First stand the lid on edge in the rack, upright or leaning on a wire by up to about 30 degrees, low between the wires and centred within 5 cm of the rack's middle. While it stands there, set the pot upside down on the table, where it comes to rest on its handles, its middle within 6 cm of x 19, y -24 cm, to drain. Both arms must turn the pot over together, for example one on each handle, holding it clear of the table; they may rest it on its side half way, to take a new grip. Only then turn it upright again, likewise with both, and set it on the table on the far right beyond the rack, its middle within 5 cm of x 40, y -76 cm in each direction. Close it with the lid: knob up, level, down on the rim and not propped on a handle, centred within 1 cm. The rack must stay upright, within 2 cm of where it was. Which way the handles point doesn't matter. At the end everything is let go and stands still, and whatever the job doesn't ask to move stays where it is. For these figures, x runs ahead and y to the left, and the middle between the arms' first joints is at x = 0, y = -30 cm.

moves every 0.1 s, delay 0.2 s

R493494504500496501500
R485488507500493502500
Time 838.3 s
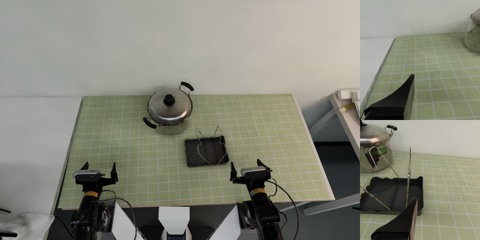C559 R571709326493538592599494510101 L424709323495536593600507502101

R476480513501489503500
R471471517503487503500
R467469521503486503494
R466469523503486503494
R466471525504488503495
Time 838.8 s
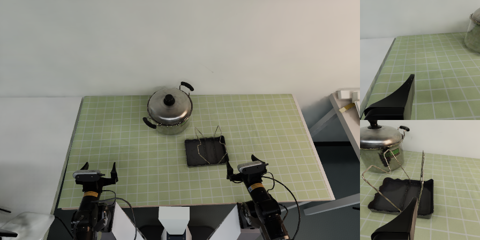C559 R563705330479540589597498524099 L424709323495536593600507502101

R466472525504489503500
R466474527504490503500
R466475527504491504500
R466477529505492504495
R466478529505493504495
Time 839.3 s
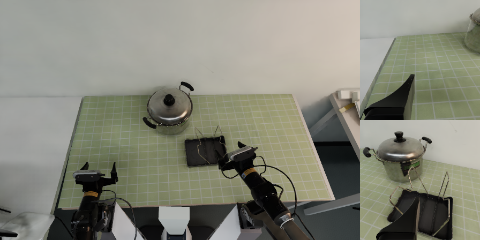C559 R549696339464539585592500539095 L424709323495536593600507502101

R466479530505493504500
R466480530505494503500
R466482531505494503500
R466484531506494503500
R467485532506495504494
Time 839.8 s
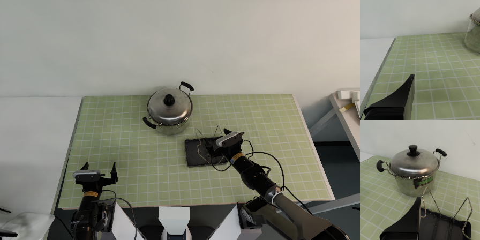C559 R536691350455535582588501548090 L424709323495536593600507502101

R466486531506495503494
R465486531506495503495
R465488531507495503500
R466490532507496503500
R467491532507496503500
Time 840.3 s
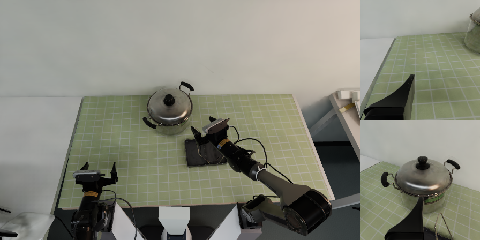C559 R522689364449530580585502553084 L424709323495536593600507502101

R467491532507496503500
R467492532507496503500
R467494532506497503491
R467496532506497503491
R468498533506497503493
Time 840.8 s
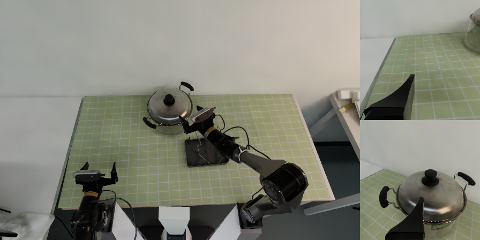C559 R510689376445525580583501556080 L424709323495536593600507502101

R470498532506498502500
R479497522504498502500
R481497519504498501500
R483498517503499501500
R484499517503499501500
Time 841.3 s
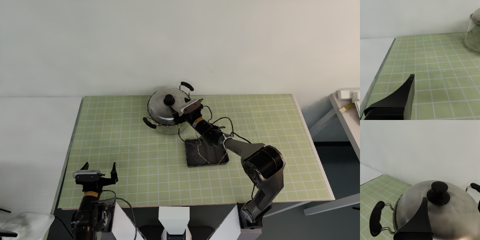C559 R500691387443522579581501558073 L424709323495536593600507502101

R486499515503499502500
R491498510
R492497508
R493496508
R492496509
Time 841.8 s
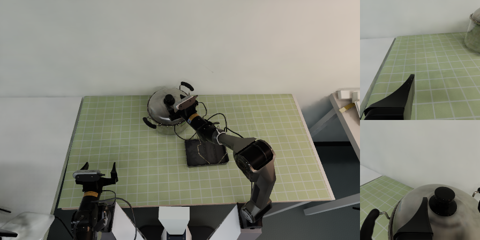C559 R496693392443521579581500559073 L424709323495536593600507502101

R492496508
R492496508
R492496508
R494496506
R495496503
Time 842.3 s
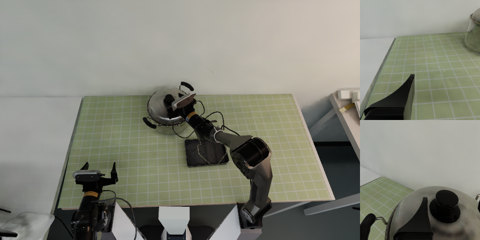C559 R494694396443520579581500559073 L424709323495536593600507502101

R497496501
R497496501
R497496501
R497495501
R497495500
R498496500
R499498500
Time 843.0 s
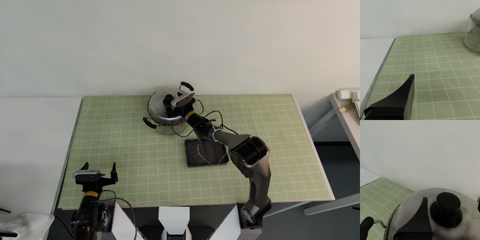C559 R493694396442519579581500559073 L424709323495536593600507502101

hold
hold
hold
hold
R497505504
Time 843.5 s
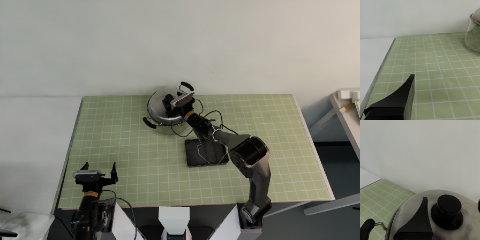C559 R493693396442518579581500559073 L424709323495536593600507502101

R493510507499500499500
R491512508
R492512507
R495508504
R499505503
R500502501500501499471
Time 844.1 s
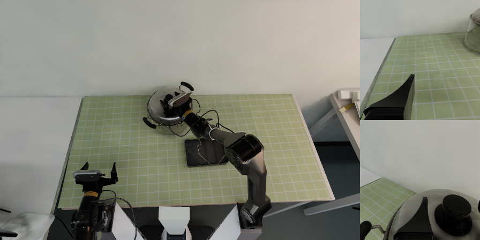C559 R490697399441519579580500560073 L424709323495536593600507502101

R501500501500501500471
R501500501500501500484
hold
hold
hold
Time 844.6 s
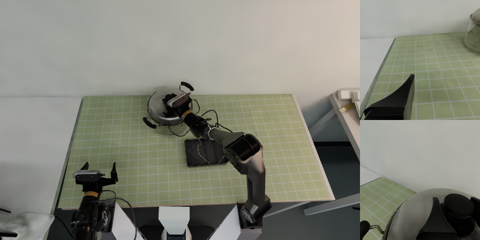C559 R490697399442519579581500559045 L424709323495536593600507502101

hold
R500500499500500500460
R500501500500500500460
R500501499499500500465
R500500499500500500465
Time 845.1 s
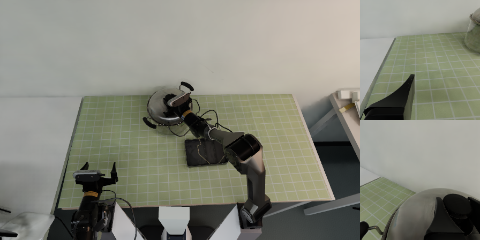C559 R490697399442519579581500559036 L424709323495536593600507502101

R500501500500500500465
R500491500
R500482500499499499490
R499470499500499497490
R499458497500498496490
R502450491502497491490
R505444485504496487490
R510446478504496483490
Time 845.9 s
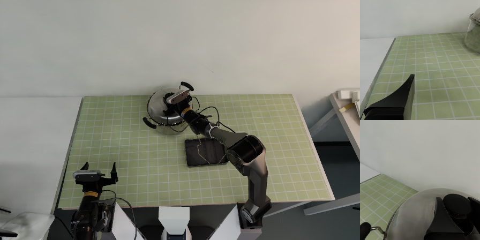C559 R490692399443527577580497560036 L424709323495536593600507502101

R513451474505496480490
R516458471504496479490
R518462469504496478490
R521465467504496478490
R523467467505497478490
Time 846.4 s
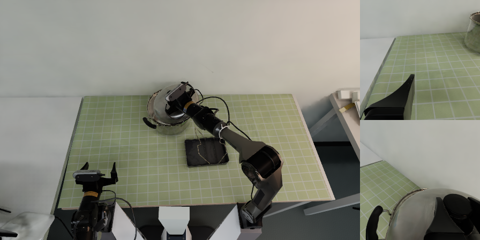C559 R494679389447541574572475565036 L424709323495536593600507502101

R525470467505496478490
R526472467505496478490
R528476467504496478490
R529478466504496478490
R531483467503496478490
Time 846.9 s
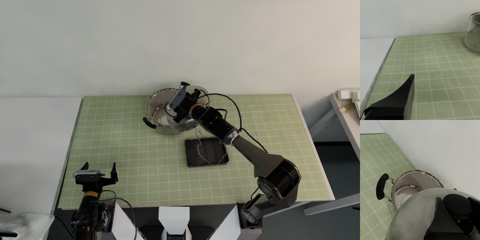C559 R503672375457556571556454569036 L424709323495536593600507502101

R532487468503496477490
R532494470501495477490
R533500471500495476490
R533509473499495476490
R533514476498495476490
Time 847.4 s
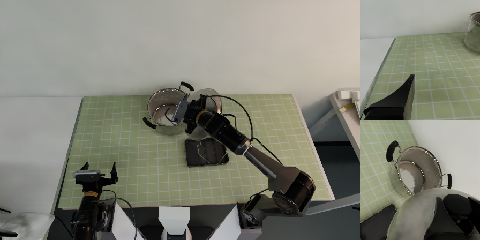C559 R513670362470567568533441573036 L424709323495536593600507502101

R530520478497496477490
R527524480496496478490
R522528482494496479490
R519528484493497481490
R515519490495498487490
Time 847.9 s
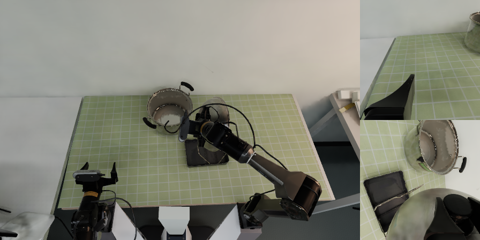C559 R522680352487579561508440580036 L424709323495536593600507502101

R513519493495500489490
R512519496495500490490
R511520496495500490490
R510518496495500491490
R509511497497501494490
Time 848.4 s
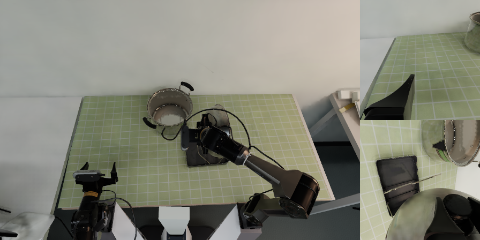C559 R525688349497584554498446584036 L424709323495536593600507502101

R508509498497501495490
R508509498497501495490
R508510498497501495490
R509510498497501495490
R509510498497502496490
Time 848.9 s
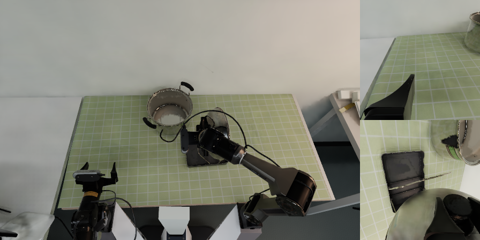C559 R526693348501586550494450586036 L424709323495536593600507502101

R509510498496502496490
R508507499497502496490
R508504500498502497490
R508502500499502497490
R508501501500502497490
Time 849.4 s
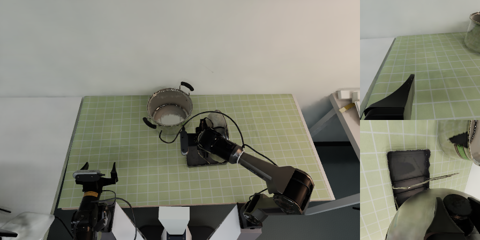C559 R526696347502588547493453588036 L424709323495536593600507502101

R508501501500502497490
R508500501500502497490
R507500501
R506500501
R504500501
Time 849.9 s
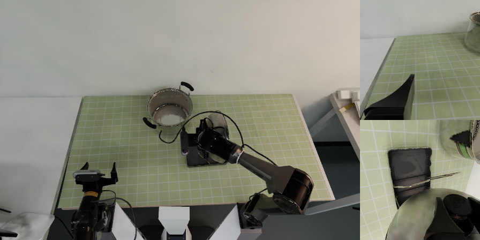C559 R527696346504588547493454588036 L424709323495536593600507502101

R502500501
hold
hold
hold
R500508503496501501490 L506496504496504500500
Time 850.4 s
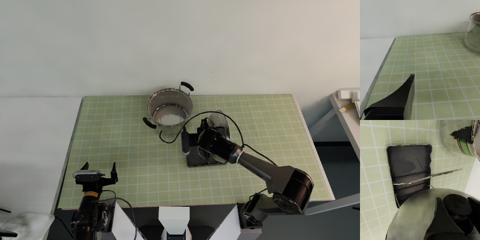C559 R528696347506588547493453588036 L424709323495536593600507502101

R501516506492502502490 L512493507493508501500
R501527508488502504490 L520487515490512501500
R499532509486500506490 L525481521489515502500
R498532508486499508490 L529479527488517502500
R499533505486498509490 L532480531488517501500
R497522502490497507490 L523485523493512500500
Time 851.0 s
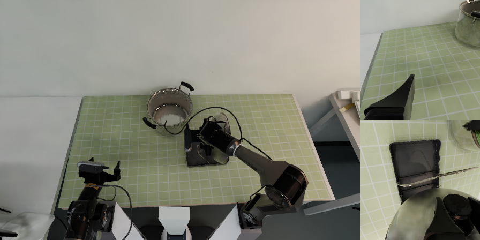C559 R532707350505595531498469595036 L432706329510554584598508483101

R495520501490497505490 L524488524494511500500
R493519501489497503490 L526489527493512500500
R492514502491497502490 L521490523495510500500
R491510501492497500490 L523490525495511500500
R491507499492497499490 L527493526493512500500
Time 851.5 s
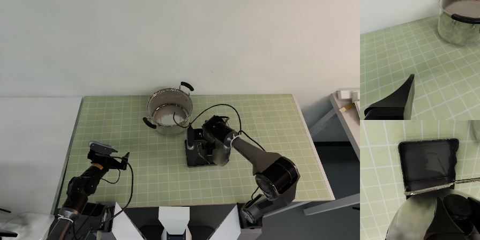C559 R532716350502599517497484599036 L441702339522562575594507467101

R493505498493498499490 L522495521494509500500
R494502498496499500490 L524495523495509500500
R495500498 L527497526494510500500
R495499498 L523497521495509500500
R495499498 L525497523496509499500
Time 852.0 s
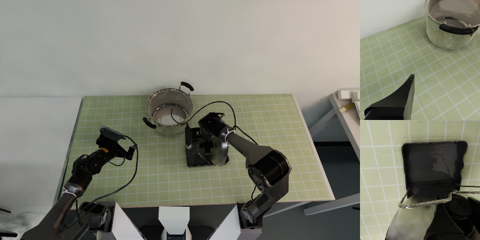C559 R532717351504599511495489599036 L449701349530569566589505455101

R495499498 L527498524496510499500
R495499499 L523497521497509499500
R496499499499500501514 L522497519497508499500
R498500499500499501513 L521498517497507499500
R499500499500499500512 L520499517497507499500
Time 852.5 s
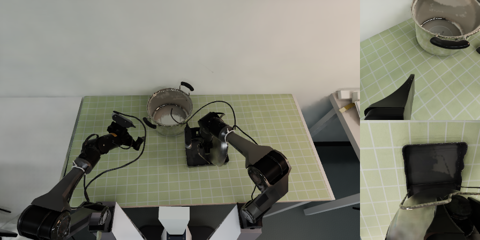C559 R531717350503599511495490599036 L456702357536572559584503446101

L518499515498506499500
L513499509499505499500
L512498507499504499500
L511498507499504499500
L512498507499504499500
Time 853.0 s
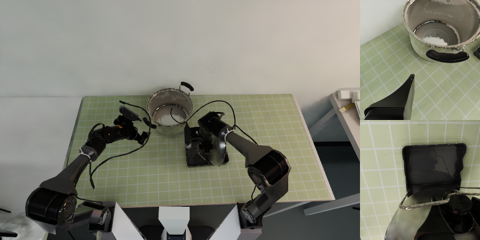C559 R531717351503599511495489599048 L461702362539574555581501441101

L512498507499504499500
L512498507499504499500
L511498507499503498500
L510498505499503498500
L508498503499502498500
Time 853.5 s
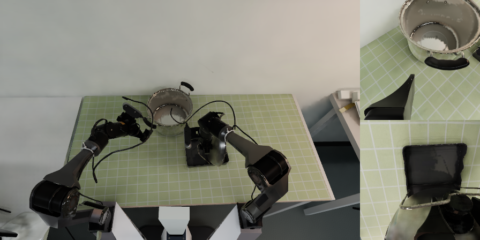C559 R531717350503599510495490599048 L463702365541574553578501438101

L507498501
L506498500
L505498500
L505498500
L505498500
L504498500
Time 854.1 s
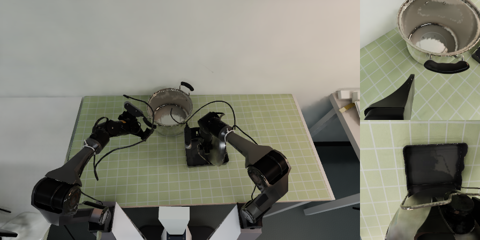C559 R531717350503599510495490599048 L464702366542574552578500437101

L503498500
hold
hold
hold
hold
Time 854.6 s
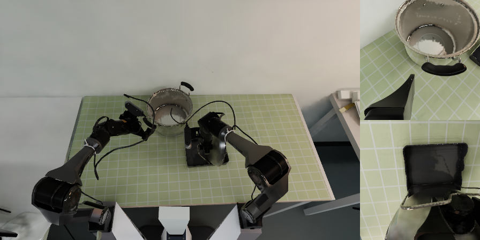C559 R531717350503599511495490599048 L465702366543574552577499437101

R500490499501500501500
R500481498
R499468497505500504500
R498459497508499507500
R497454500510502511500
R497453502509506514500
R496458506506511516500
R496462510504514518500
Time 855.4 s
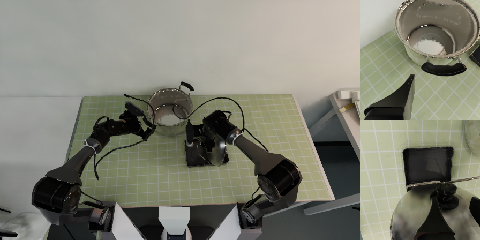C559 R530703349494598520497480598048 L465702366543574552577499437101

R496470513500517519506
R495474516498518519506
R495479518497519519506
R494482519495518519500
R494487520494518518500
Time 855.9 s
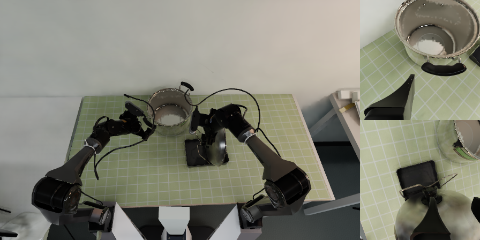C559 R528692353476594523523482596054 L466702366543574552577499437101

R494490522493518518500
R494493524491518518505
R494493526491518518505
R495494527491518518505
R496496527490517518500
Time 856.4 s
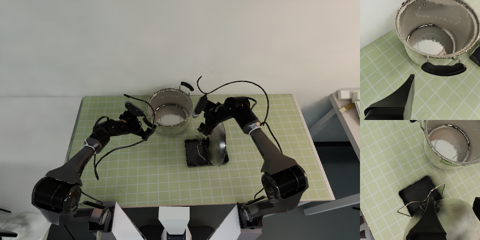C559 R526688362458588522550502587060 L466702366543574552577499437101

R497497528490517518500
R497498529490517518500
R497499530490516518500
R498499531489516518500
R499500532489516518500
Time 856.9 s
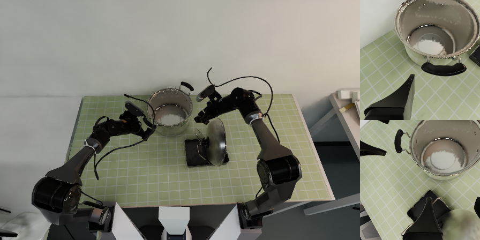C559 R525688370445581520563525573062 L466702366543574552577499437101

R501501532489516518500
R501502532489516519500
R502503533489515519500
R502504535489515519500
R503505536489515519500
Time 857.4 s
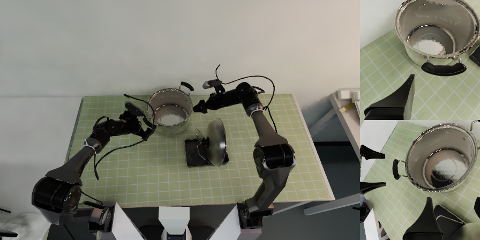C559 R524690381432570520568551552062 L466702366543574552577499437101

R503506535489515519500
R504507536489515519500
R504507537489514519500
R505508538489514519500
R505509538489514519500
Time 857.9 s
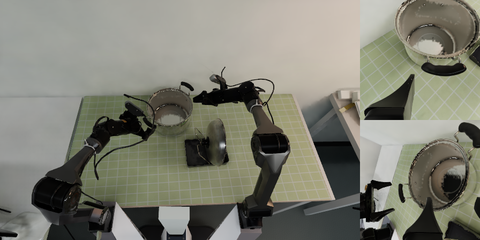C559 R524695395419554524559576526062 L466702366543574552577499437101

R505510537489514519500
R504511538489514520500
R504511537490513519500
R504507528493510514500
R504505525495508512500
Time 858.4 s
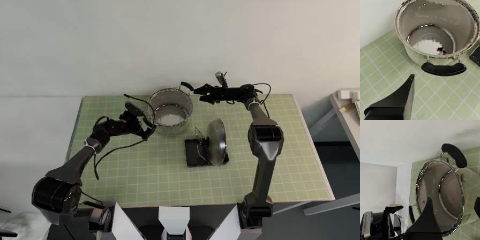C559 R524700406413539530542590505062 L466702366543574552577499437101

R503504523496508511500
R503504522496507511500
R504504520496507510500
R504502515498505506500
R504500513499504505500
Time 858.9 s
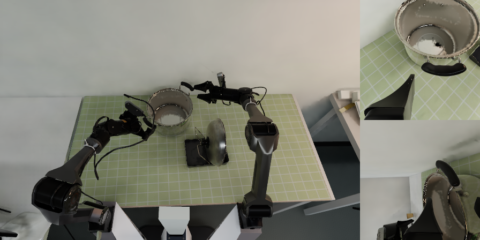C559 R523704413411529535529596494062 L466702366543574552577499437101

R504500512499504505500
R503501513498504506500
R503502513498505506500
R502502513498505506500
R502501511499504505500
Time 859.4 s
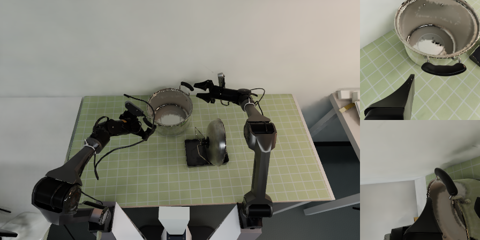C559 R523705417411525537522597489062 L466702366543574552577499437101

R502500509500502503500
R502499506
R501498505
R502498504
R502498504
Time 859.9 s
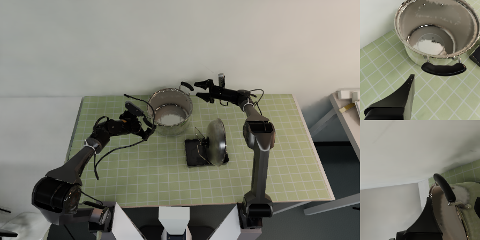C559 R523706419411522539519597487062 L466702366543574552577499437101

R501499503
R501499502
hold
hold
hold
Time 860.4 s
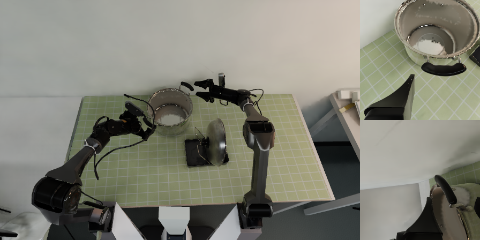C559 R523705419411522539518598488062 L466702366543574552577499437101

R496501503500500500495 L503505504
R490503506500500500495 L506509508
R484504509500500501491 L508513513
R480505509500500501491 L509513515
R482505507500499500491 L507510514
R484504505500499500493 L506507512
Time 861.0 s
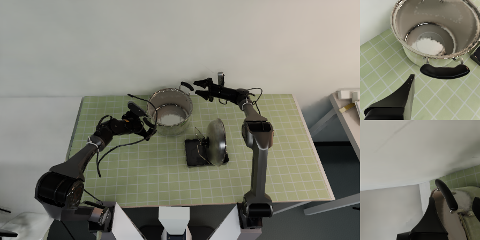C559 R521706422411521540517598488051 L468706368543575550577498436101

R486503505 L505506511
R490503505 L504505510
R490503504 L504504509
R492503502 L502502507
R492502502 L502502507
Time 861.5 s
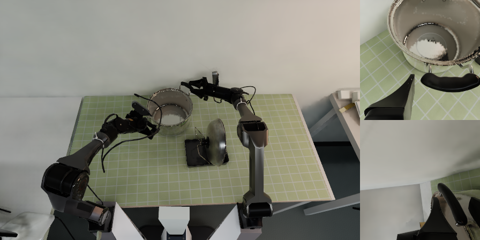C559 R516707424410520539517598489045 L470710371544575550577498436101

R491502502 L502503507
R491503503 L503504508
R492503502 L502502506
R494502500 L501500505
R496502499 L500498504
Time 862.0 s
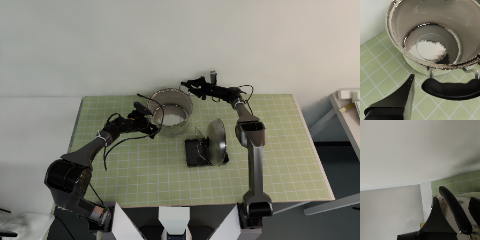C559 R514708426410520539517598489045 L471712373544575550577498436101

R497501499 L499498503
R497501499 L499498503
R497501499 L499499503
R498501499 L499499502
R498501499
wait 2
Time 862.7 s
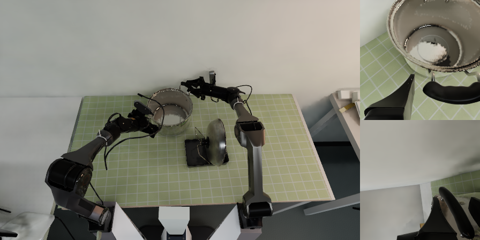C559 R513708426410520539517598488045 L471711374543574551577499436101

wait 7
R500499500501500500495 L500500500500500500492
R500499500501500500495 L500500500500500500492
R500500500501500500491 L500500500500500500495
R500500500501500500494
hold
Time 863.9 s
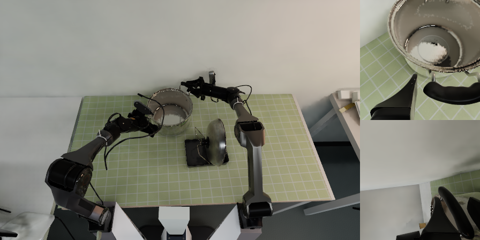C559 R513709425410521539518598489038 L471711374543574552577499436093

hold
hold
hold
R500499500499500501495 L500500500500500500460
R500499500500500501495 L500500500500500500460
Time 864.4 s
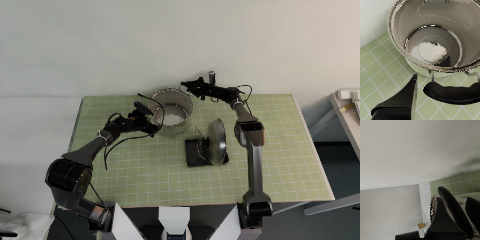C559 R513709425410521539518598489035 L471711374543574552577499436093

R500499500500500501491 L500500500500500500460
R500500500500500500491 L500500500500500501460
R500500500500500500491 L500500500500500501460
R500500500500500500491
R500500500500500500491
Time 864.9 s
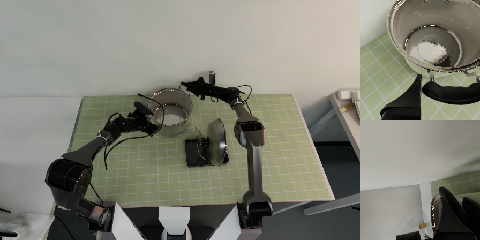C559 R513708426410520539517598489022 L472711374543574551577499437082

R501501500500500500492
R501501499499500500495
R500501499499500500495
R494497499497500500505 L498491496500497497490
R489493498495501500500 L497482492501495495490
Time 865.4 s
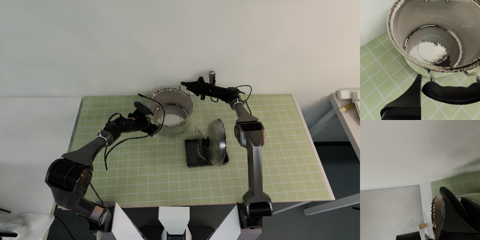C559 R513708426410520540517598490018 L472711374543574551577499437082

R482488497492502500500 L497470486502491491490
R479483498489503500500 L497460483503488488490
R478482498487505501500 L498451485506486485490
R479479498486506502500 L498445489508486483490
R480481495485505502500 L497443492511485482490
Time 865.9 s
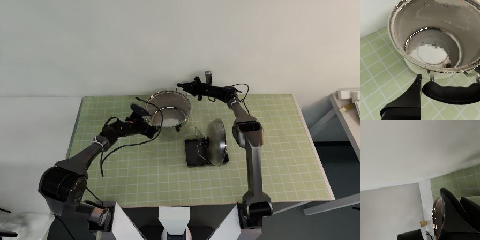C559 R506706423411525537519596479017 L471704366545571554584487448082

R481484492484505502500 L496442494513484482490
R482489488482504502500 L494442497514484481490
R483492485481504502505 L492444498514483480490
R485498481479503501500 L488447502516483480490
R485502478478502500500 L485448505516482479490
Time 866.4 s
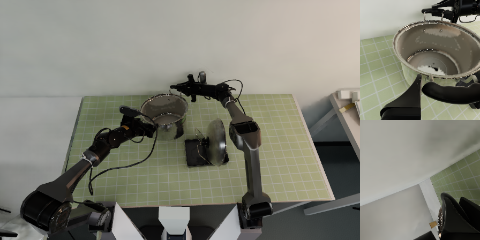C559 R500705420413533536517590459015 L470690362546558567588474461082

R487505474477503499500 L480453509517483480490
R487507472476503498500 L477457512518482480490
R488508469476503498500 L473463515518482479490
R488507467476503498500 L469468517517483479490
R489505466476503498500 L464475519516484479490
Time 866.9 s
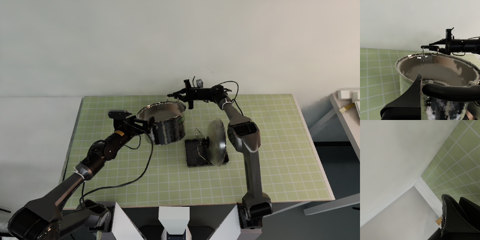C559 R497713411416547528518572433015 L467679362542537583587458475082

R489502465477503498500 L462481520515485480490
R490500466478503498500 L460490520512486481490
R490501466479503498500 L459498521509487481490
R489501468480503498500 L459505521506488482490
R488499469481502499500 L460509520504490483490
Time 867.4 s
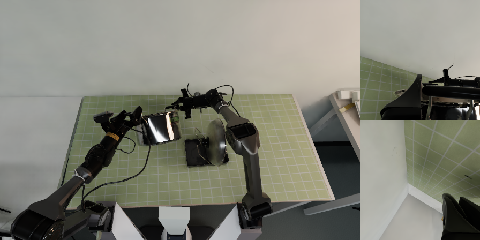C559 R495721400422560517514544412014 L454676369531515594577438485081

R487495472483502499500 L461513519502491484490
R487493473484502500500 L462515518500492484490
R487491476485502501500 L463518516499493484490
R486490478485502501500 L464520515497493484490
R485488481486502501500 L465523514496493484490
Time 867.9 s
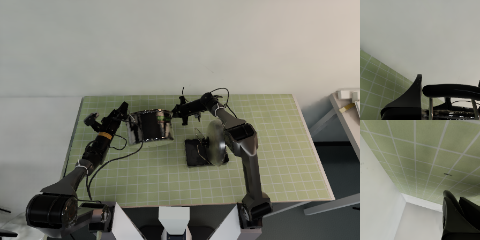C559 R492726390426567508509521403014 L438685377522511597560420495081

R485488483487503501500 L467525513495493484490
R484486486488503502500 L468526511495494484490
R484486488489504502500 L469528510494494484490
R483485491490504502500 L470530509493494483490
R483485494491505503500 L472530508493494484490
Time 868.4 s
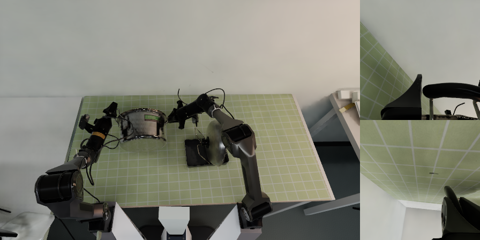C559 R489727385428569501506507400014 L428695381518514597544411505081

R485485497493504503500 L480520506495496488490
R485485499495504503500 L483517505496496490490
R486485500495504503500 L485515505497497491490
R486484501496504503500 L486515504497497491490
R487484501496504504500 L488513503497497491490
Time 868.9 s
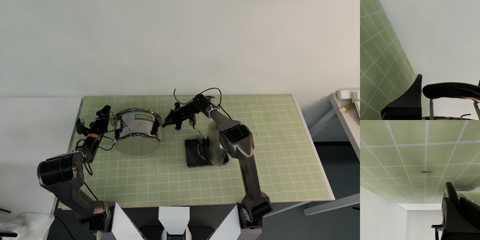C559 R486728383429570497503498400015 L420706383515520597530406515081

R489485501498503504500 L491508502498497493490
R489486501498503503500 L492507502498497494490
R489487501498503503500 L492508501498497494490
R489488501497503503500 L492510501498498494490
R489489500497503503500 L493511501497498494490
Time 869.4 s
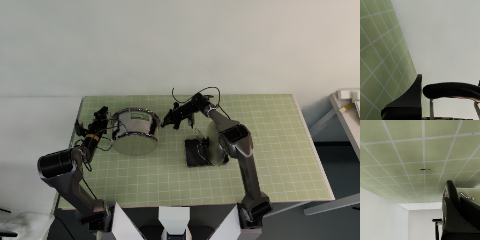C559 R485726383429570496501496400015 L417709384515522597523404518081

R489491500497503503500 L493511501497498494490
R489493500497503502500 L494511500497498495490
R490493500497503502500 L495509499497498496490
R491495499498503502500 L496508499497498497490
R492496499498502502500 L497506499498498498490
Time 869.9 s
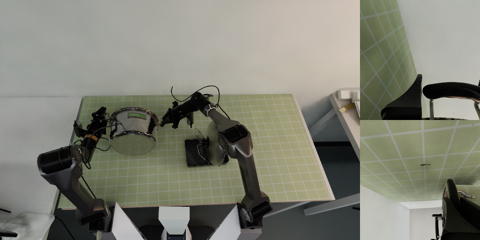C559 R484724383428570496500495400015 L415711384515522597518403519081

R492496499498502502500 L497506499498498498490
R492496498498502502500 L497506499498499498490
R492496499498502502500 L497506499498499498490
R493497499 L498505499
R495498499 L499504499
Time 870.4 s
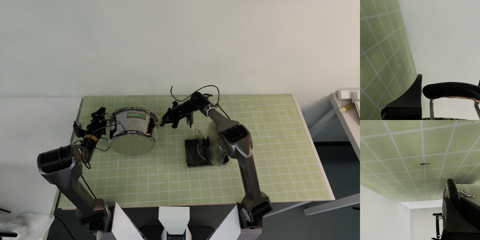C559 R483724383428569496499493400015 L414711384514522597517403520081

R496498499 L501503499
R497499499 L502503499
R498499499 L502502499
R498499500 L502502499
R498499499 L502502499
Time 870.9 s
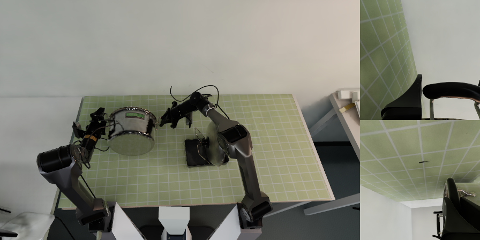C559 R482724383427569496497492400015 L414712384513522597515403520081

L502502500
R498499499501499500536 L502501500
R498500499501499500536 L502501500
R502501501501499499524
R510505505502500498505
R513505507
R511505506
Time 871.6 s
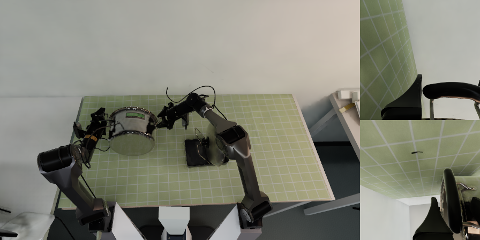C559 R478722380425566495499491400050 L414712384514523596515403521081

R508505504
R511497501
R516490500
R519478501503502499500
R519466502506504500500
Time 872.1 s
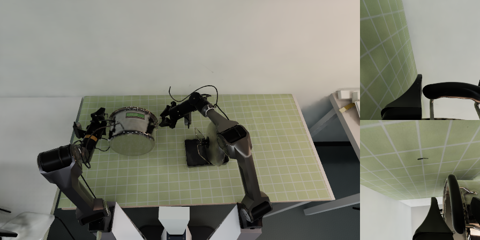C559 R482723383427568497497492400050 L414712384514523596515403521081

R514460504512506500507
R509460508516509500507
R504463510520510499510
R500466508522510499507
R495469503523509498510
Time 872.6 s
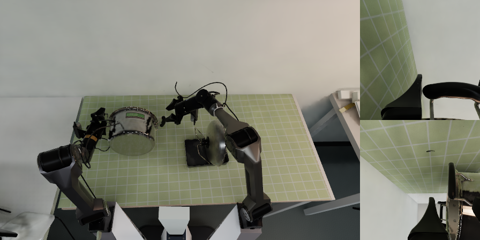C559 R490709386429568517486510402060 L414712384514523596515403521081

R492471499523508498507
R492473497523508498509
R492475496523507498506
R492478493524507497509
R492480491524506496507
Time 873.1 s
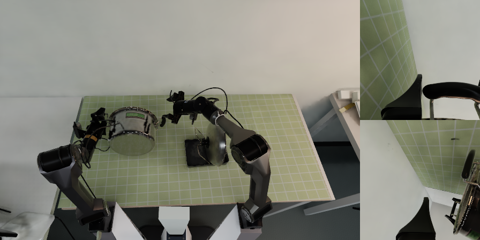C559 R488700386434562542477537410073 L414712384514523596515403521081

R492483489525505495510
R493485487525505495507
R493490485525505493510
R494493483524505492507
R495500482523505491511
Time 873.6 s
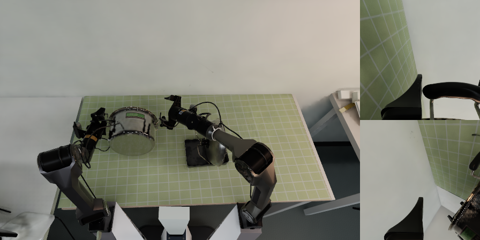C559 R485697382442549565475565428088 L414712384514523596515403521081

R497506482522506491508
R497514482522506490506
R496522483521506489500
R496532486519506489500
R497534489517505491500
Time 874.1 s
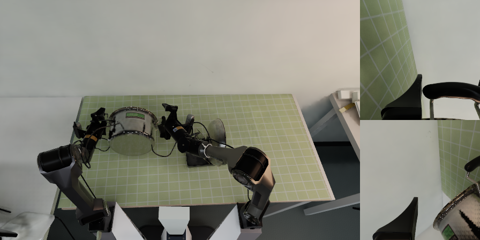C559 R484701374454535581481586452100 L414712384514523596515403521081

R498524493512503494500
R496520496509502497500
R495517497508501499500
R494518498507500499500
R494516497506500500500
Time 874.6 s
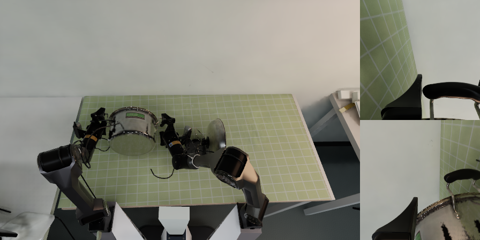C559 R484713372461525589487594468100 L414712384514523596515403521081

R495509497504500500500
R495507497504499500500
R495506497504499500500
R494507497504499501500
R494508497504499501500
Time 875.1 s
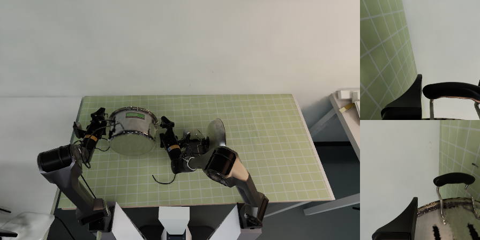C559 R483718372462521590487595473100 L414712384514523596515403521081

R494508497503499501500
R494506497503498501500
R494502498503498501500
R494499498503499501500
R495499498
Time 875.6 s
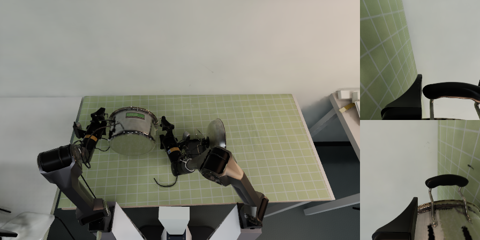C559 R483721372461519590487596475100 L414712384514523596515403521081

R495498498
R496498498
R496498498
R497498498
R498499499
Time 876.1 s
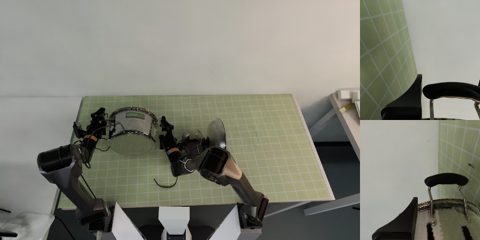C559 R482721372461517590487596476100 L414712384514523596515403521081

hold
hold
hold
R499503508502501500500
R497505514504501500500
R497504513504501500500
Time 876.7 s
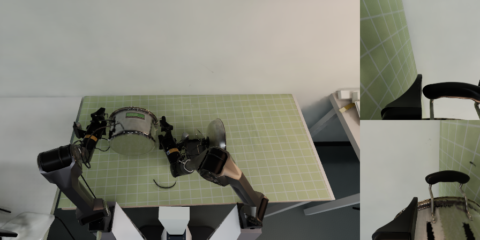C559 R481721372461516591487596477100 L414712384514523596515403521081

R498502514503501500500
R498500514
R498500515
R498501513
R499503510
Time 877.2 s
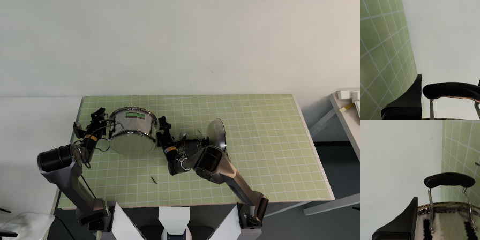C559 R479722376462512592485597481100 L414712384514523596515403521081

R498504509
R497505509
R497505510
R498505508
R500504505
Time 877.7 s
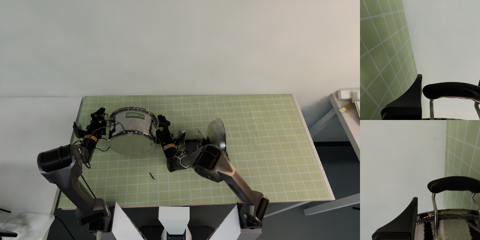C559 R478722380462511592484597482100 L414712384514523596515403521081

R500504503
R500504502
R501504502
R501504502499499498478
R501503502499499498478
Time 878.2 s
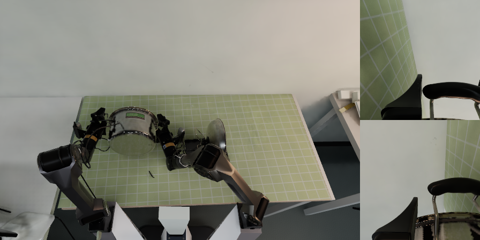C559 R478722381462511592485597482100 L414712384514523596515403521081

R501502501499500499488
hold
hold
hold
R500500500500500500460
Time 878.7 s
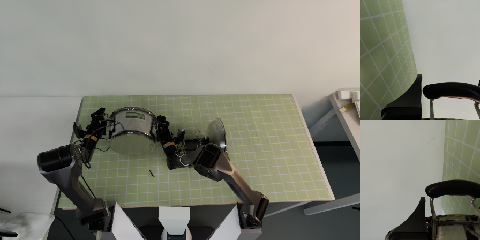C559 R478723381462513591486597481079 L414712384514523596515403521081

R500500500500500500460
R500500500500500500460
R500500500500500500460
R500500500500500500460
R500500500500500500460
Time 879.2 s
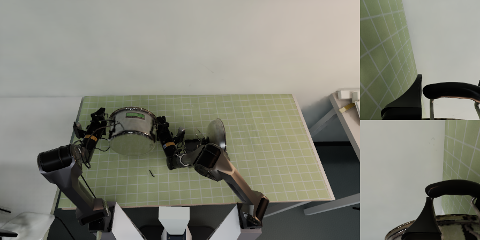C559 R478723381462513591486597481063 L414712384514523596515403521081

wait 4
R497494499497496499490 L496497492497496500490
R494489498493493499490 L492494485494492499490
R491484495488488497490 L489493474490488497490
R490477493487485496490 L488490467489485496490
R492475492487484495490 L491489463489484496490
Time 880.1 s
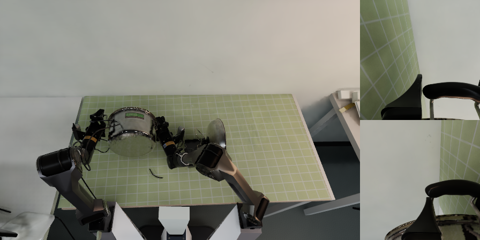C559 R475724379454524586491594468063 L412714378505534594510406533081

R493473491488485495490 L493487463490485496490
R495477488488486494490 L496491463490487495490
R497481486487487494490 L498495464489488495490
R498485486487489494490 L500499465489489495490
R499487485487490494490 L502501466489490495490
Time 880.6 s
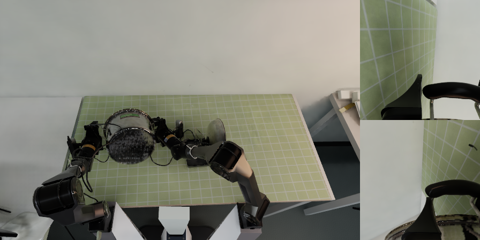C559 R473721374443545569507586449063 L410715361491553585494415552081

R499490484486491494490 L503504467489492495490
R500492484485492494490 L504506468488493494490
R501495483485493494490 L505508469488494493490
R502497483484494494490 L506509470487495493490
R504500482483495494490 L507511471487497493490
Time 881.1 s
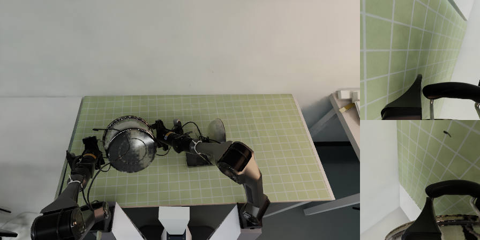C559 R473723365442566547525570433063 L411721345486572568476431568081

R505502481482496494490 L509513472486498493490
R507504481482497493490 L510514474486498492490
R507505481481498493490 L510516475485498492490
R508508481480500493490 L511518475484499492490
R510511481480500492490 L513520476484500492490
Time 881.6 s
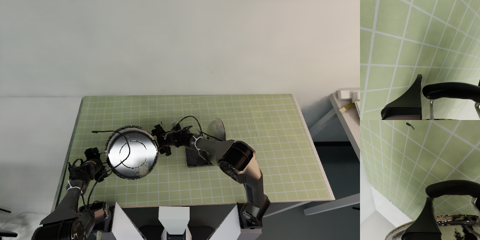C559 R475729355449583523539546420063 L416730330493589546462455581081

R513513481479501492490 L515521477483500492490
R514513482480502492490 L516521480484501492490
R511507488485503495490 L512514487489501495490
R510505491488503495490 L510512490491502496490
R508505493489503496490 L509510492493502496490
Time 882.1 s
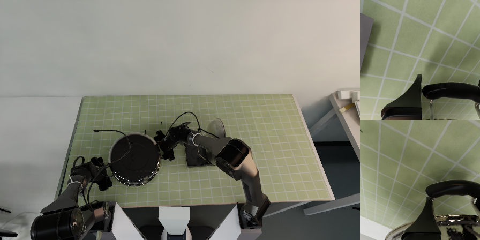C559 R481736346461592499546519413063 L422738319505597522455482588081

R508505494490503496490 L509510493493502496490
R508505494490503496490 L509509494494502497490
R506502496493504498490 L506506498497502498490
R504502497494504498490 L505504499498502499490
R504502498494504498490 L504503499498502499490
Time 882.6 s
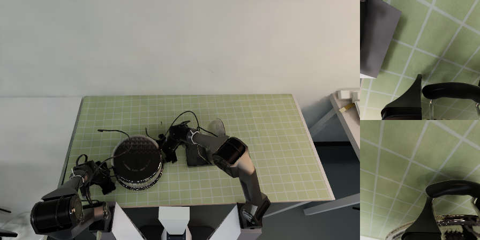C559 R484739343466594489548507412063 L426742315511599511454495589081

R504502497494504498490 L505504498497502499490
R504503497494504498490 L505504498497502499490
R504503497494504498490 L505504498497502499490
R503502498495504498490 L504503499
R502500499496504499490 L502502501
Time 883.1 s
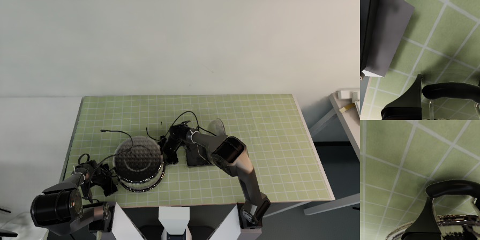C559 R486741341469594484548501412063 L427744313513599506454501589081

R501500499496504499490 L502501501
R501500499496504499490 L502501501
R501500499496504499490 L502501501
R502500499496504499490 L502501501
R502500498497504499490 L502501501
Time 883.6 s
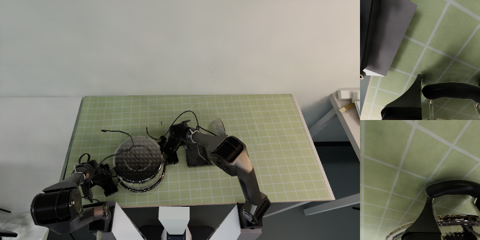C559 R486741341469594483548500413063 L427744313513599506453501588081

R502500498497504499490 L502501501
R502500498497504499490 L502501501
R501500498497504499490 L501501501
R501500499498504499490 L501501501
R501500499498504499490 L501502501
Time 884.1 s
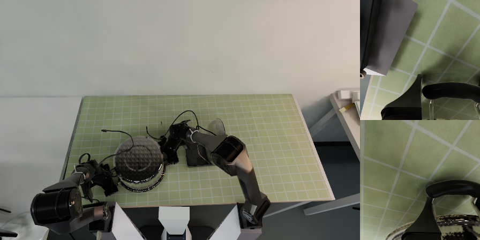C559 R486741341470594483548499412063 L428744313513599505453501588081

R500500500499503500490 L501502502
L501501502
L501501502
L501501502
L501502502
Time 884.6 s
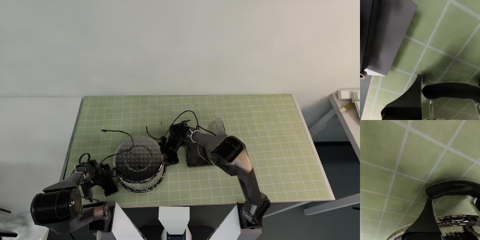C559 R486741340471594481547497412063 L428744313513599505454501589081

L501502502
L501501502
L501501502
L501501502
L501502502
L501502502
R499500501500501500539 L501501502
R500500501500501500539 L501501502
R500500500501499500532 L501501502
R499501498505488501512 L501502502
R499501497505486501500 L501502502
R499501498505486501500 L500501501
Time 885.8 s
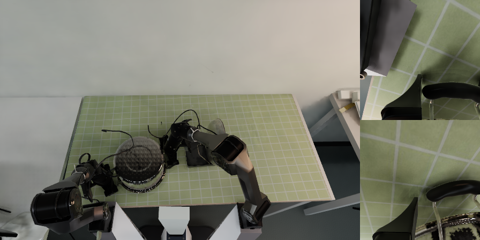C559 R487741341469593481534492406100 L428744313513599505455501589081

R500501499505489500500 L500501502
R500492499504491500500 L501502502
R500483500502494500500 L501502502
R501470502501497501500 L500501502
R501460502 L500501502
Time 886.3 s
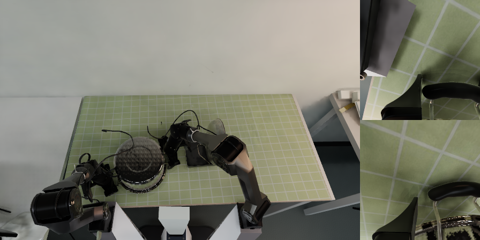C559 R487741341470594482542496409100 L428744313513599505456501590081

R502456500
R502455499
R502456500501499501500
R502456500503500502500
R503456501505501504500
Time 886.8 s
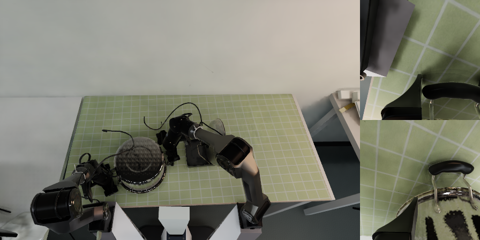C559 R486726341469593482544497410100 L428744313513599505456501590081

R504455501506502505500
R505455501507503506500 L500498502
R506456502507503507500 L500496501
R507459503506503506500 L505496501
R508464503505503506500 L510497499
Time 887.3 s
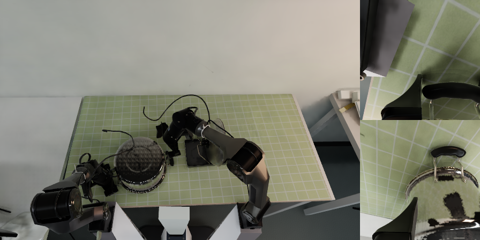C559 R486708342461592492540509409100 L428744313513599505456501590081

R507476503503502503500 L509497500
R505486502 L512497499
R504494501 L515497499500498500490
R504495501 L512497500
R503495501 L511497501501498499490
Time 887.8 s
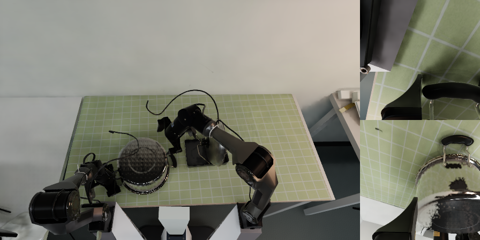C559 R487701343457590496537514408100 L432744312513599504459502591081

R503496501 L511497501
R501496501 L511497502
R501498500 L509497502502497500490
L509498503502497500490
L509499504502497500490
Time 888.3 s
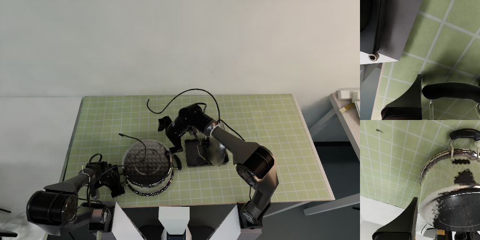C559 R488699343457590497537514408100 L437744311513599503460503592081

L509500504502497500490
L507500504502497500490
L505500504502496499490
L503500504501496499490
L502500503501496499490
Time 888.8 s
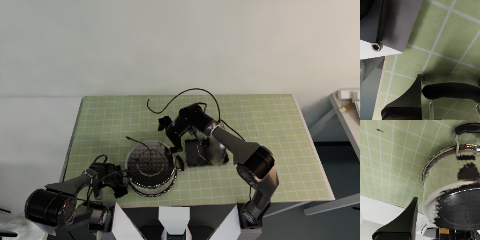C559 R488699343457590497537514408100 L439744311512599503461502592081

L502499503501497499490
L502499503501497499521
L501500502501496499521
L501500503501496499517
R500500500 L500500500500500500500
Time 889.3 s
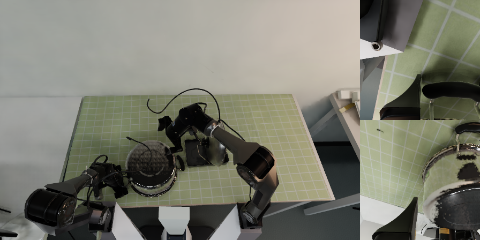C559 R488699343457590497537514408100 L440744311512599503463502593099

hold
L500499499
hold
hold
L499499501500497500500
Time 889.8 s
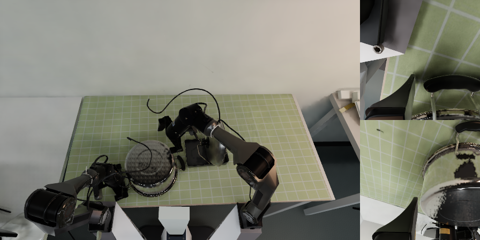C559 R488699343457590497537514408100 L440744310512599503466502594099

L499499501500497500500
L500499501500497500500
hold
hold
hold
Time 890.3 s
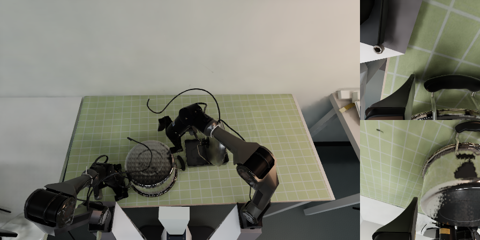C559 R488699343457590497537514408100 L440744310512599503465502594100

hold
hold
L503497502502499496500
L507495504503499493500
L512495506504499489500
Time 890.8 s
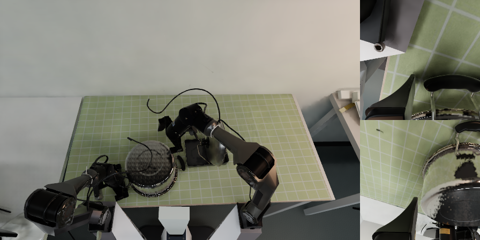C559 R488699343457590497537514408100 L440744310512599503464502593100

L516495507505498487500
L516496507506498487500
L514498509507498488500
L508498508506498492500
L504499508505499496500
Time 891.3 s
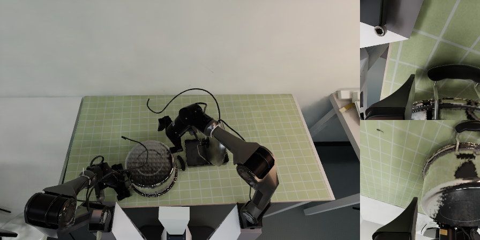C559 R488699343457590497537514408100 L446743311529596507462505593100

L501499506503499499500
L499500505
L499500504502499500479
L499500504502499500478
L499500503502499500488
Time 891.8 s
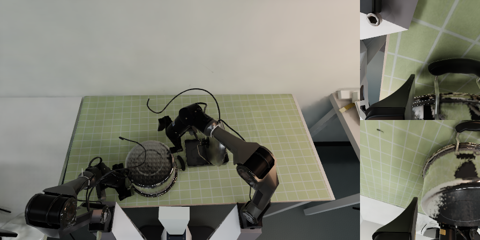C559 R488699343457590497537514408100 L446743312531595508462504593090

hold
hold
hold
hold
L500500501500500500460
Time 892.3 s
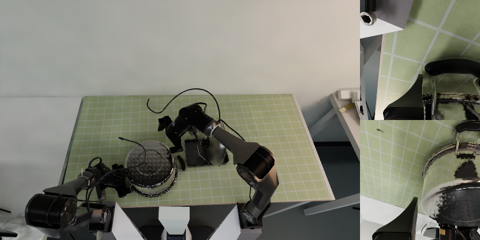C559 R488699343457590497537514408100 L446743313531595510461503592078

L500500500500500500460
L501500500500500500460
L501500500499500500460
L500500500499499500460
L494498501
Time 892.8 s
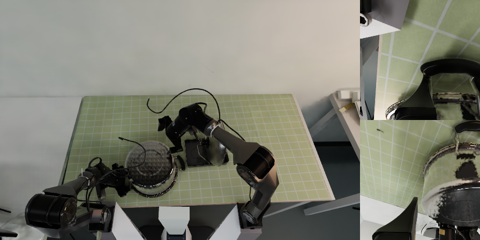C559 R488699343457590497537514408100 L446743313530595511462501592065

L489497502499497500490
L482498503500497500490
L478498506501497500490
L476498507
L476498506501498500490
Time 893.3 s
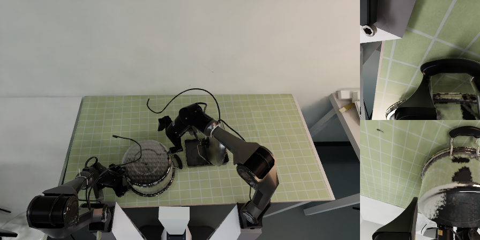C559 R488699343457590497537514408100 L441743313530595511458503591065

R499507499499500499500 L478499506
R497514498498499497500 L480499507500499500490
R495524497497498495500 L487499507
R493533495496498493500 L492499506
R493537494495497493500 L496499505
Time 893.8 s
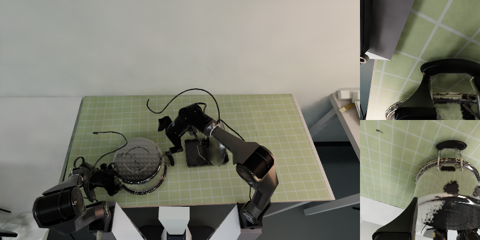C559 R488703343460591495538512408100 L433743314531594512455503589065

R492539493494497493500 L497499504
R494540495494497494500 L497499504
R495539496494497495500 L497499504
R495528497496497497500 L497499504
R495523498498498498500 L498499503
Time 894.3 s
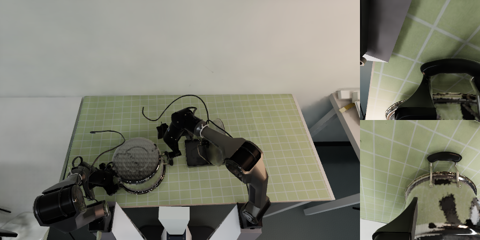C559 R487717342469594486542501409100 L433743314531594512455503589065

R495521498 L499499502
R494520498499499500500
R495520497
R496515496
R496513496
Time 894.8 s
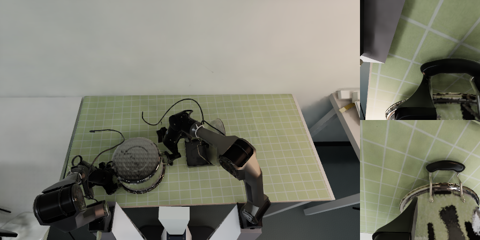C559 R487724342472595484544498410100 L432742315530595512456503590065

R496512496
R496513496
R496514496
R496515496
R496513496
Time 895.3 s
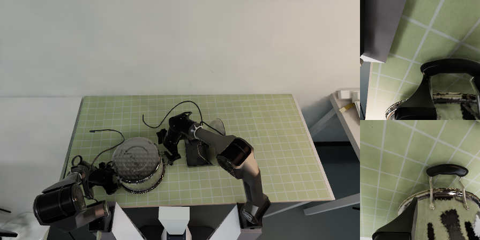C559 R487727342472595484544498410100 L432742315530595512455503589065

R496509496
R496506496
R497505496
R497505496
R496505496
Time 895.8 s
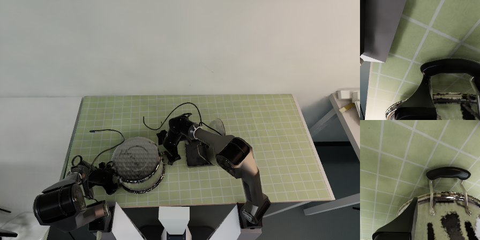C559 R487729342472595484544498410100 L432742315530595512455503589065

R497504496
R498503497
R499502499
R500501500
hold
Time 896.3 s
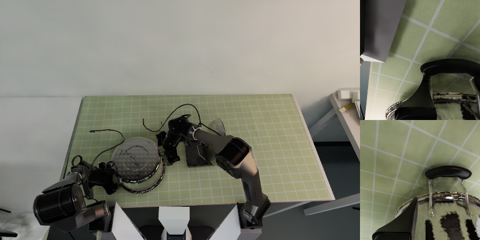C559 R486731341472594483544497410100 L432742315530595512455503589065

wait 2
R500508499
R499516499
R498524498
R498528498
R499524498
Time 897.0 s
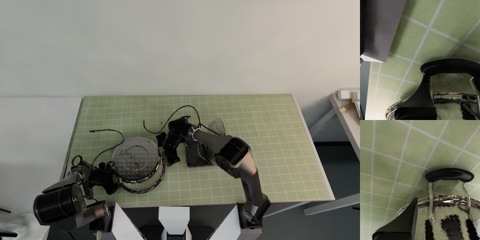C559 R486736341472594483544497410100 L432742315530595512455503589065

R499520499
R499511500
R499505500
hold
hold
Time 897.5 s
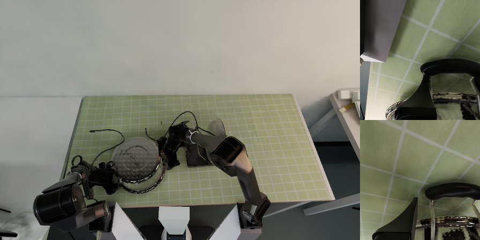C559 R486742340472594483544497410100 L432742315530595512455503589065

R500500500500500501479
R500500500500500500479
R500500500500500500488
hold
hold
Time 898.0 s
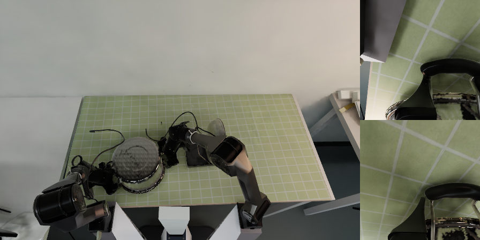C559 R486742340471594483544497410080 L432742315530595512455503589065

hold
R500499501500500500460
R500499501500500500460
R500500501500500500460
R501500501501497500460
R501500501501497500460
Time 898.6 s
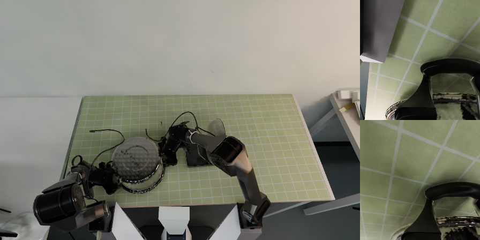C559 R486742340470594483541496409064 L432742315530595512456503590065

R500500501501497500460
R497495507504496502490 L498496504503498501490
R493491514507496504490 L495491508506498503490
R489485522511495506490 L492485514510496505490
R486480528514494507490 L490481518513496507490
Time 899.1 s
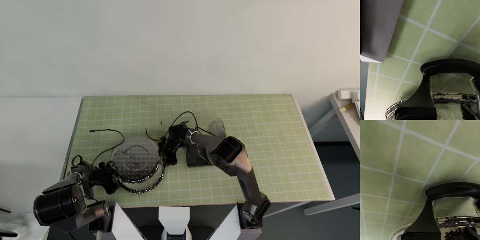C559 R485742342469594485542499409064 L432742316529595515454500589065

R484476531516494508490 L488477521515496508490
R483474533517494509490 L486475523516495509490
R484471533518495509490 L487474524517496509490
R484469533519494509490 L488473526518496509490
R487466534520495509490 L491473527519497509490
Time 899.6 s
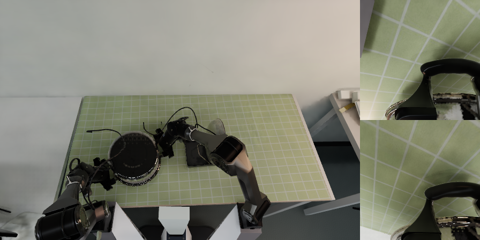C559 R478735352460592498547519414064 L427734323517593533449480584065

R489464534521495509490 L492471528520497509490
R492461533522497508490 L494470530520499509490
R495459532522498508490 L495470531521500509490
R498457532523499508490 L498469534522501508490
R501455532524499508490 L499468536523502508490
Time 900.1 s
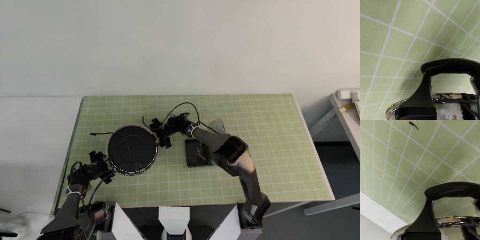C559 R474725364450585517547543423064 L424726332505584554449456574065

R505455531525501508490 L501468538524503509490
R507456530526502508490 L502468539525504510490
R508460528527504508490 L502470541525505510490
R509465527526505508490 L501473542524506511490
R508472526525506509490 L499476543523507511490
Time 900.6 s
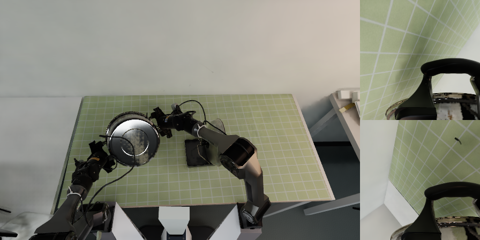C559 R475712375443571541539568438064 L424716346500565576457431559065

R507476525524507509490 L499477544522509511490
R505484523522508510490 L497480544521511512490
R503490522521509511490 L495481545520512513490
R499499520519510512490 L492485545518513513490
R498507518518511512490 L490489544516514514490
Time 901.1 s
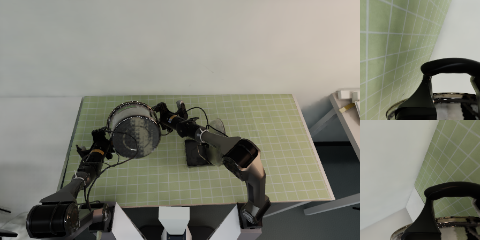C559 R477707385442550564522586454064 L423711362501545589474414544065

R498514513516513512490 L491493541514516514490
R499517509515513511490 L493495537513517513490
R501512506512510507490 L496495527510513509490
R502511503511510505490 L500496521509512507490
R502509501510509503490 L502496518508511506490
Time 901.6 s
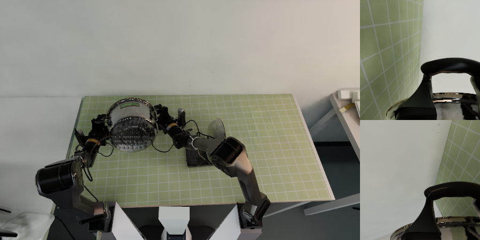C559 R476715389448530580499593464064 L418712378512533594497406534065

R503509501510508503490 L503496516507511505490
R503508501509507502490 L503495514506510505490
R502503501508505500490 L503494509505507503490
R502501501508504499490 L504494507505506502490
R503501500508504498490 L504495507505506501490
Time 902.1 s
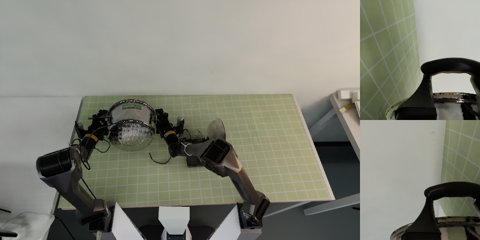C559 R476721388455521587487594470064 L417713384521530593509405528065

R503502500508504498490 L504495507505506501490
R503503500508505498490 L504496507505506502490
R503502500508504498490 L504495506505506502490
R504499501508503497490 L504494504504504501490
R504498501506502497490 L503494502503503500490
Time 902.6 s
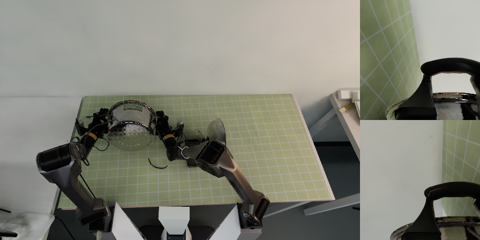C559 R476723388459518590483595474064 L418714386526527593513404525065

R503498501505501496490 L503495501
R502498501505500495490 L502496500
R502498501505500495490 L502496500
R502498501505500496490 L502496500
R502498501505500496490 L502496500
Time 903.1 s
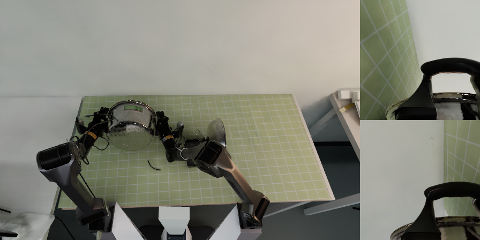C559 R476723388460516590482595475064 L418714387527526593514404523065

R502499501504500496490 L502497500
R501500501503500495490 L502499500
R501501500502500495490
R501501500502500495490
R501501500502500495490
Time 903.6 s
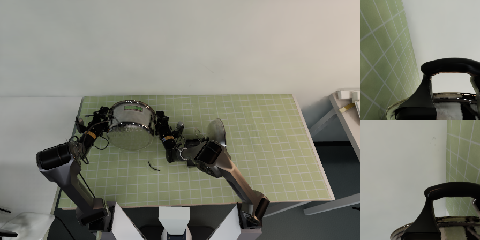C559 R476722388460514591481596478064 L418712387528524593514403521064

R501501500502499496490
R501504500501500498490 L501503499
R501506500500500501490 L500505499
R501505500 L500505499499499499537
R501505500 L500504499499499499537
R501504500 L499503499499500499530
R504512502490502509490 L500501499501501504510
R506517503487502512490 L500501500502501505500
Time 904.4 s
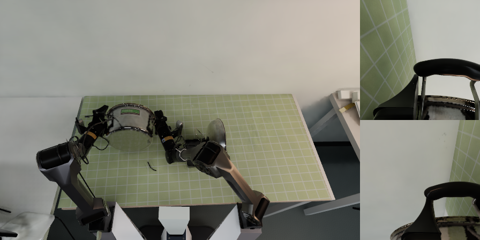C559 R474719387458506591491599490064 L418713387528525593508403524100

R506517503486502512490 L501501500502501506500
R505517502486502512490 L501501499502501505500
R505515502488502511490 L497502502501499504500
R503511500491502509490 L493502505501497503500
R501508499493501507490 L489502508501495502500
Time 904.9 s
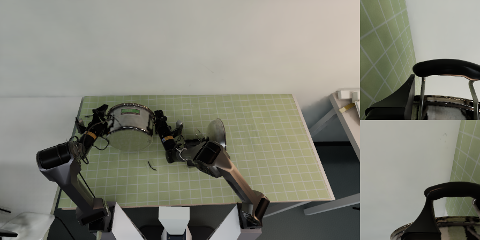C559 R476721388460509591486598484064 L418713387528524593512403522100

R499505498495500506490 L486503511501494501500
R499504498496500505490 L486504511500494501500
R498502498498500504490 L486504511500494501500
R497501497499499503490 L490504507499495501500
R497500497 L493505505499497501500
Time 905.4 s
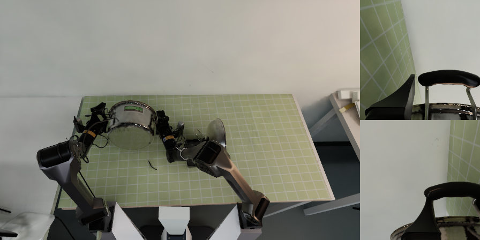C559 R477723389461512591482596480064 L414712390522522595512403520100

R497500497 L496506503
R497499497 L497505502
R496499497 L497505502498499500490
R497499498 L497504502498499500490
R497499498 L498504501498499500495
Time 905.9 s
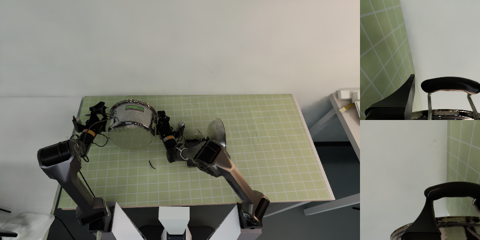C559 R477723389461512591480596479064 L413713391520522595512403520096

R498499499 L499503500
R498499499 L499502500
R498499499
R498499499 L500500500500500500460
R498499499 L500500500500500500460
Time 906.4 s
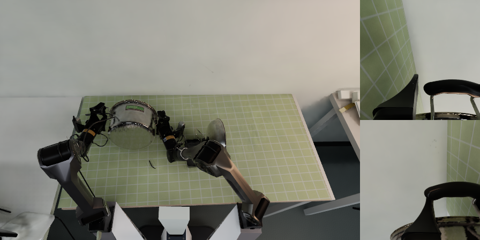C559 R477723389461512591480596479064 L412713391519523595512403521087

L500502499500500500460
L500502499500500500460
L500502499500500500460
R499499499500500500538
R499499499500500500538
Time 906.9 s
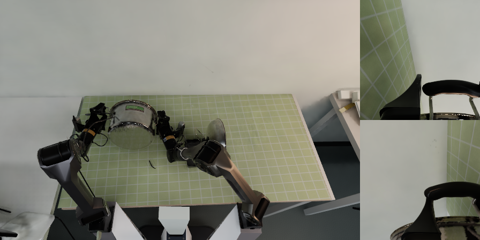C559 R477723389461512591481596479064 L412713391520523595512403521082

R499499499500500500532
R500490503502501502512
R501485505503502504500
R501485505503502504500
R501486504503502503500
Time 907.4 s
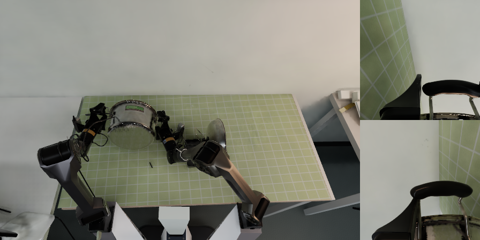C559 R477727387460517590485596475100 L412713391519523595512403521082

R505486496503502503500
R509486486503502503500
R511485474500501500500
R511486466496499496500
R512480466492498495495
R513475469488497494495
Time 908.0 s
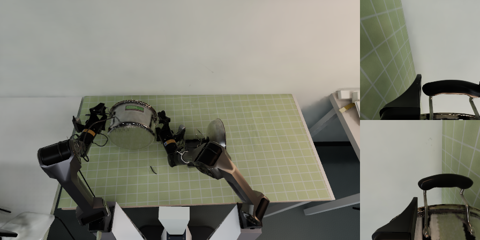C559 R478723381460516590485596476100 L412713391519523595512403521082

R514471475485496496492
R514470480482495498494
R512470487480493501492
R510470491478491504494
R509476501477491506492
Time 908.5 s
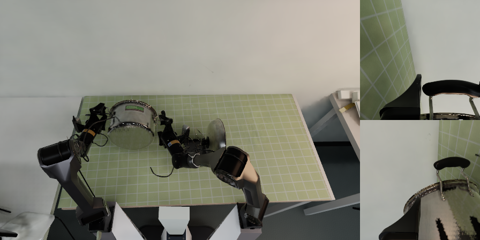C559 R482707370453535581490589455088 L412713391519523595512403521082

R505479506477491507494
R501485511477491508493
R500490513476492508495
R500497515475493508493
R501502516475493507495
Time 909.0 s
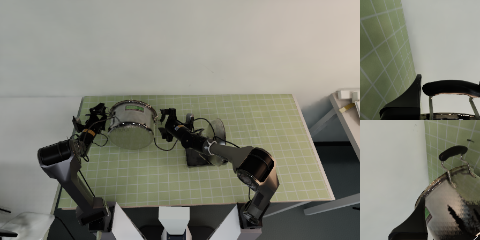C559 R483699373441550563488572432078 L412713391519523595512403521082

R502510517474493506493
R502516516473494505495
R504520515472495504495
R506522514472496503500
R509526513472496503500
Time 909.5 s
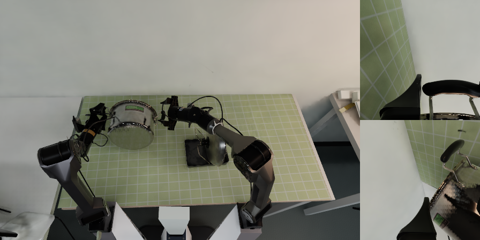C559 R483700381432561540489546412068 L412713391519523595512403521082

R511527512473497502500
R509521506480498502500
R509518504482499502500
R508516503483499501500
R508515504483499502500
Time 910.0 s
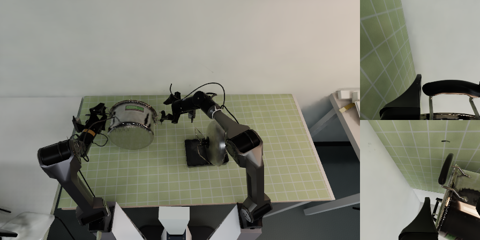C559 R486708387429568520492519402067 L412713391519523595512403521082

R508514503485499501500
R508513502487499501500
R507511501489500501500
R507510501489500501500
R507510501489500501500
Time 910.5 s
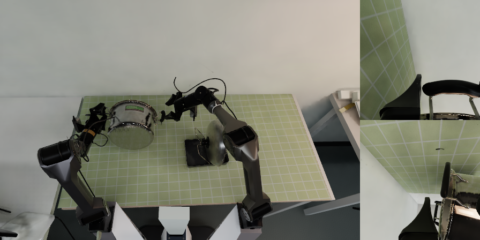C559 R488712389428569508493504400067 L412713391519523595512403521082

R506510501489500501500
R505508500491501501500
R504505498494501501500
R503503498495501501500
R503502498496501501500
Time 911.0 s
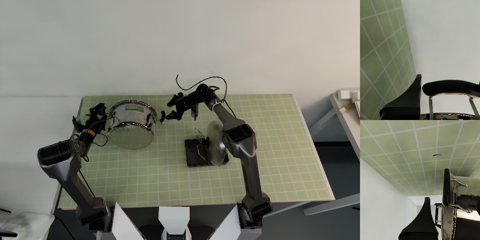C559 R489715390428569502493497400067 L412713391519523595512403521082

R503502498496501501500
R503502498496501501500
R502503498496500501500
R501503498
R501502499
R500500500
R500498501
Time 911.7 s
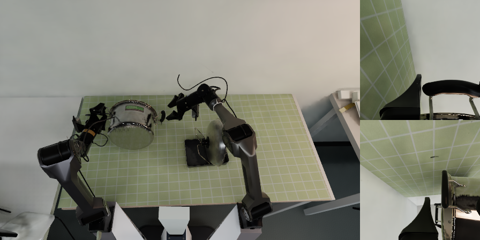C559 R490716389428569500493493401067 L412713391519523595512403521082

hold
hold
hold
hold
hold
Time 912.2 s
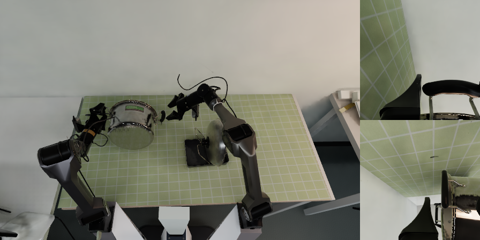C559 R490715389427569500493493400067 L412713391519523595512403521082

R495505500500501499495
R489509500500501499495
R483514501501501498491
R481515501501500498491
R483513501502500498491
R486511502502501498491
R488510502502501498491
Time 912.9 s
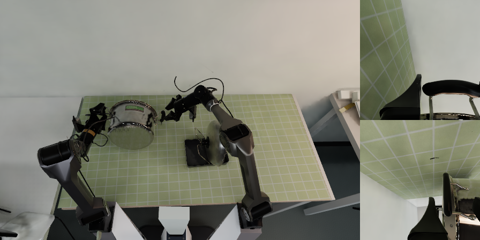C559 R485719389428569498493491401053 L412713391519523595512403521082

R490509503502501498495
R491508503
R493506502
R493506502
R492506502
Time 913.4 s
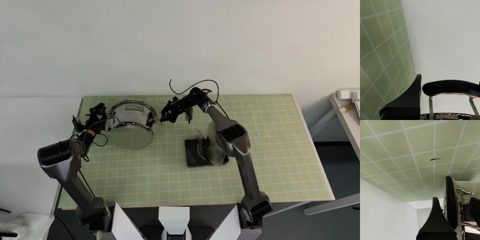C559 R483722389429570499492491401045 L412713391519523595512403521082

R491507502
R493506502
R495504502
R497502502503501499500
R497501502503501499500
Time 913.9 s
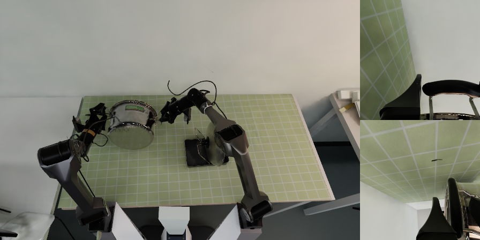C559 R481724389429570499493491401045 L412713391519523595512403521082

R498501502502501499495
R498501500502500499495
R498501499501500499491
R499501500501500499493
hold
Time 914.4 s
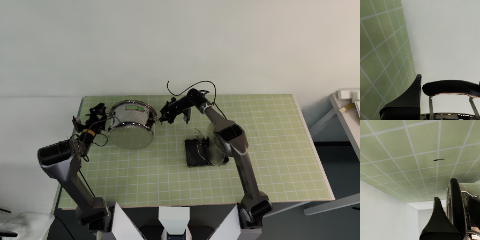C559 R480724390429571500492492401038 L412713391519523595512403521082

hold
hold
hold
R500499500500500500495
R500499500500500500495
R500499500500500500491
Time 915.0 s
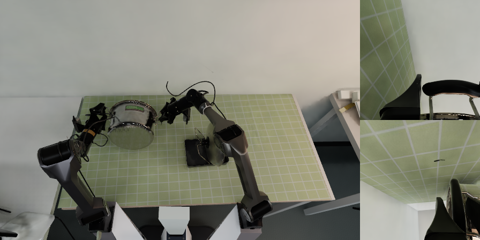C559 R480725390430571501492493401033 L412713391519523595512403521082

R500499500500500500491
R500499500500500500491
R500499500500500500491
R500499500500500500491
R500499500500500500492
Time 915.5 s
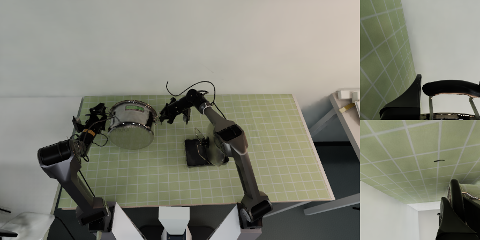C559 R480725390430571501491493401017 L412713391519523595512403521082

R500499500501500500492
R499499501502499500495
R500499501502499500495
R499499501502499500505
hold
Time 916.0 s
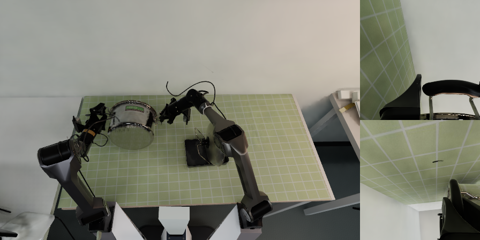C559 R480725389430571500491491401016 L412713391520522596512403520082

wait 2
L500500501499500499514
L500500501499500499510
L500499501500500499508
R501501501 L501494502
R502503501496503500500 L502493502503500498500
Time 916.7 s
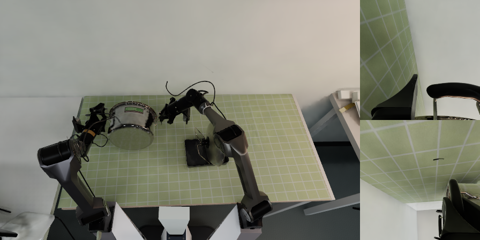C559 R480724389430571501495496400016 L412715391518526595513404524092

R501503501496503500500 L502493502
R501503500496503500500 L504494503
R500503500497502501500 L506496505502501499500
R501503500 L507497507501502499500
R501502500 L504498506
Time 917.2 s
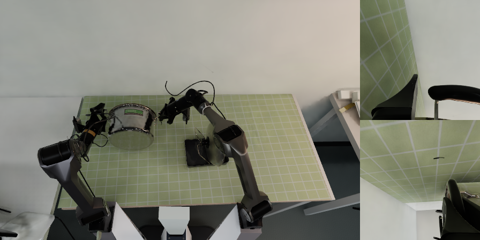C559 R479724389430572501493495400015 L413715391520525595513403522092

R501502500 L501498505
R501502500 L499497503
R501502500 L499497503
L499498503
L499498503501499500460
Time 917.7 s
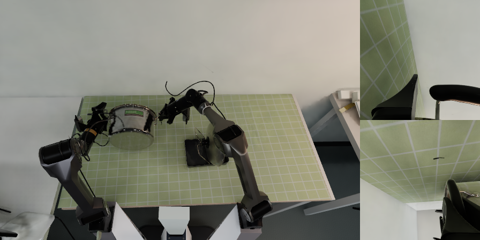C559 R479724389430571501493494400015 L414715392521524595512403522092

L499498502501500500460
L499503499499499500460
L499504499499499500460
L499504499499499500460
L499504499
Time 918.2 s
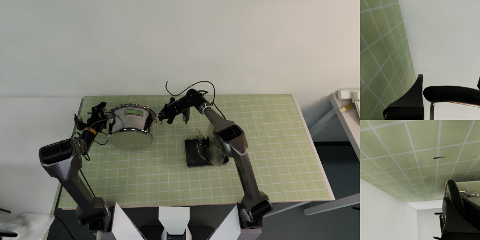C559 R479724389429571501493494400015 L414713393521522595513403520078

L499503499
L500503499
L500503499
L500503499
L500503499
L500503499
L500503499
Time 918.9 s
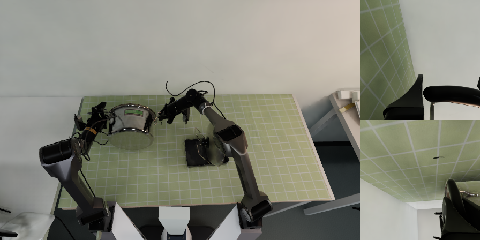C559 R479724389429570501493494400015 L414713393521522595512403520078

R505497501502501498500 L505493505501502500490
R509493503504501497500 L511483510503504500490
R515489505507501496500 L518474516505507503490
R519484508510501495500 L524465519508509505490
R515483509510500497500 L519467515508507503490
R515476512512500497500 L519460515510507503490
R516471515515501497500 L522451517513508504490
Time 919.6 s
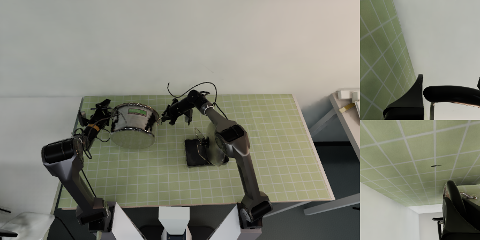C559 R484725388433575502490494401015 L420711397526523594518403519078

R512470515515501498500 L517453514512507503490
R515467517516501498500 L519449514513508504490
R517466517516501498500 L523447514514509504490
R514469516515500499500 L518453511512507503490
R516467518516501498505 L520450510513507503490
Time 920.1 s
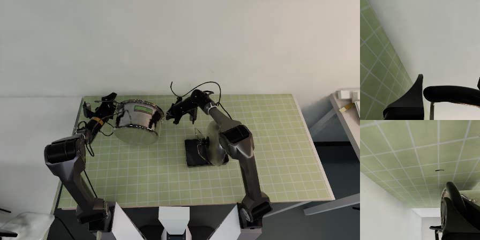C559 R490722390437577510488502401014 L428703403534518592526404509078

R519466518517502497500 L524446510514509504490
R514468516515502498500 L519452508513507503490
R517466518516503498500 L521449507514508504490
R521465520517503497500 L525446507515509505490
R517467518515503498500 L521451505513508504490
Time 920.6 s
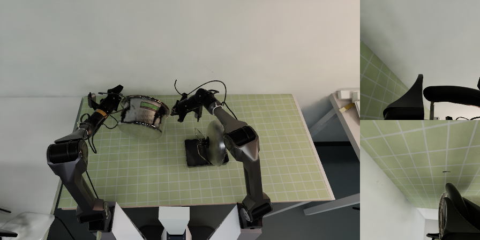C559 R496718393441578519485512402014 L436695407541512590530405499078

R520464520516504497500 L523448504514508504490
R523462520517505497500 L527446503515509505490
R518465518516504498500 L521451502514508504490
R520463520517505498500 L523449501515509504490
R524461521518506498500 L528446500516510505490
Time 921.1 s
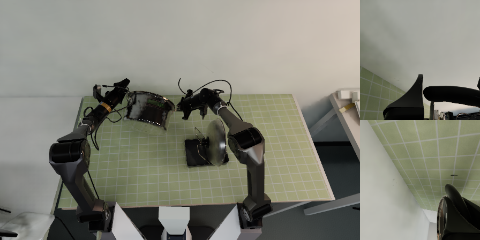C559 R503713396446579530482524405013 L445686410550506586535407486078

R519463519516505498500 L522452499514508504490
R523461520517506498500 L524451499515509505490
R527460521519507497500 L529450498516510506490
R521463519516506498500 L523455498515509504490
R525460520518506497500 L525454497516509505490
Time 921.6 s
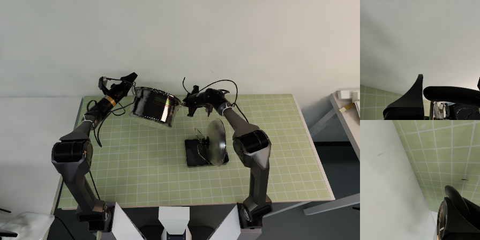C559 R511708400452577543478537410013 L454676412558500581539412472078

R528458520520507497500 L530453495517511505490
R523461518518506498500 L524457495515509504490
R527457519520506496500 L526455493516510505490
R531453520523507495500 L530453492518512506490
R539450523526508493500 L537452491520513509490
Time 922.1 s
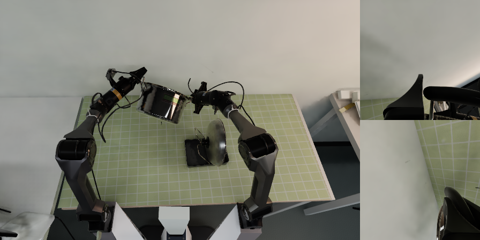C559 R519702403459572556474549417013 L464668413567495574541419458078

R544448525529508491500 L540454489522514510490
R535455523525506493500 L529463489517510508490
R535455523526505492500 L529467488517510509490
R537453522528505490500 L531468487518510509490
R531455519524504492500 L524470488516508507490
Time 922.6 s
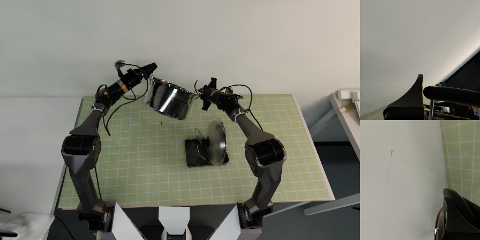C559 R532695408471561573473568432013 L478660413579489560539433437078

R533452519526503490500 L526472487517508508490
R535450518527503490500 L528473487518509508490
R528453515524503492500 L522474488516508507490
R531451514525502491500 L524477487517508508490
R535449514527503489500 L527480487518509509490
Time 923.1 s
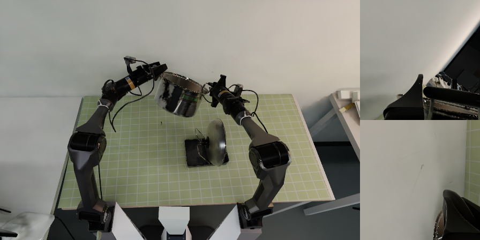C559 R545689413480547586478584450014 L489658411586490550538447424078

R528452511524502491500 L521479488516507507490
R531451511525502490500 L524484487517507507490
R535450510527501489500 L527487487518507508490
R528452508523501491500 L522485488516506506490
R531453507524500490500 L525490490517506507490
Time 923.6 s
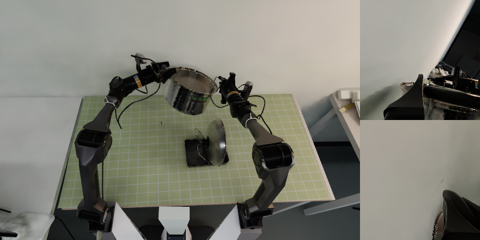C559 R557684416487530595487594469014 L499661410591493540535464414078

R533454506525500490500 L528494491518506507490
R525457505522500492500 L521491491515505506490
R526461504521499491500 L522497493515505506490
R527464503521499491500 L525501494515505506490
R521464502518499493500 L519496494513504504490
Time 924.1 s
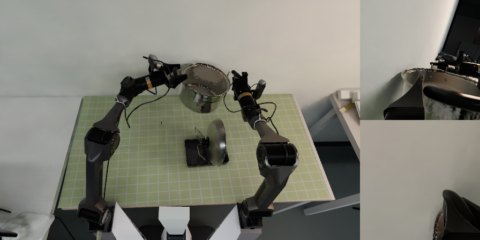C559 R568680418490516598495599484014 L508666409594497535533477408078

R522468500517499492500 L521500494512504504490
R523471499516499491500 L523503495512504504490
R517471500515499493500 L517496494511504503490
R519475499514499493500 L519501495510504503490
R520479498513499492500 L521505495510504502490
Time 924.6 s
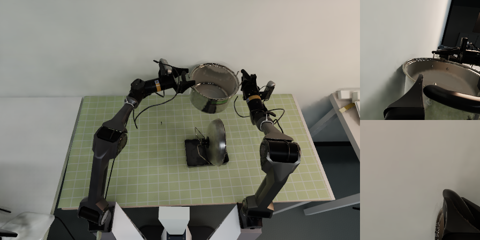C559 R580681418491506599503600494013 L519676410595501531530486406078

R515476499512499493500 L516499495509503501490
R517481498510499493500 L518503494508503501490
R519485498509499494500 L520505495508503501490
R515481499510499495500 L516497495509503500490
R517487499508499496500 L518501494508503500490
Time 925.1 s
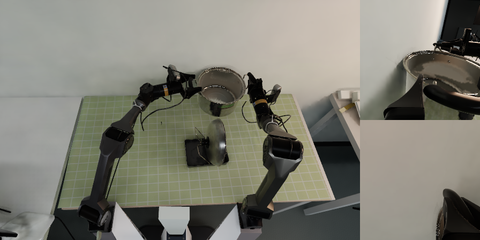C559 R587685417491505600508600496013 L526686410596503528529488405078

R519491499507500496500 L520504495508503500490
R514486499508500496500 L515497495508503500490
R516490499507500496500 L516500494508503500490
R518494499505500497500 L518502493507503500490
R521498498504500497500 L521503492507502500490
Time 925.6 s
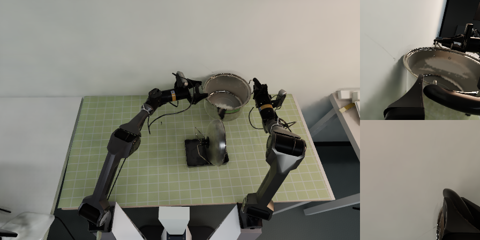C559 R595693415492507599510599494014 L533696409596505527527486405078

R522502498503500498500 L522505491507502500490
R521502498503500498500 L520502492507502500490
R520501499504501499500 L519499492508502500490
R518500499504501499500 L517496492509502500490
R517498500504501499500 L515493493509502500490
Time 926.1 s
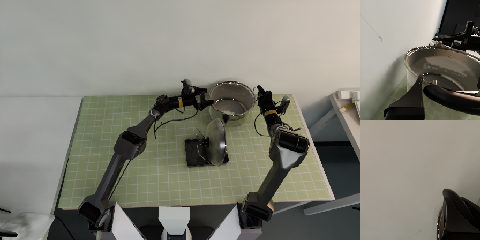C559 R603704412493513599510599487014 L542707407596507526527481405078

R513494501504501498500 L511490494509502500490
R512497501502501498500 L510493494507502500490
R511500501 L509495494506502500490
R511502501500501498500 L509496494505502500490
R510504501 L509498494505502500490
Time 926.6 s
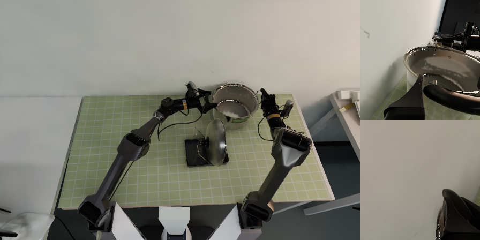C559 R607706411494511599509599489014 L546708405596507526527485405078

R509503502 L507498494504502500490
R508504502 L506500494503502500490
R508506502498501497500 L507501494503502500490
R509507502497501497500 L507503494502502500490
R509508502497501497500 L507504494
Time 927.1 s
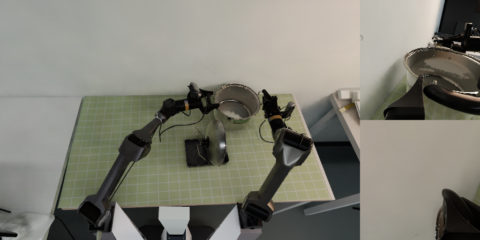C559 R609707410494510599507599490014 L548708405596506526527487404078

R508508502497501497500 L506503494
R507507502497501497500 L505503495
R506506502497501497500 L504504495
R505506502497501496500 L504504495
R505506503497501496500 L503504495
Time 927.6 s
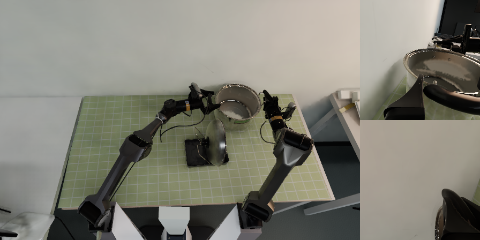C559 R610708410494511599506599490015 L549708405596505526527488404078

R505506503497501496500 L503504495
R504505502498501497500 L503504495
R503504502498500497500 L502503495
R503504501498500497500 L502503495
R503504501498501497500 L502503496
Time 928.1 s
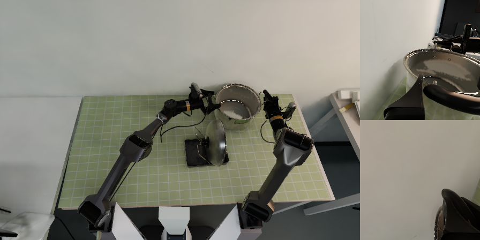C559 R611708411494511599507599490015 L549708405596505527527488404078

R503504500 L501503496
R503504500 L501503496
R502504500 L501502496
R502503500 L501502496
R501502500500501500508 L501502496500502501524
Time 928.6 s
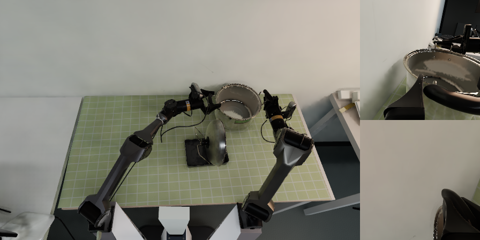C559 R611708411494511599509599489015 L549708405596505527527488404078

R499500499501501502500 L501502496500502501524
L491501494500502500520
R496499500 L479490500
R496499500 L465477503502496497500
R497499500 L456466505503495495500
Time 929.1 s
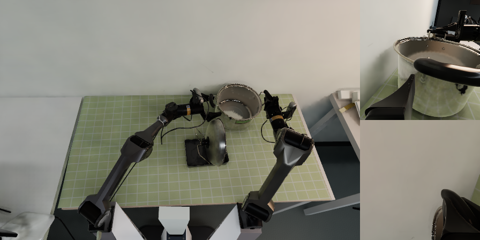C559 R612708411495512599509599489015 L550718398598511519520486403100

R501499494500502503500 L451461507502493495500
R505499488500505504500 L450461507501491495500
R512500479499509505500 L452460506498487496500
R517500471498512505500 L453458506495485496500
R521500466498513505500 L455455505493482497500
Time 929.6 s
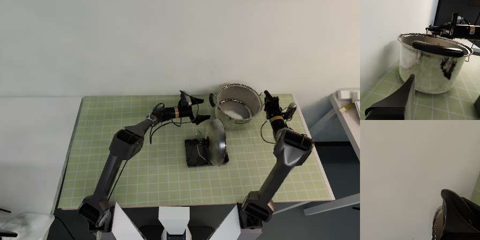C559 R612709409499512599507599488015 L533714395597511523524483404100

R523500463498514505500 L456454506492480497500
R523500463499515504500 L455455507491478498500
R523500463499515504500 L455457507490477498500
R523500463499514503500 L458461507490478498500
R523499462500514503508 L461464507491479497500
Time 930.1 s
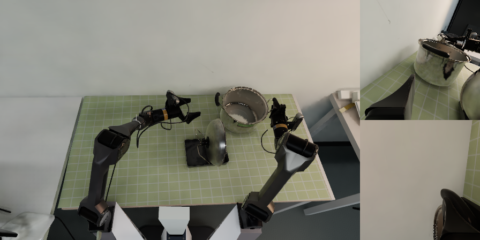C559 R621709395517516597499599484016 L518702391590515541543470415100

R522498462500514502500 L472472509494484497500
R522498462501514501500 L481478510497489498500
R522497463501513501500 L486482511499493498500
R521497465501512500500 L488483511500494498500
R515496473501510500500 L489483510501494498500
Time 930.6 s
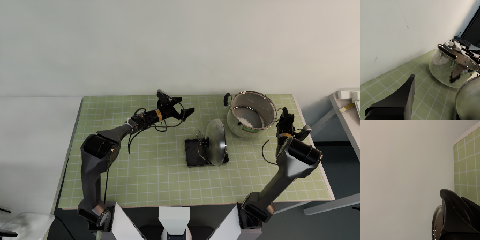C559 R629710383532518593495598483016 L512698390585518549552464422100

R513495477502508500500 L490483510501494498500
R511495479502508500500 L491486508501495499500
R511496479501507500500 L494490506501497499500
R510495481501507499500 L497495503
R508495486501505499500 L499497502
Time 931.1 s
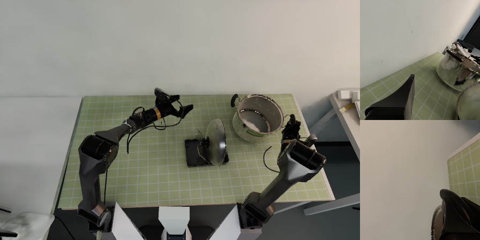C559 R634710374541518589493598483016 L510695392583517553555465425100

R507496487501505500500 L500498501
R506496487502505500500
R507496486502505500500
R507496486502505500500
R506496487501505500500
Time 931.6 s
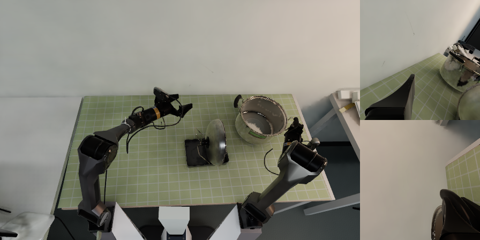C559 R636710371545518588492598483016 L509694393583516554556464425100

R505496490501504499500
R503495492501503499500
R502496493
R502496494
R502496494
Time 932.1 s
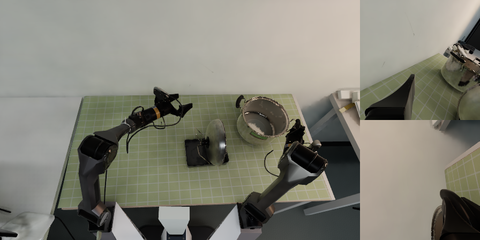C559 R638710369547519587492598483016 L509694393583516554556465425100

R502496494
R502496495
R501496497
R500496499
R500497501
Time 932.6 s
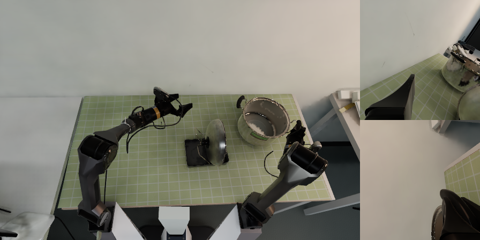C559 R638709368548519585492598483016 L509694393583516554556465425100

R500497501
R500497501
R500497501
R500497501
R500497501
R500497501
R500498501
R500498501
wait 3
R500499501501500500540
R500499501501500500540
R499499501500499500532
R498499502500499499512
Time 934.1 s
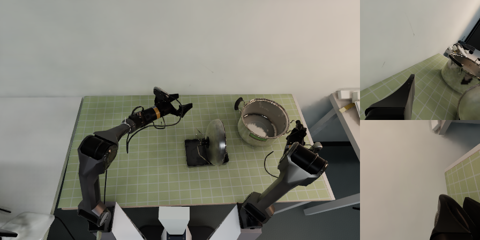C559 R639709367549518585491598485048 L509694393583516554556465425100

R498500502
R498499502
R497499502
R498499502
R493498494499499500500
R489497485498499500500
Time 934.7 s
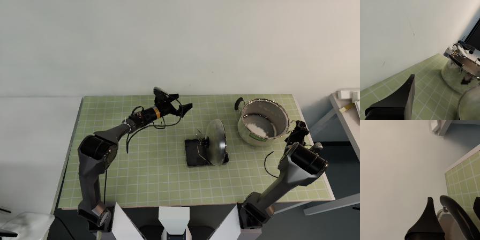C559 R639709367550518585491598484059 L509694393583516554556465425100

R483495474
R481494467497500501500
R477492469493499496500
R474489474489497491500
R476490483484496486500
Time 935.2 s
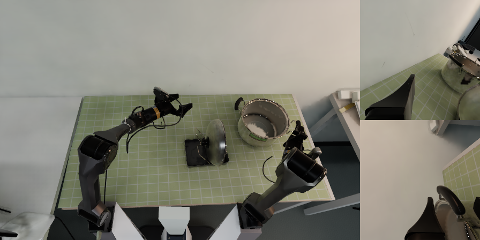C559 R632706358549520585492598482059 L509694393583516554556465425100

R478492490482495484500
R480493495481494483500
R481493497482494483500
R483493499482494484500
R484491500482493484500
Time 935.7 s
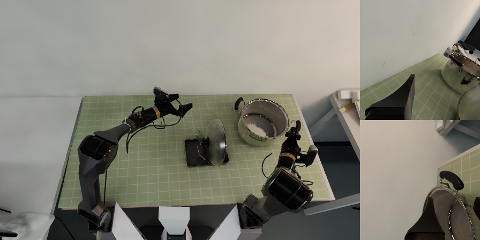C559 R623701354547526584517591462059 L509694393583516554556465425100

R485488501483493484500
R485486502483492484500
R485486502483492484500
R485485502483491485500
R484485501483490485500
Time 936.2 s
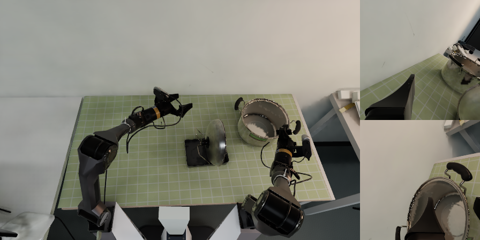C559 R616696355544535583542573446059 L509694393583516554556465425100

R483484500483489486500
R483484499483488486500
R483483498483488486500
R483482497483487486500
R483482496483486486500
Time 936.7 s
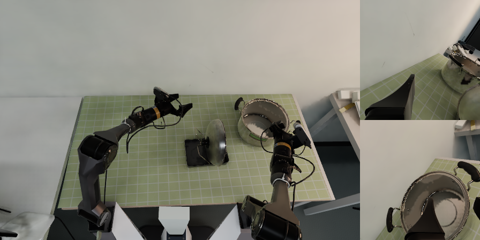C559 R609688356539546580566547441059 L509694393583516554556465425100

R482482495483485488500
R480482495484484489500
R480482494484484490500
R480482493485483490500
R481482492485483490500
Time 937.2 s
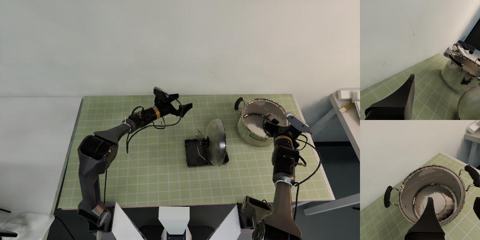C559 R603682355532556577583523449059 L509694393583516554556465425100

R480482491485482491500
R482484491487483492500
R483485491488484493500
R488491493492489496500
R493496496495494499500
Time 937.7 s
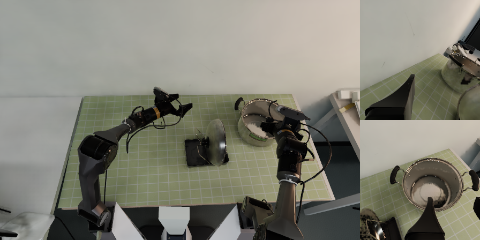C559 R596674352522566572595503468059 L509694393583516554556465425100

R496500498
R497500499
hold
hold
hold
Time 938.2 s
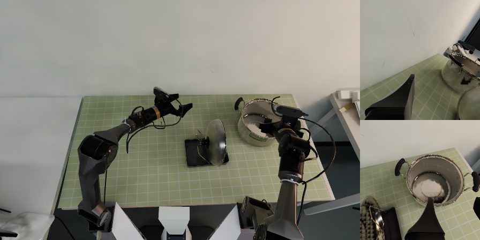C559 R594673351519568571597500474059 L509694393583516554556465425100

hold
hold
hold
hold
R493502502499496498500
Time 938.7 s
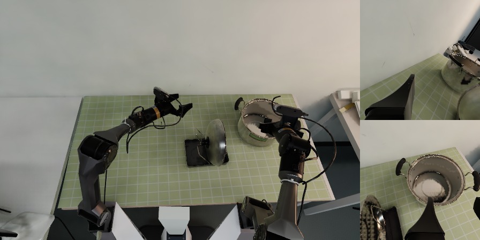C559 R594673351519569570597500474059 L509694393583516554556465425100

R485502503497491497500
R476503504495485494500
R471504504494481492500
R469504504494479491500
R468505504494478491500
R468505504494478490500
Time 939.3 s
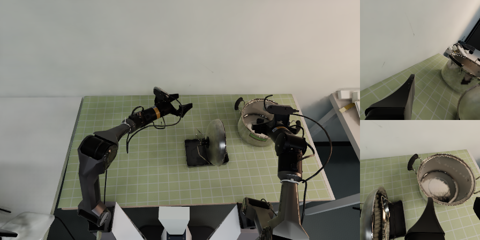C559 R583673352507571570600494496059 L509694393583516554556465425100

R468506503494478490500
R468506503494478490500
R468507502494477490500
R469506502495477490500
R469506501495477490500
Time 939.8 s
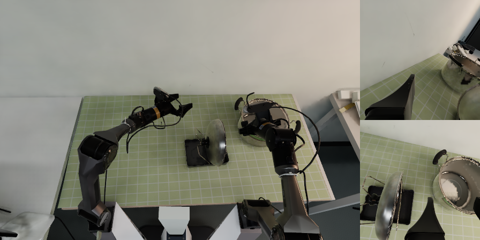C559 R568676354494577563595484528059 L509694393583516554556465425100

R469507500495478490500
R468508500495478489500
R469509500495478489500
R470510499495478489500
R471511498496478489500
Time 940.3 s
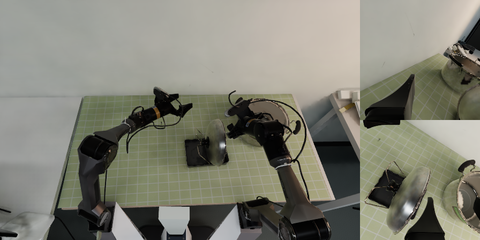C559 R554679354485583554579477557059 L509694393583516554556465425100

R471512498496478489500
R472513498496478489500
R473514498496478488500
R474516497496478488500
R476517496496478488500
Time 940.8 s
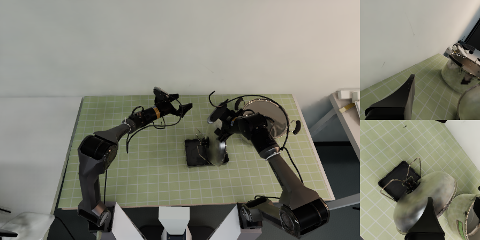C559 R541684353481588543554473579059 L509694393583516554556465425100

R478519496495478487500
R480520495495478487500
R483523495495479486500
R486524495495480486500
R492517496496486490500
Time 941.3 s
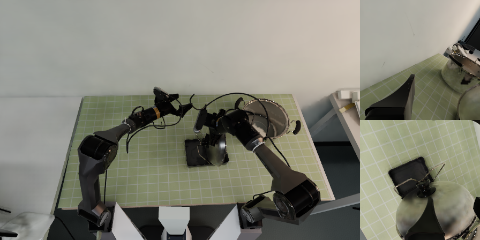C559 R533691351483593532527473592059 L509694393583516554556465425100

R496516497496488491500
R498515497497489492500
R498516497497489491500
R499514497497491492500
R501512497497493493500
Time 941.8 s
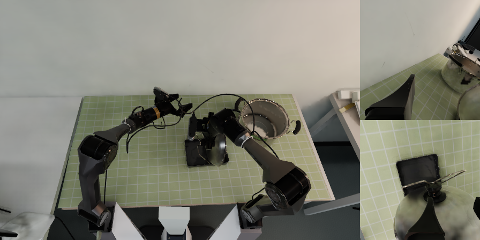C559 R529698350489596524508477597059 L509694393583516554556465425100

R502510497498494494500
R502510497498494495500
R502510498498494495500
R503511497498494494500
R503509497498496495500
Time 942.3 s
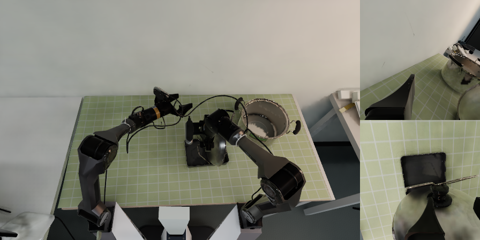C559 R529702349493598520499480598059 L509694393583516554556465425100

R504506497499497496500
R504504498499498497500
R504503498
R504503498
R503502498
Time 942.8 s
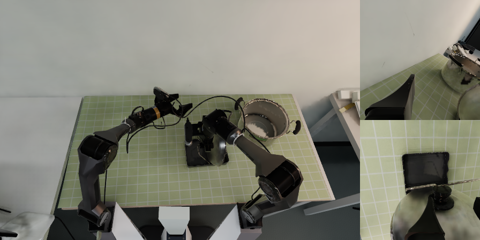C559 R528704349495598519496481598059 L509694393583516554556465425100

R503502498
R502502498
R502502499
hold
hold
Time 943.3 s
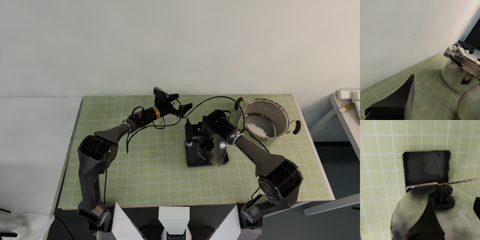C559 R529704349496598518494481598059 L509694393583516554556465425100

hold
hold
R500506501500501500490
R501513502499501499490
R501519503499502499494
R500522506500502499500
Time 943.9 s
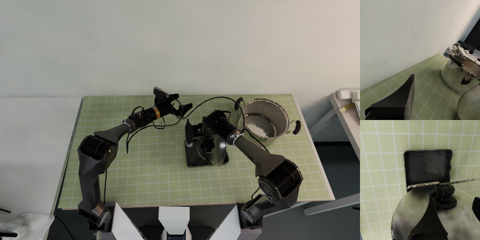C559 R530707348498599516493484598051 L509694393583516554556465425100

R499522508
R498521508501502500500
R498517508
R499514508501503501500
R499508507
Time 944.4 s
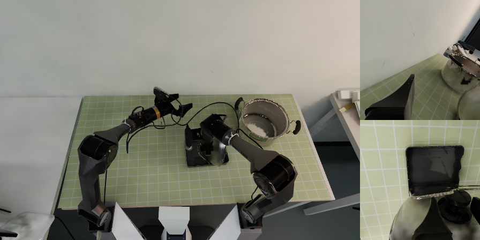C559 R530715349501599514493486599051 L509694393583516554556465425100

R499504506
R499500505
R499499505
R500499505
R499499505
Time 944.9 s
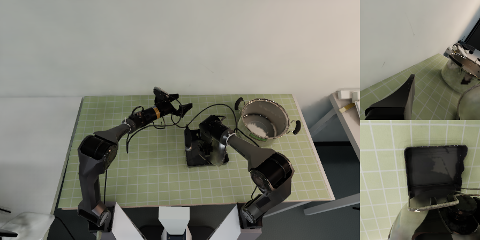C559 R530717349501599514494486599051 L509694393583516554556465425100

R500500504501501501493
R500500503501501501493
hold
hold
hold
hold
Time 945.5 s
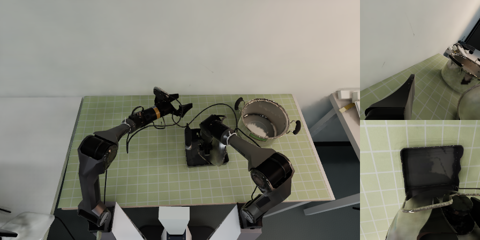C559 R530717350500599515496485599044 L509694393583516554556465425100

R500500499499500500460
R500500499500500500460
R500500499500500500466
R500500499500500500466
R500500499500500500466
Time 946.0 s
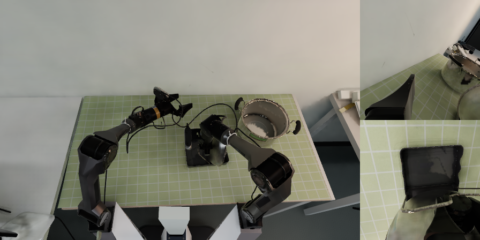C559 R530717350500599516496484599036 L509694393583516554556465425100

R503495500504500502490
R506489500509500504490
R504479499512499503490
R501469499514499502490
R494460499515498500490
R489456496515498498490
R489454492515498497490
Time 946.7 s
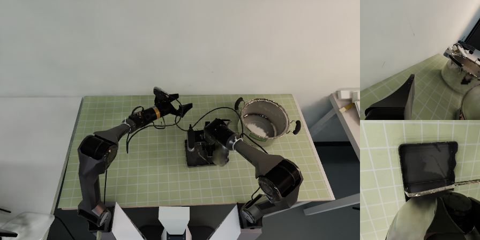C559 R532712349498596527496473596036 L509694393583516554556465425100

R490451491515499497490
R494449496516502503490
R497448502518505509490
R503450508518508514490
R507453513518509517490
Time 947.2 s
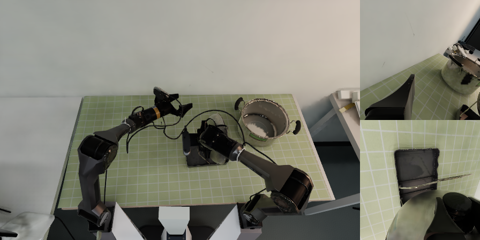C559 R528695346498589546498454589036 L509694393583516554556465425100

R509457517517510519490
R512461520516511520490
R516464522515512520490
R517465523515513520490
R519467524515513520490
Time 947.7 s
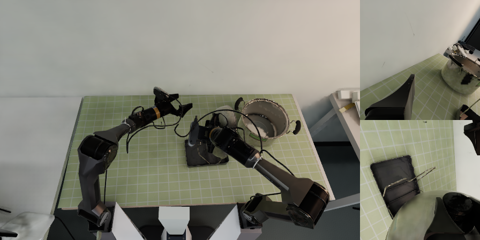C559 R533683353488578562524442578036 L509694393583516554556465425100

R520468524515514520490
R523469524516514519490
R525470524516514519490
R528472524516514518490
R529473525516514518490
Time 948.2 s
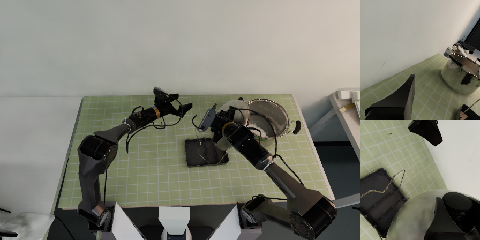C559 R542678361487566574551441562036 L509694393583516554556465425100

R531475524516514518490
R533476524516514518490
R535479522516514517490
R535481521516513516490
R535484520515512515490
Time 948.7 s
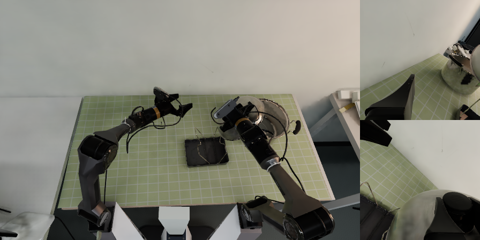C559 R557675371493552585576447539036 L509694393583516554556465425100

R536486519514512514490
R536490519514511513490
R536493518513511514490
R536495517513511514490
R537495516514510513490
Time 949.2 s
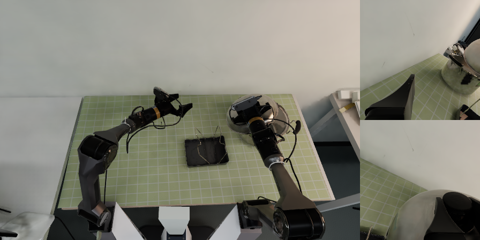C559 R575676378503539592591460514036 L509694393583516554556465425100

R537496515514510513490
R537496514515510513490
R537498513515509513490
R536498511515509512490
R525494509512506509490
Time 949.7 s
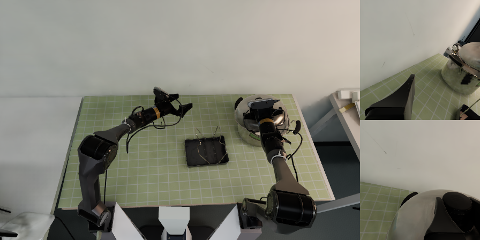C559 R590681383512531594597475496036 L509694393583516554556465425100

R519494507511505507490
R517494507511504507490
R517495506511504506490
R516495505510504505490
R510491504509502503490
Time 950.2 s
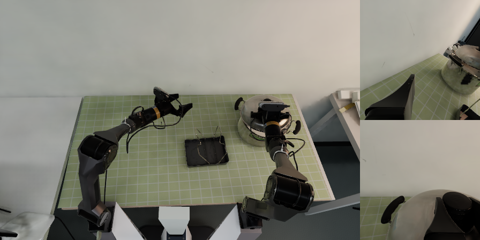C559 R599686384517525595598487486036 L509694393583516554556465425100

R508490504508502502490
R506489504508501502490
R507491504508501502490
R507491503508502502490
R507491503508502502490
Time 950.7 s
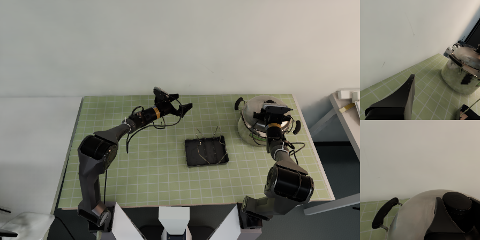C559 R603689385519523596598493482036 L509694393583516554556465425100

R507491503508502502490
R506489503507501501490
R504487503506501500490
R502486503506500499490
R501485503506500499490
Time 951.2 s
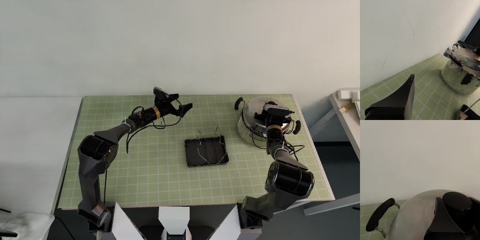C559 R605691385520521596598496480036 L509694393583516554556465425100

R501485503506500499490
R501486503506500499490
R501487503505500499490
R501490502503500499490
R501493502
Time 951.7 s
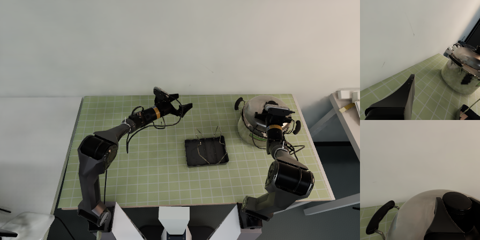C559 R604690385520518596598497480036 L509694393583516554556465425100

R501495501
R500497500
hold
hold
hold
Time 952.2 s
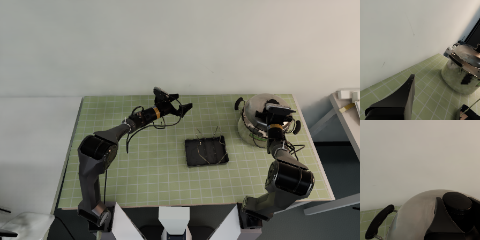C559 R605688386520517596598497480036 L509694393583516554556465425100

R500505498502501502490
R500511496504502504490
R500517494504503504490
R499525494503503504490
R498526496501502503490
R497524498500502501490
R496521499
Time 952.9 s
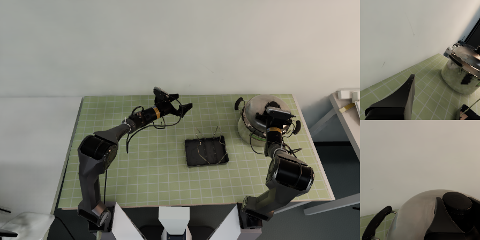C559 R606692384524512596597503475036 L509694393583516554556465425100

R496519500
R496515496
R497511492
R501509497
R506508504
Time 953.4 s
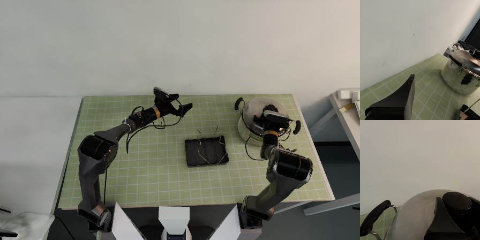C559 R606697383525511596597503474036 L509694393583516554556465425100

R500506508
R492505509
R490506501
R491507493
R497508492497500500490
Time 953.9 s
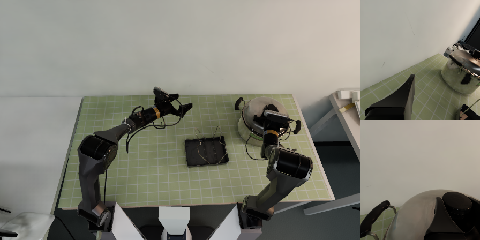C559 R605696385525510596597503474036 L509694393583516554556465425100

R502507494
R501507497
R499507499
R497507500497499500526
R497507500497499500526
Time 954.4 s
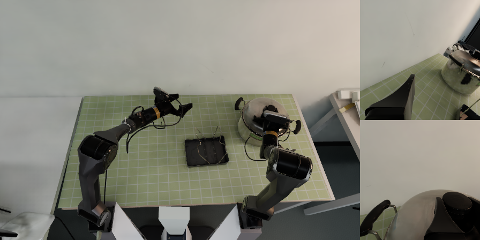C559 R606697384526511596596503473036 L509694393583516554556465425100

R496507500497499500522
R496509499497499500500
R496509499497499500500
R496509499497499500500
R497508498497499500500
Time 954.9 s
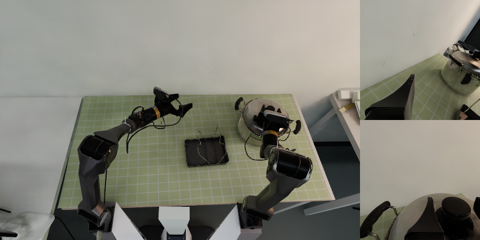C559 R606696384526510596596503473060 L509694393583516554556465425100

R496505490497499500512
R494501483497500501512
R492492476498500500507
R492486473
R492480472
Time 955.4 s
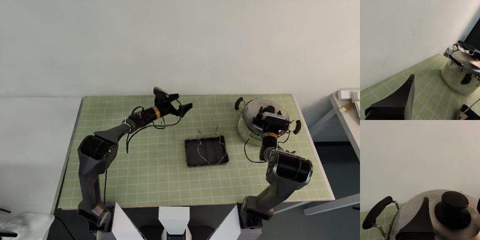C559 R604696380526512596596502474071 L509694393583516554556465425100

R493477473
R496479477
R498482480
R499491487
R501498493
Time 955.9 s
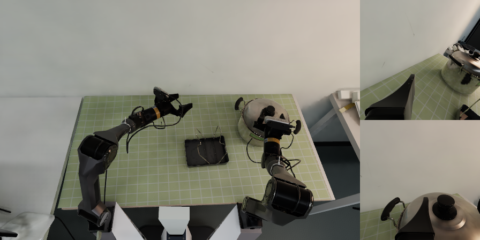C559 R601685370525511596597501474071 L509694393583516554556465425100

R502503496
R502503498
R502503498
R502502498
R502502498
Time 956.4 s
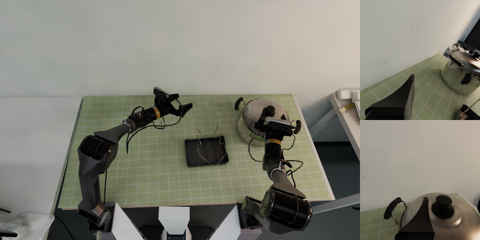C559 R601685369525512596597501474071 L509694393583516554556465425100

R502501499
hold
hold
hold
hold
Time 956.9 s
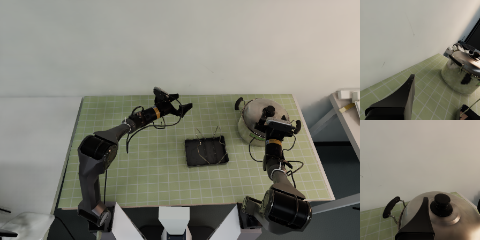C559 R601685369526513596596502474071 L509694393583516554556465425100

hold
hold
hold
hold
hold
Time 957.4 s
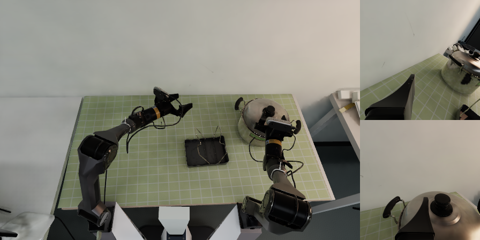C559 R601685369526513596596502474071 L509694393583516554556465425100

hold
hold
hold
hold
hold
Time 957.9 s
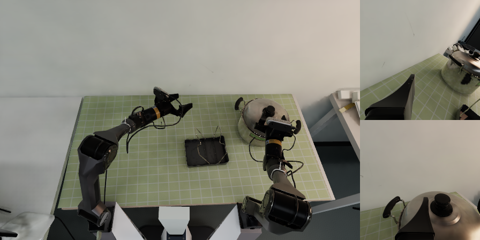C559 R601685369526513596596502474071 L509694393583516554556465425100

done
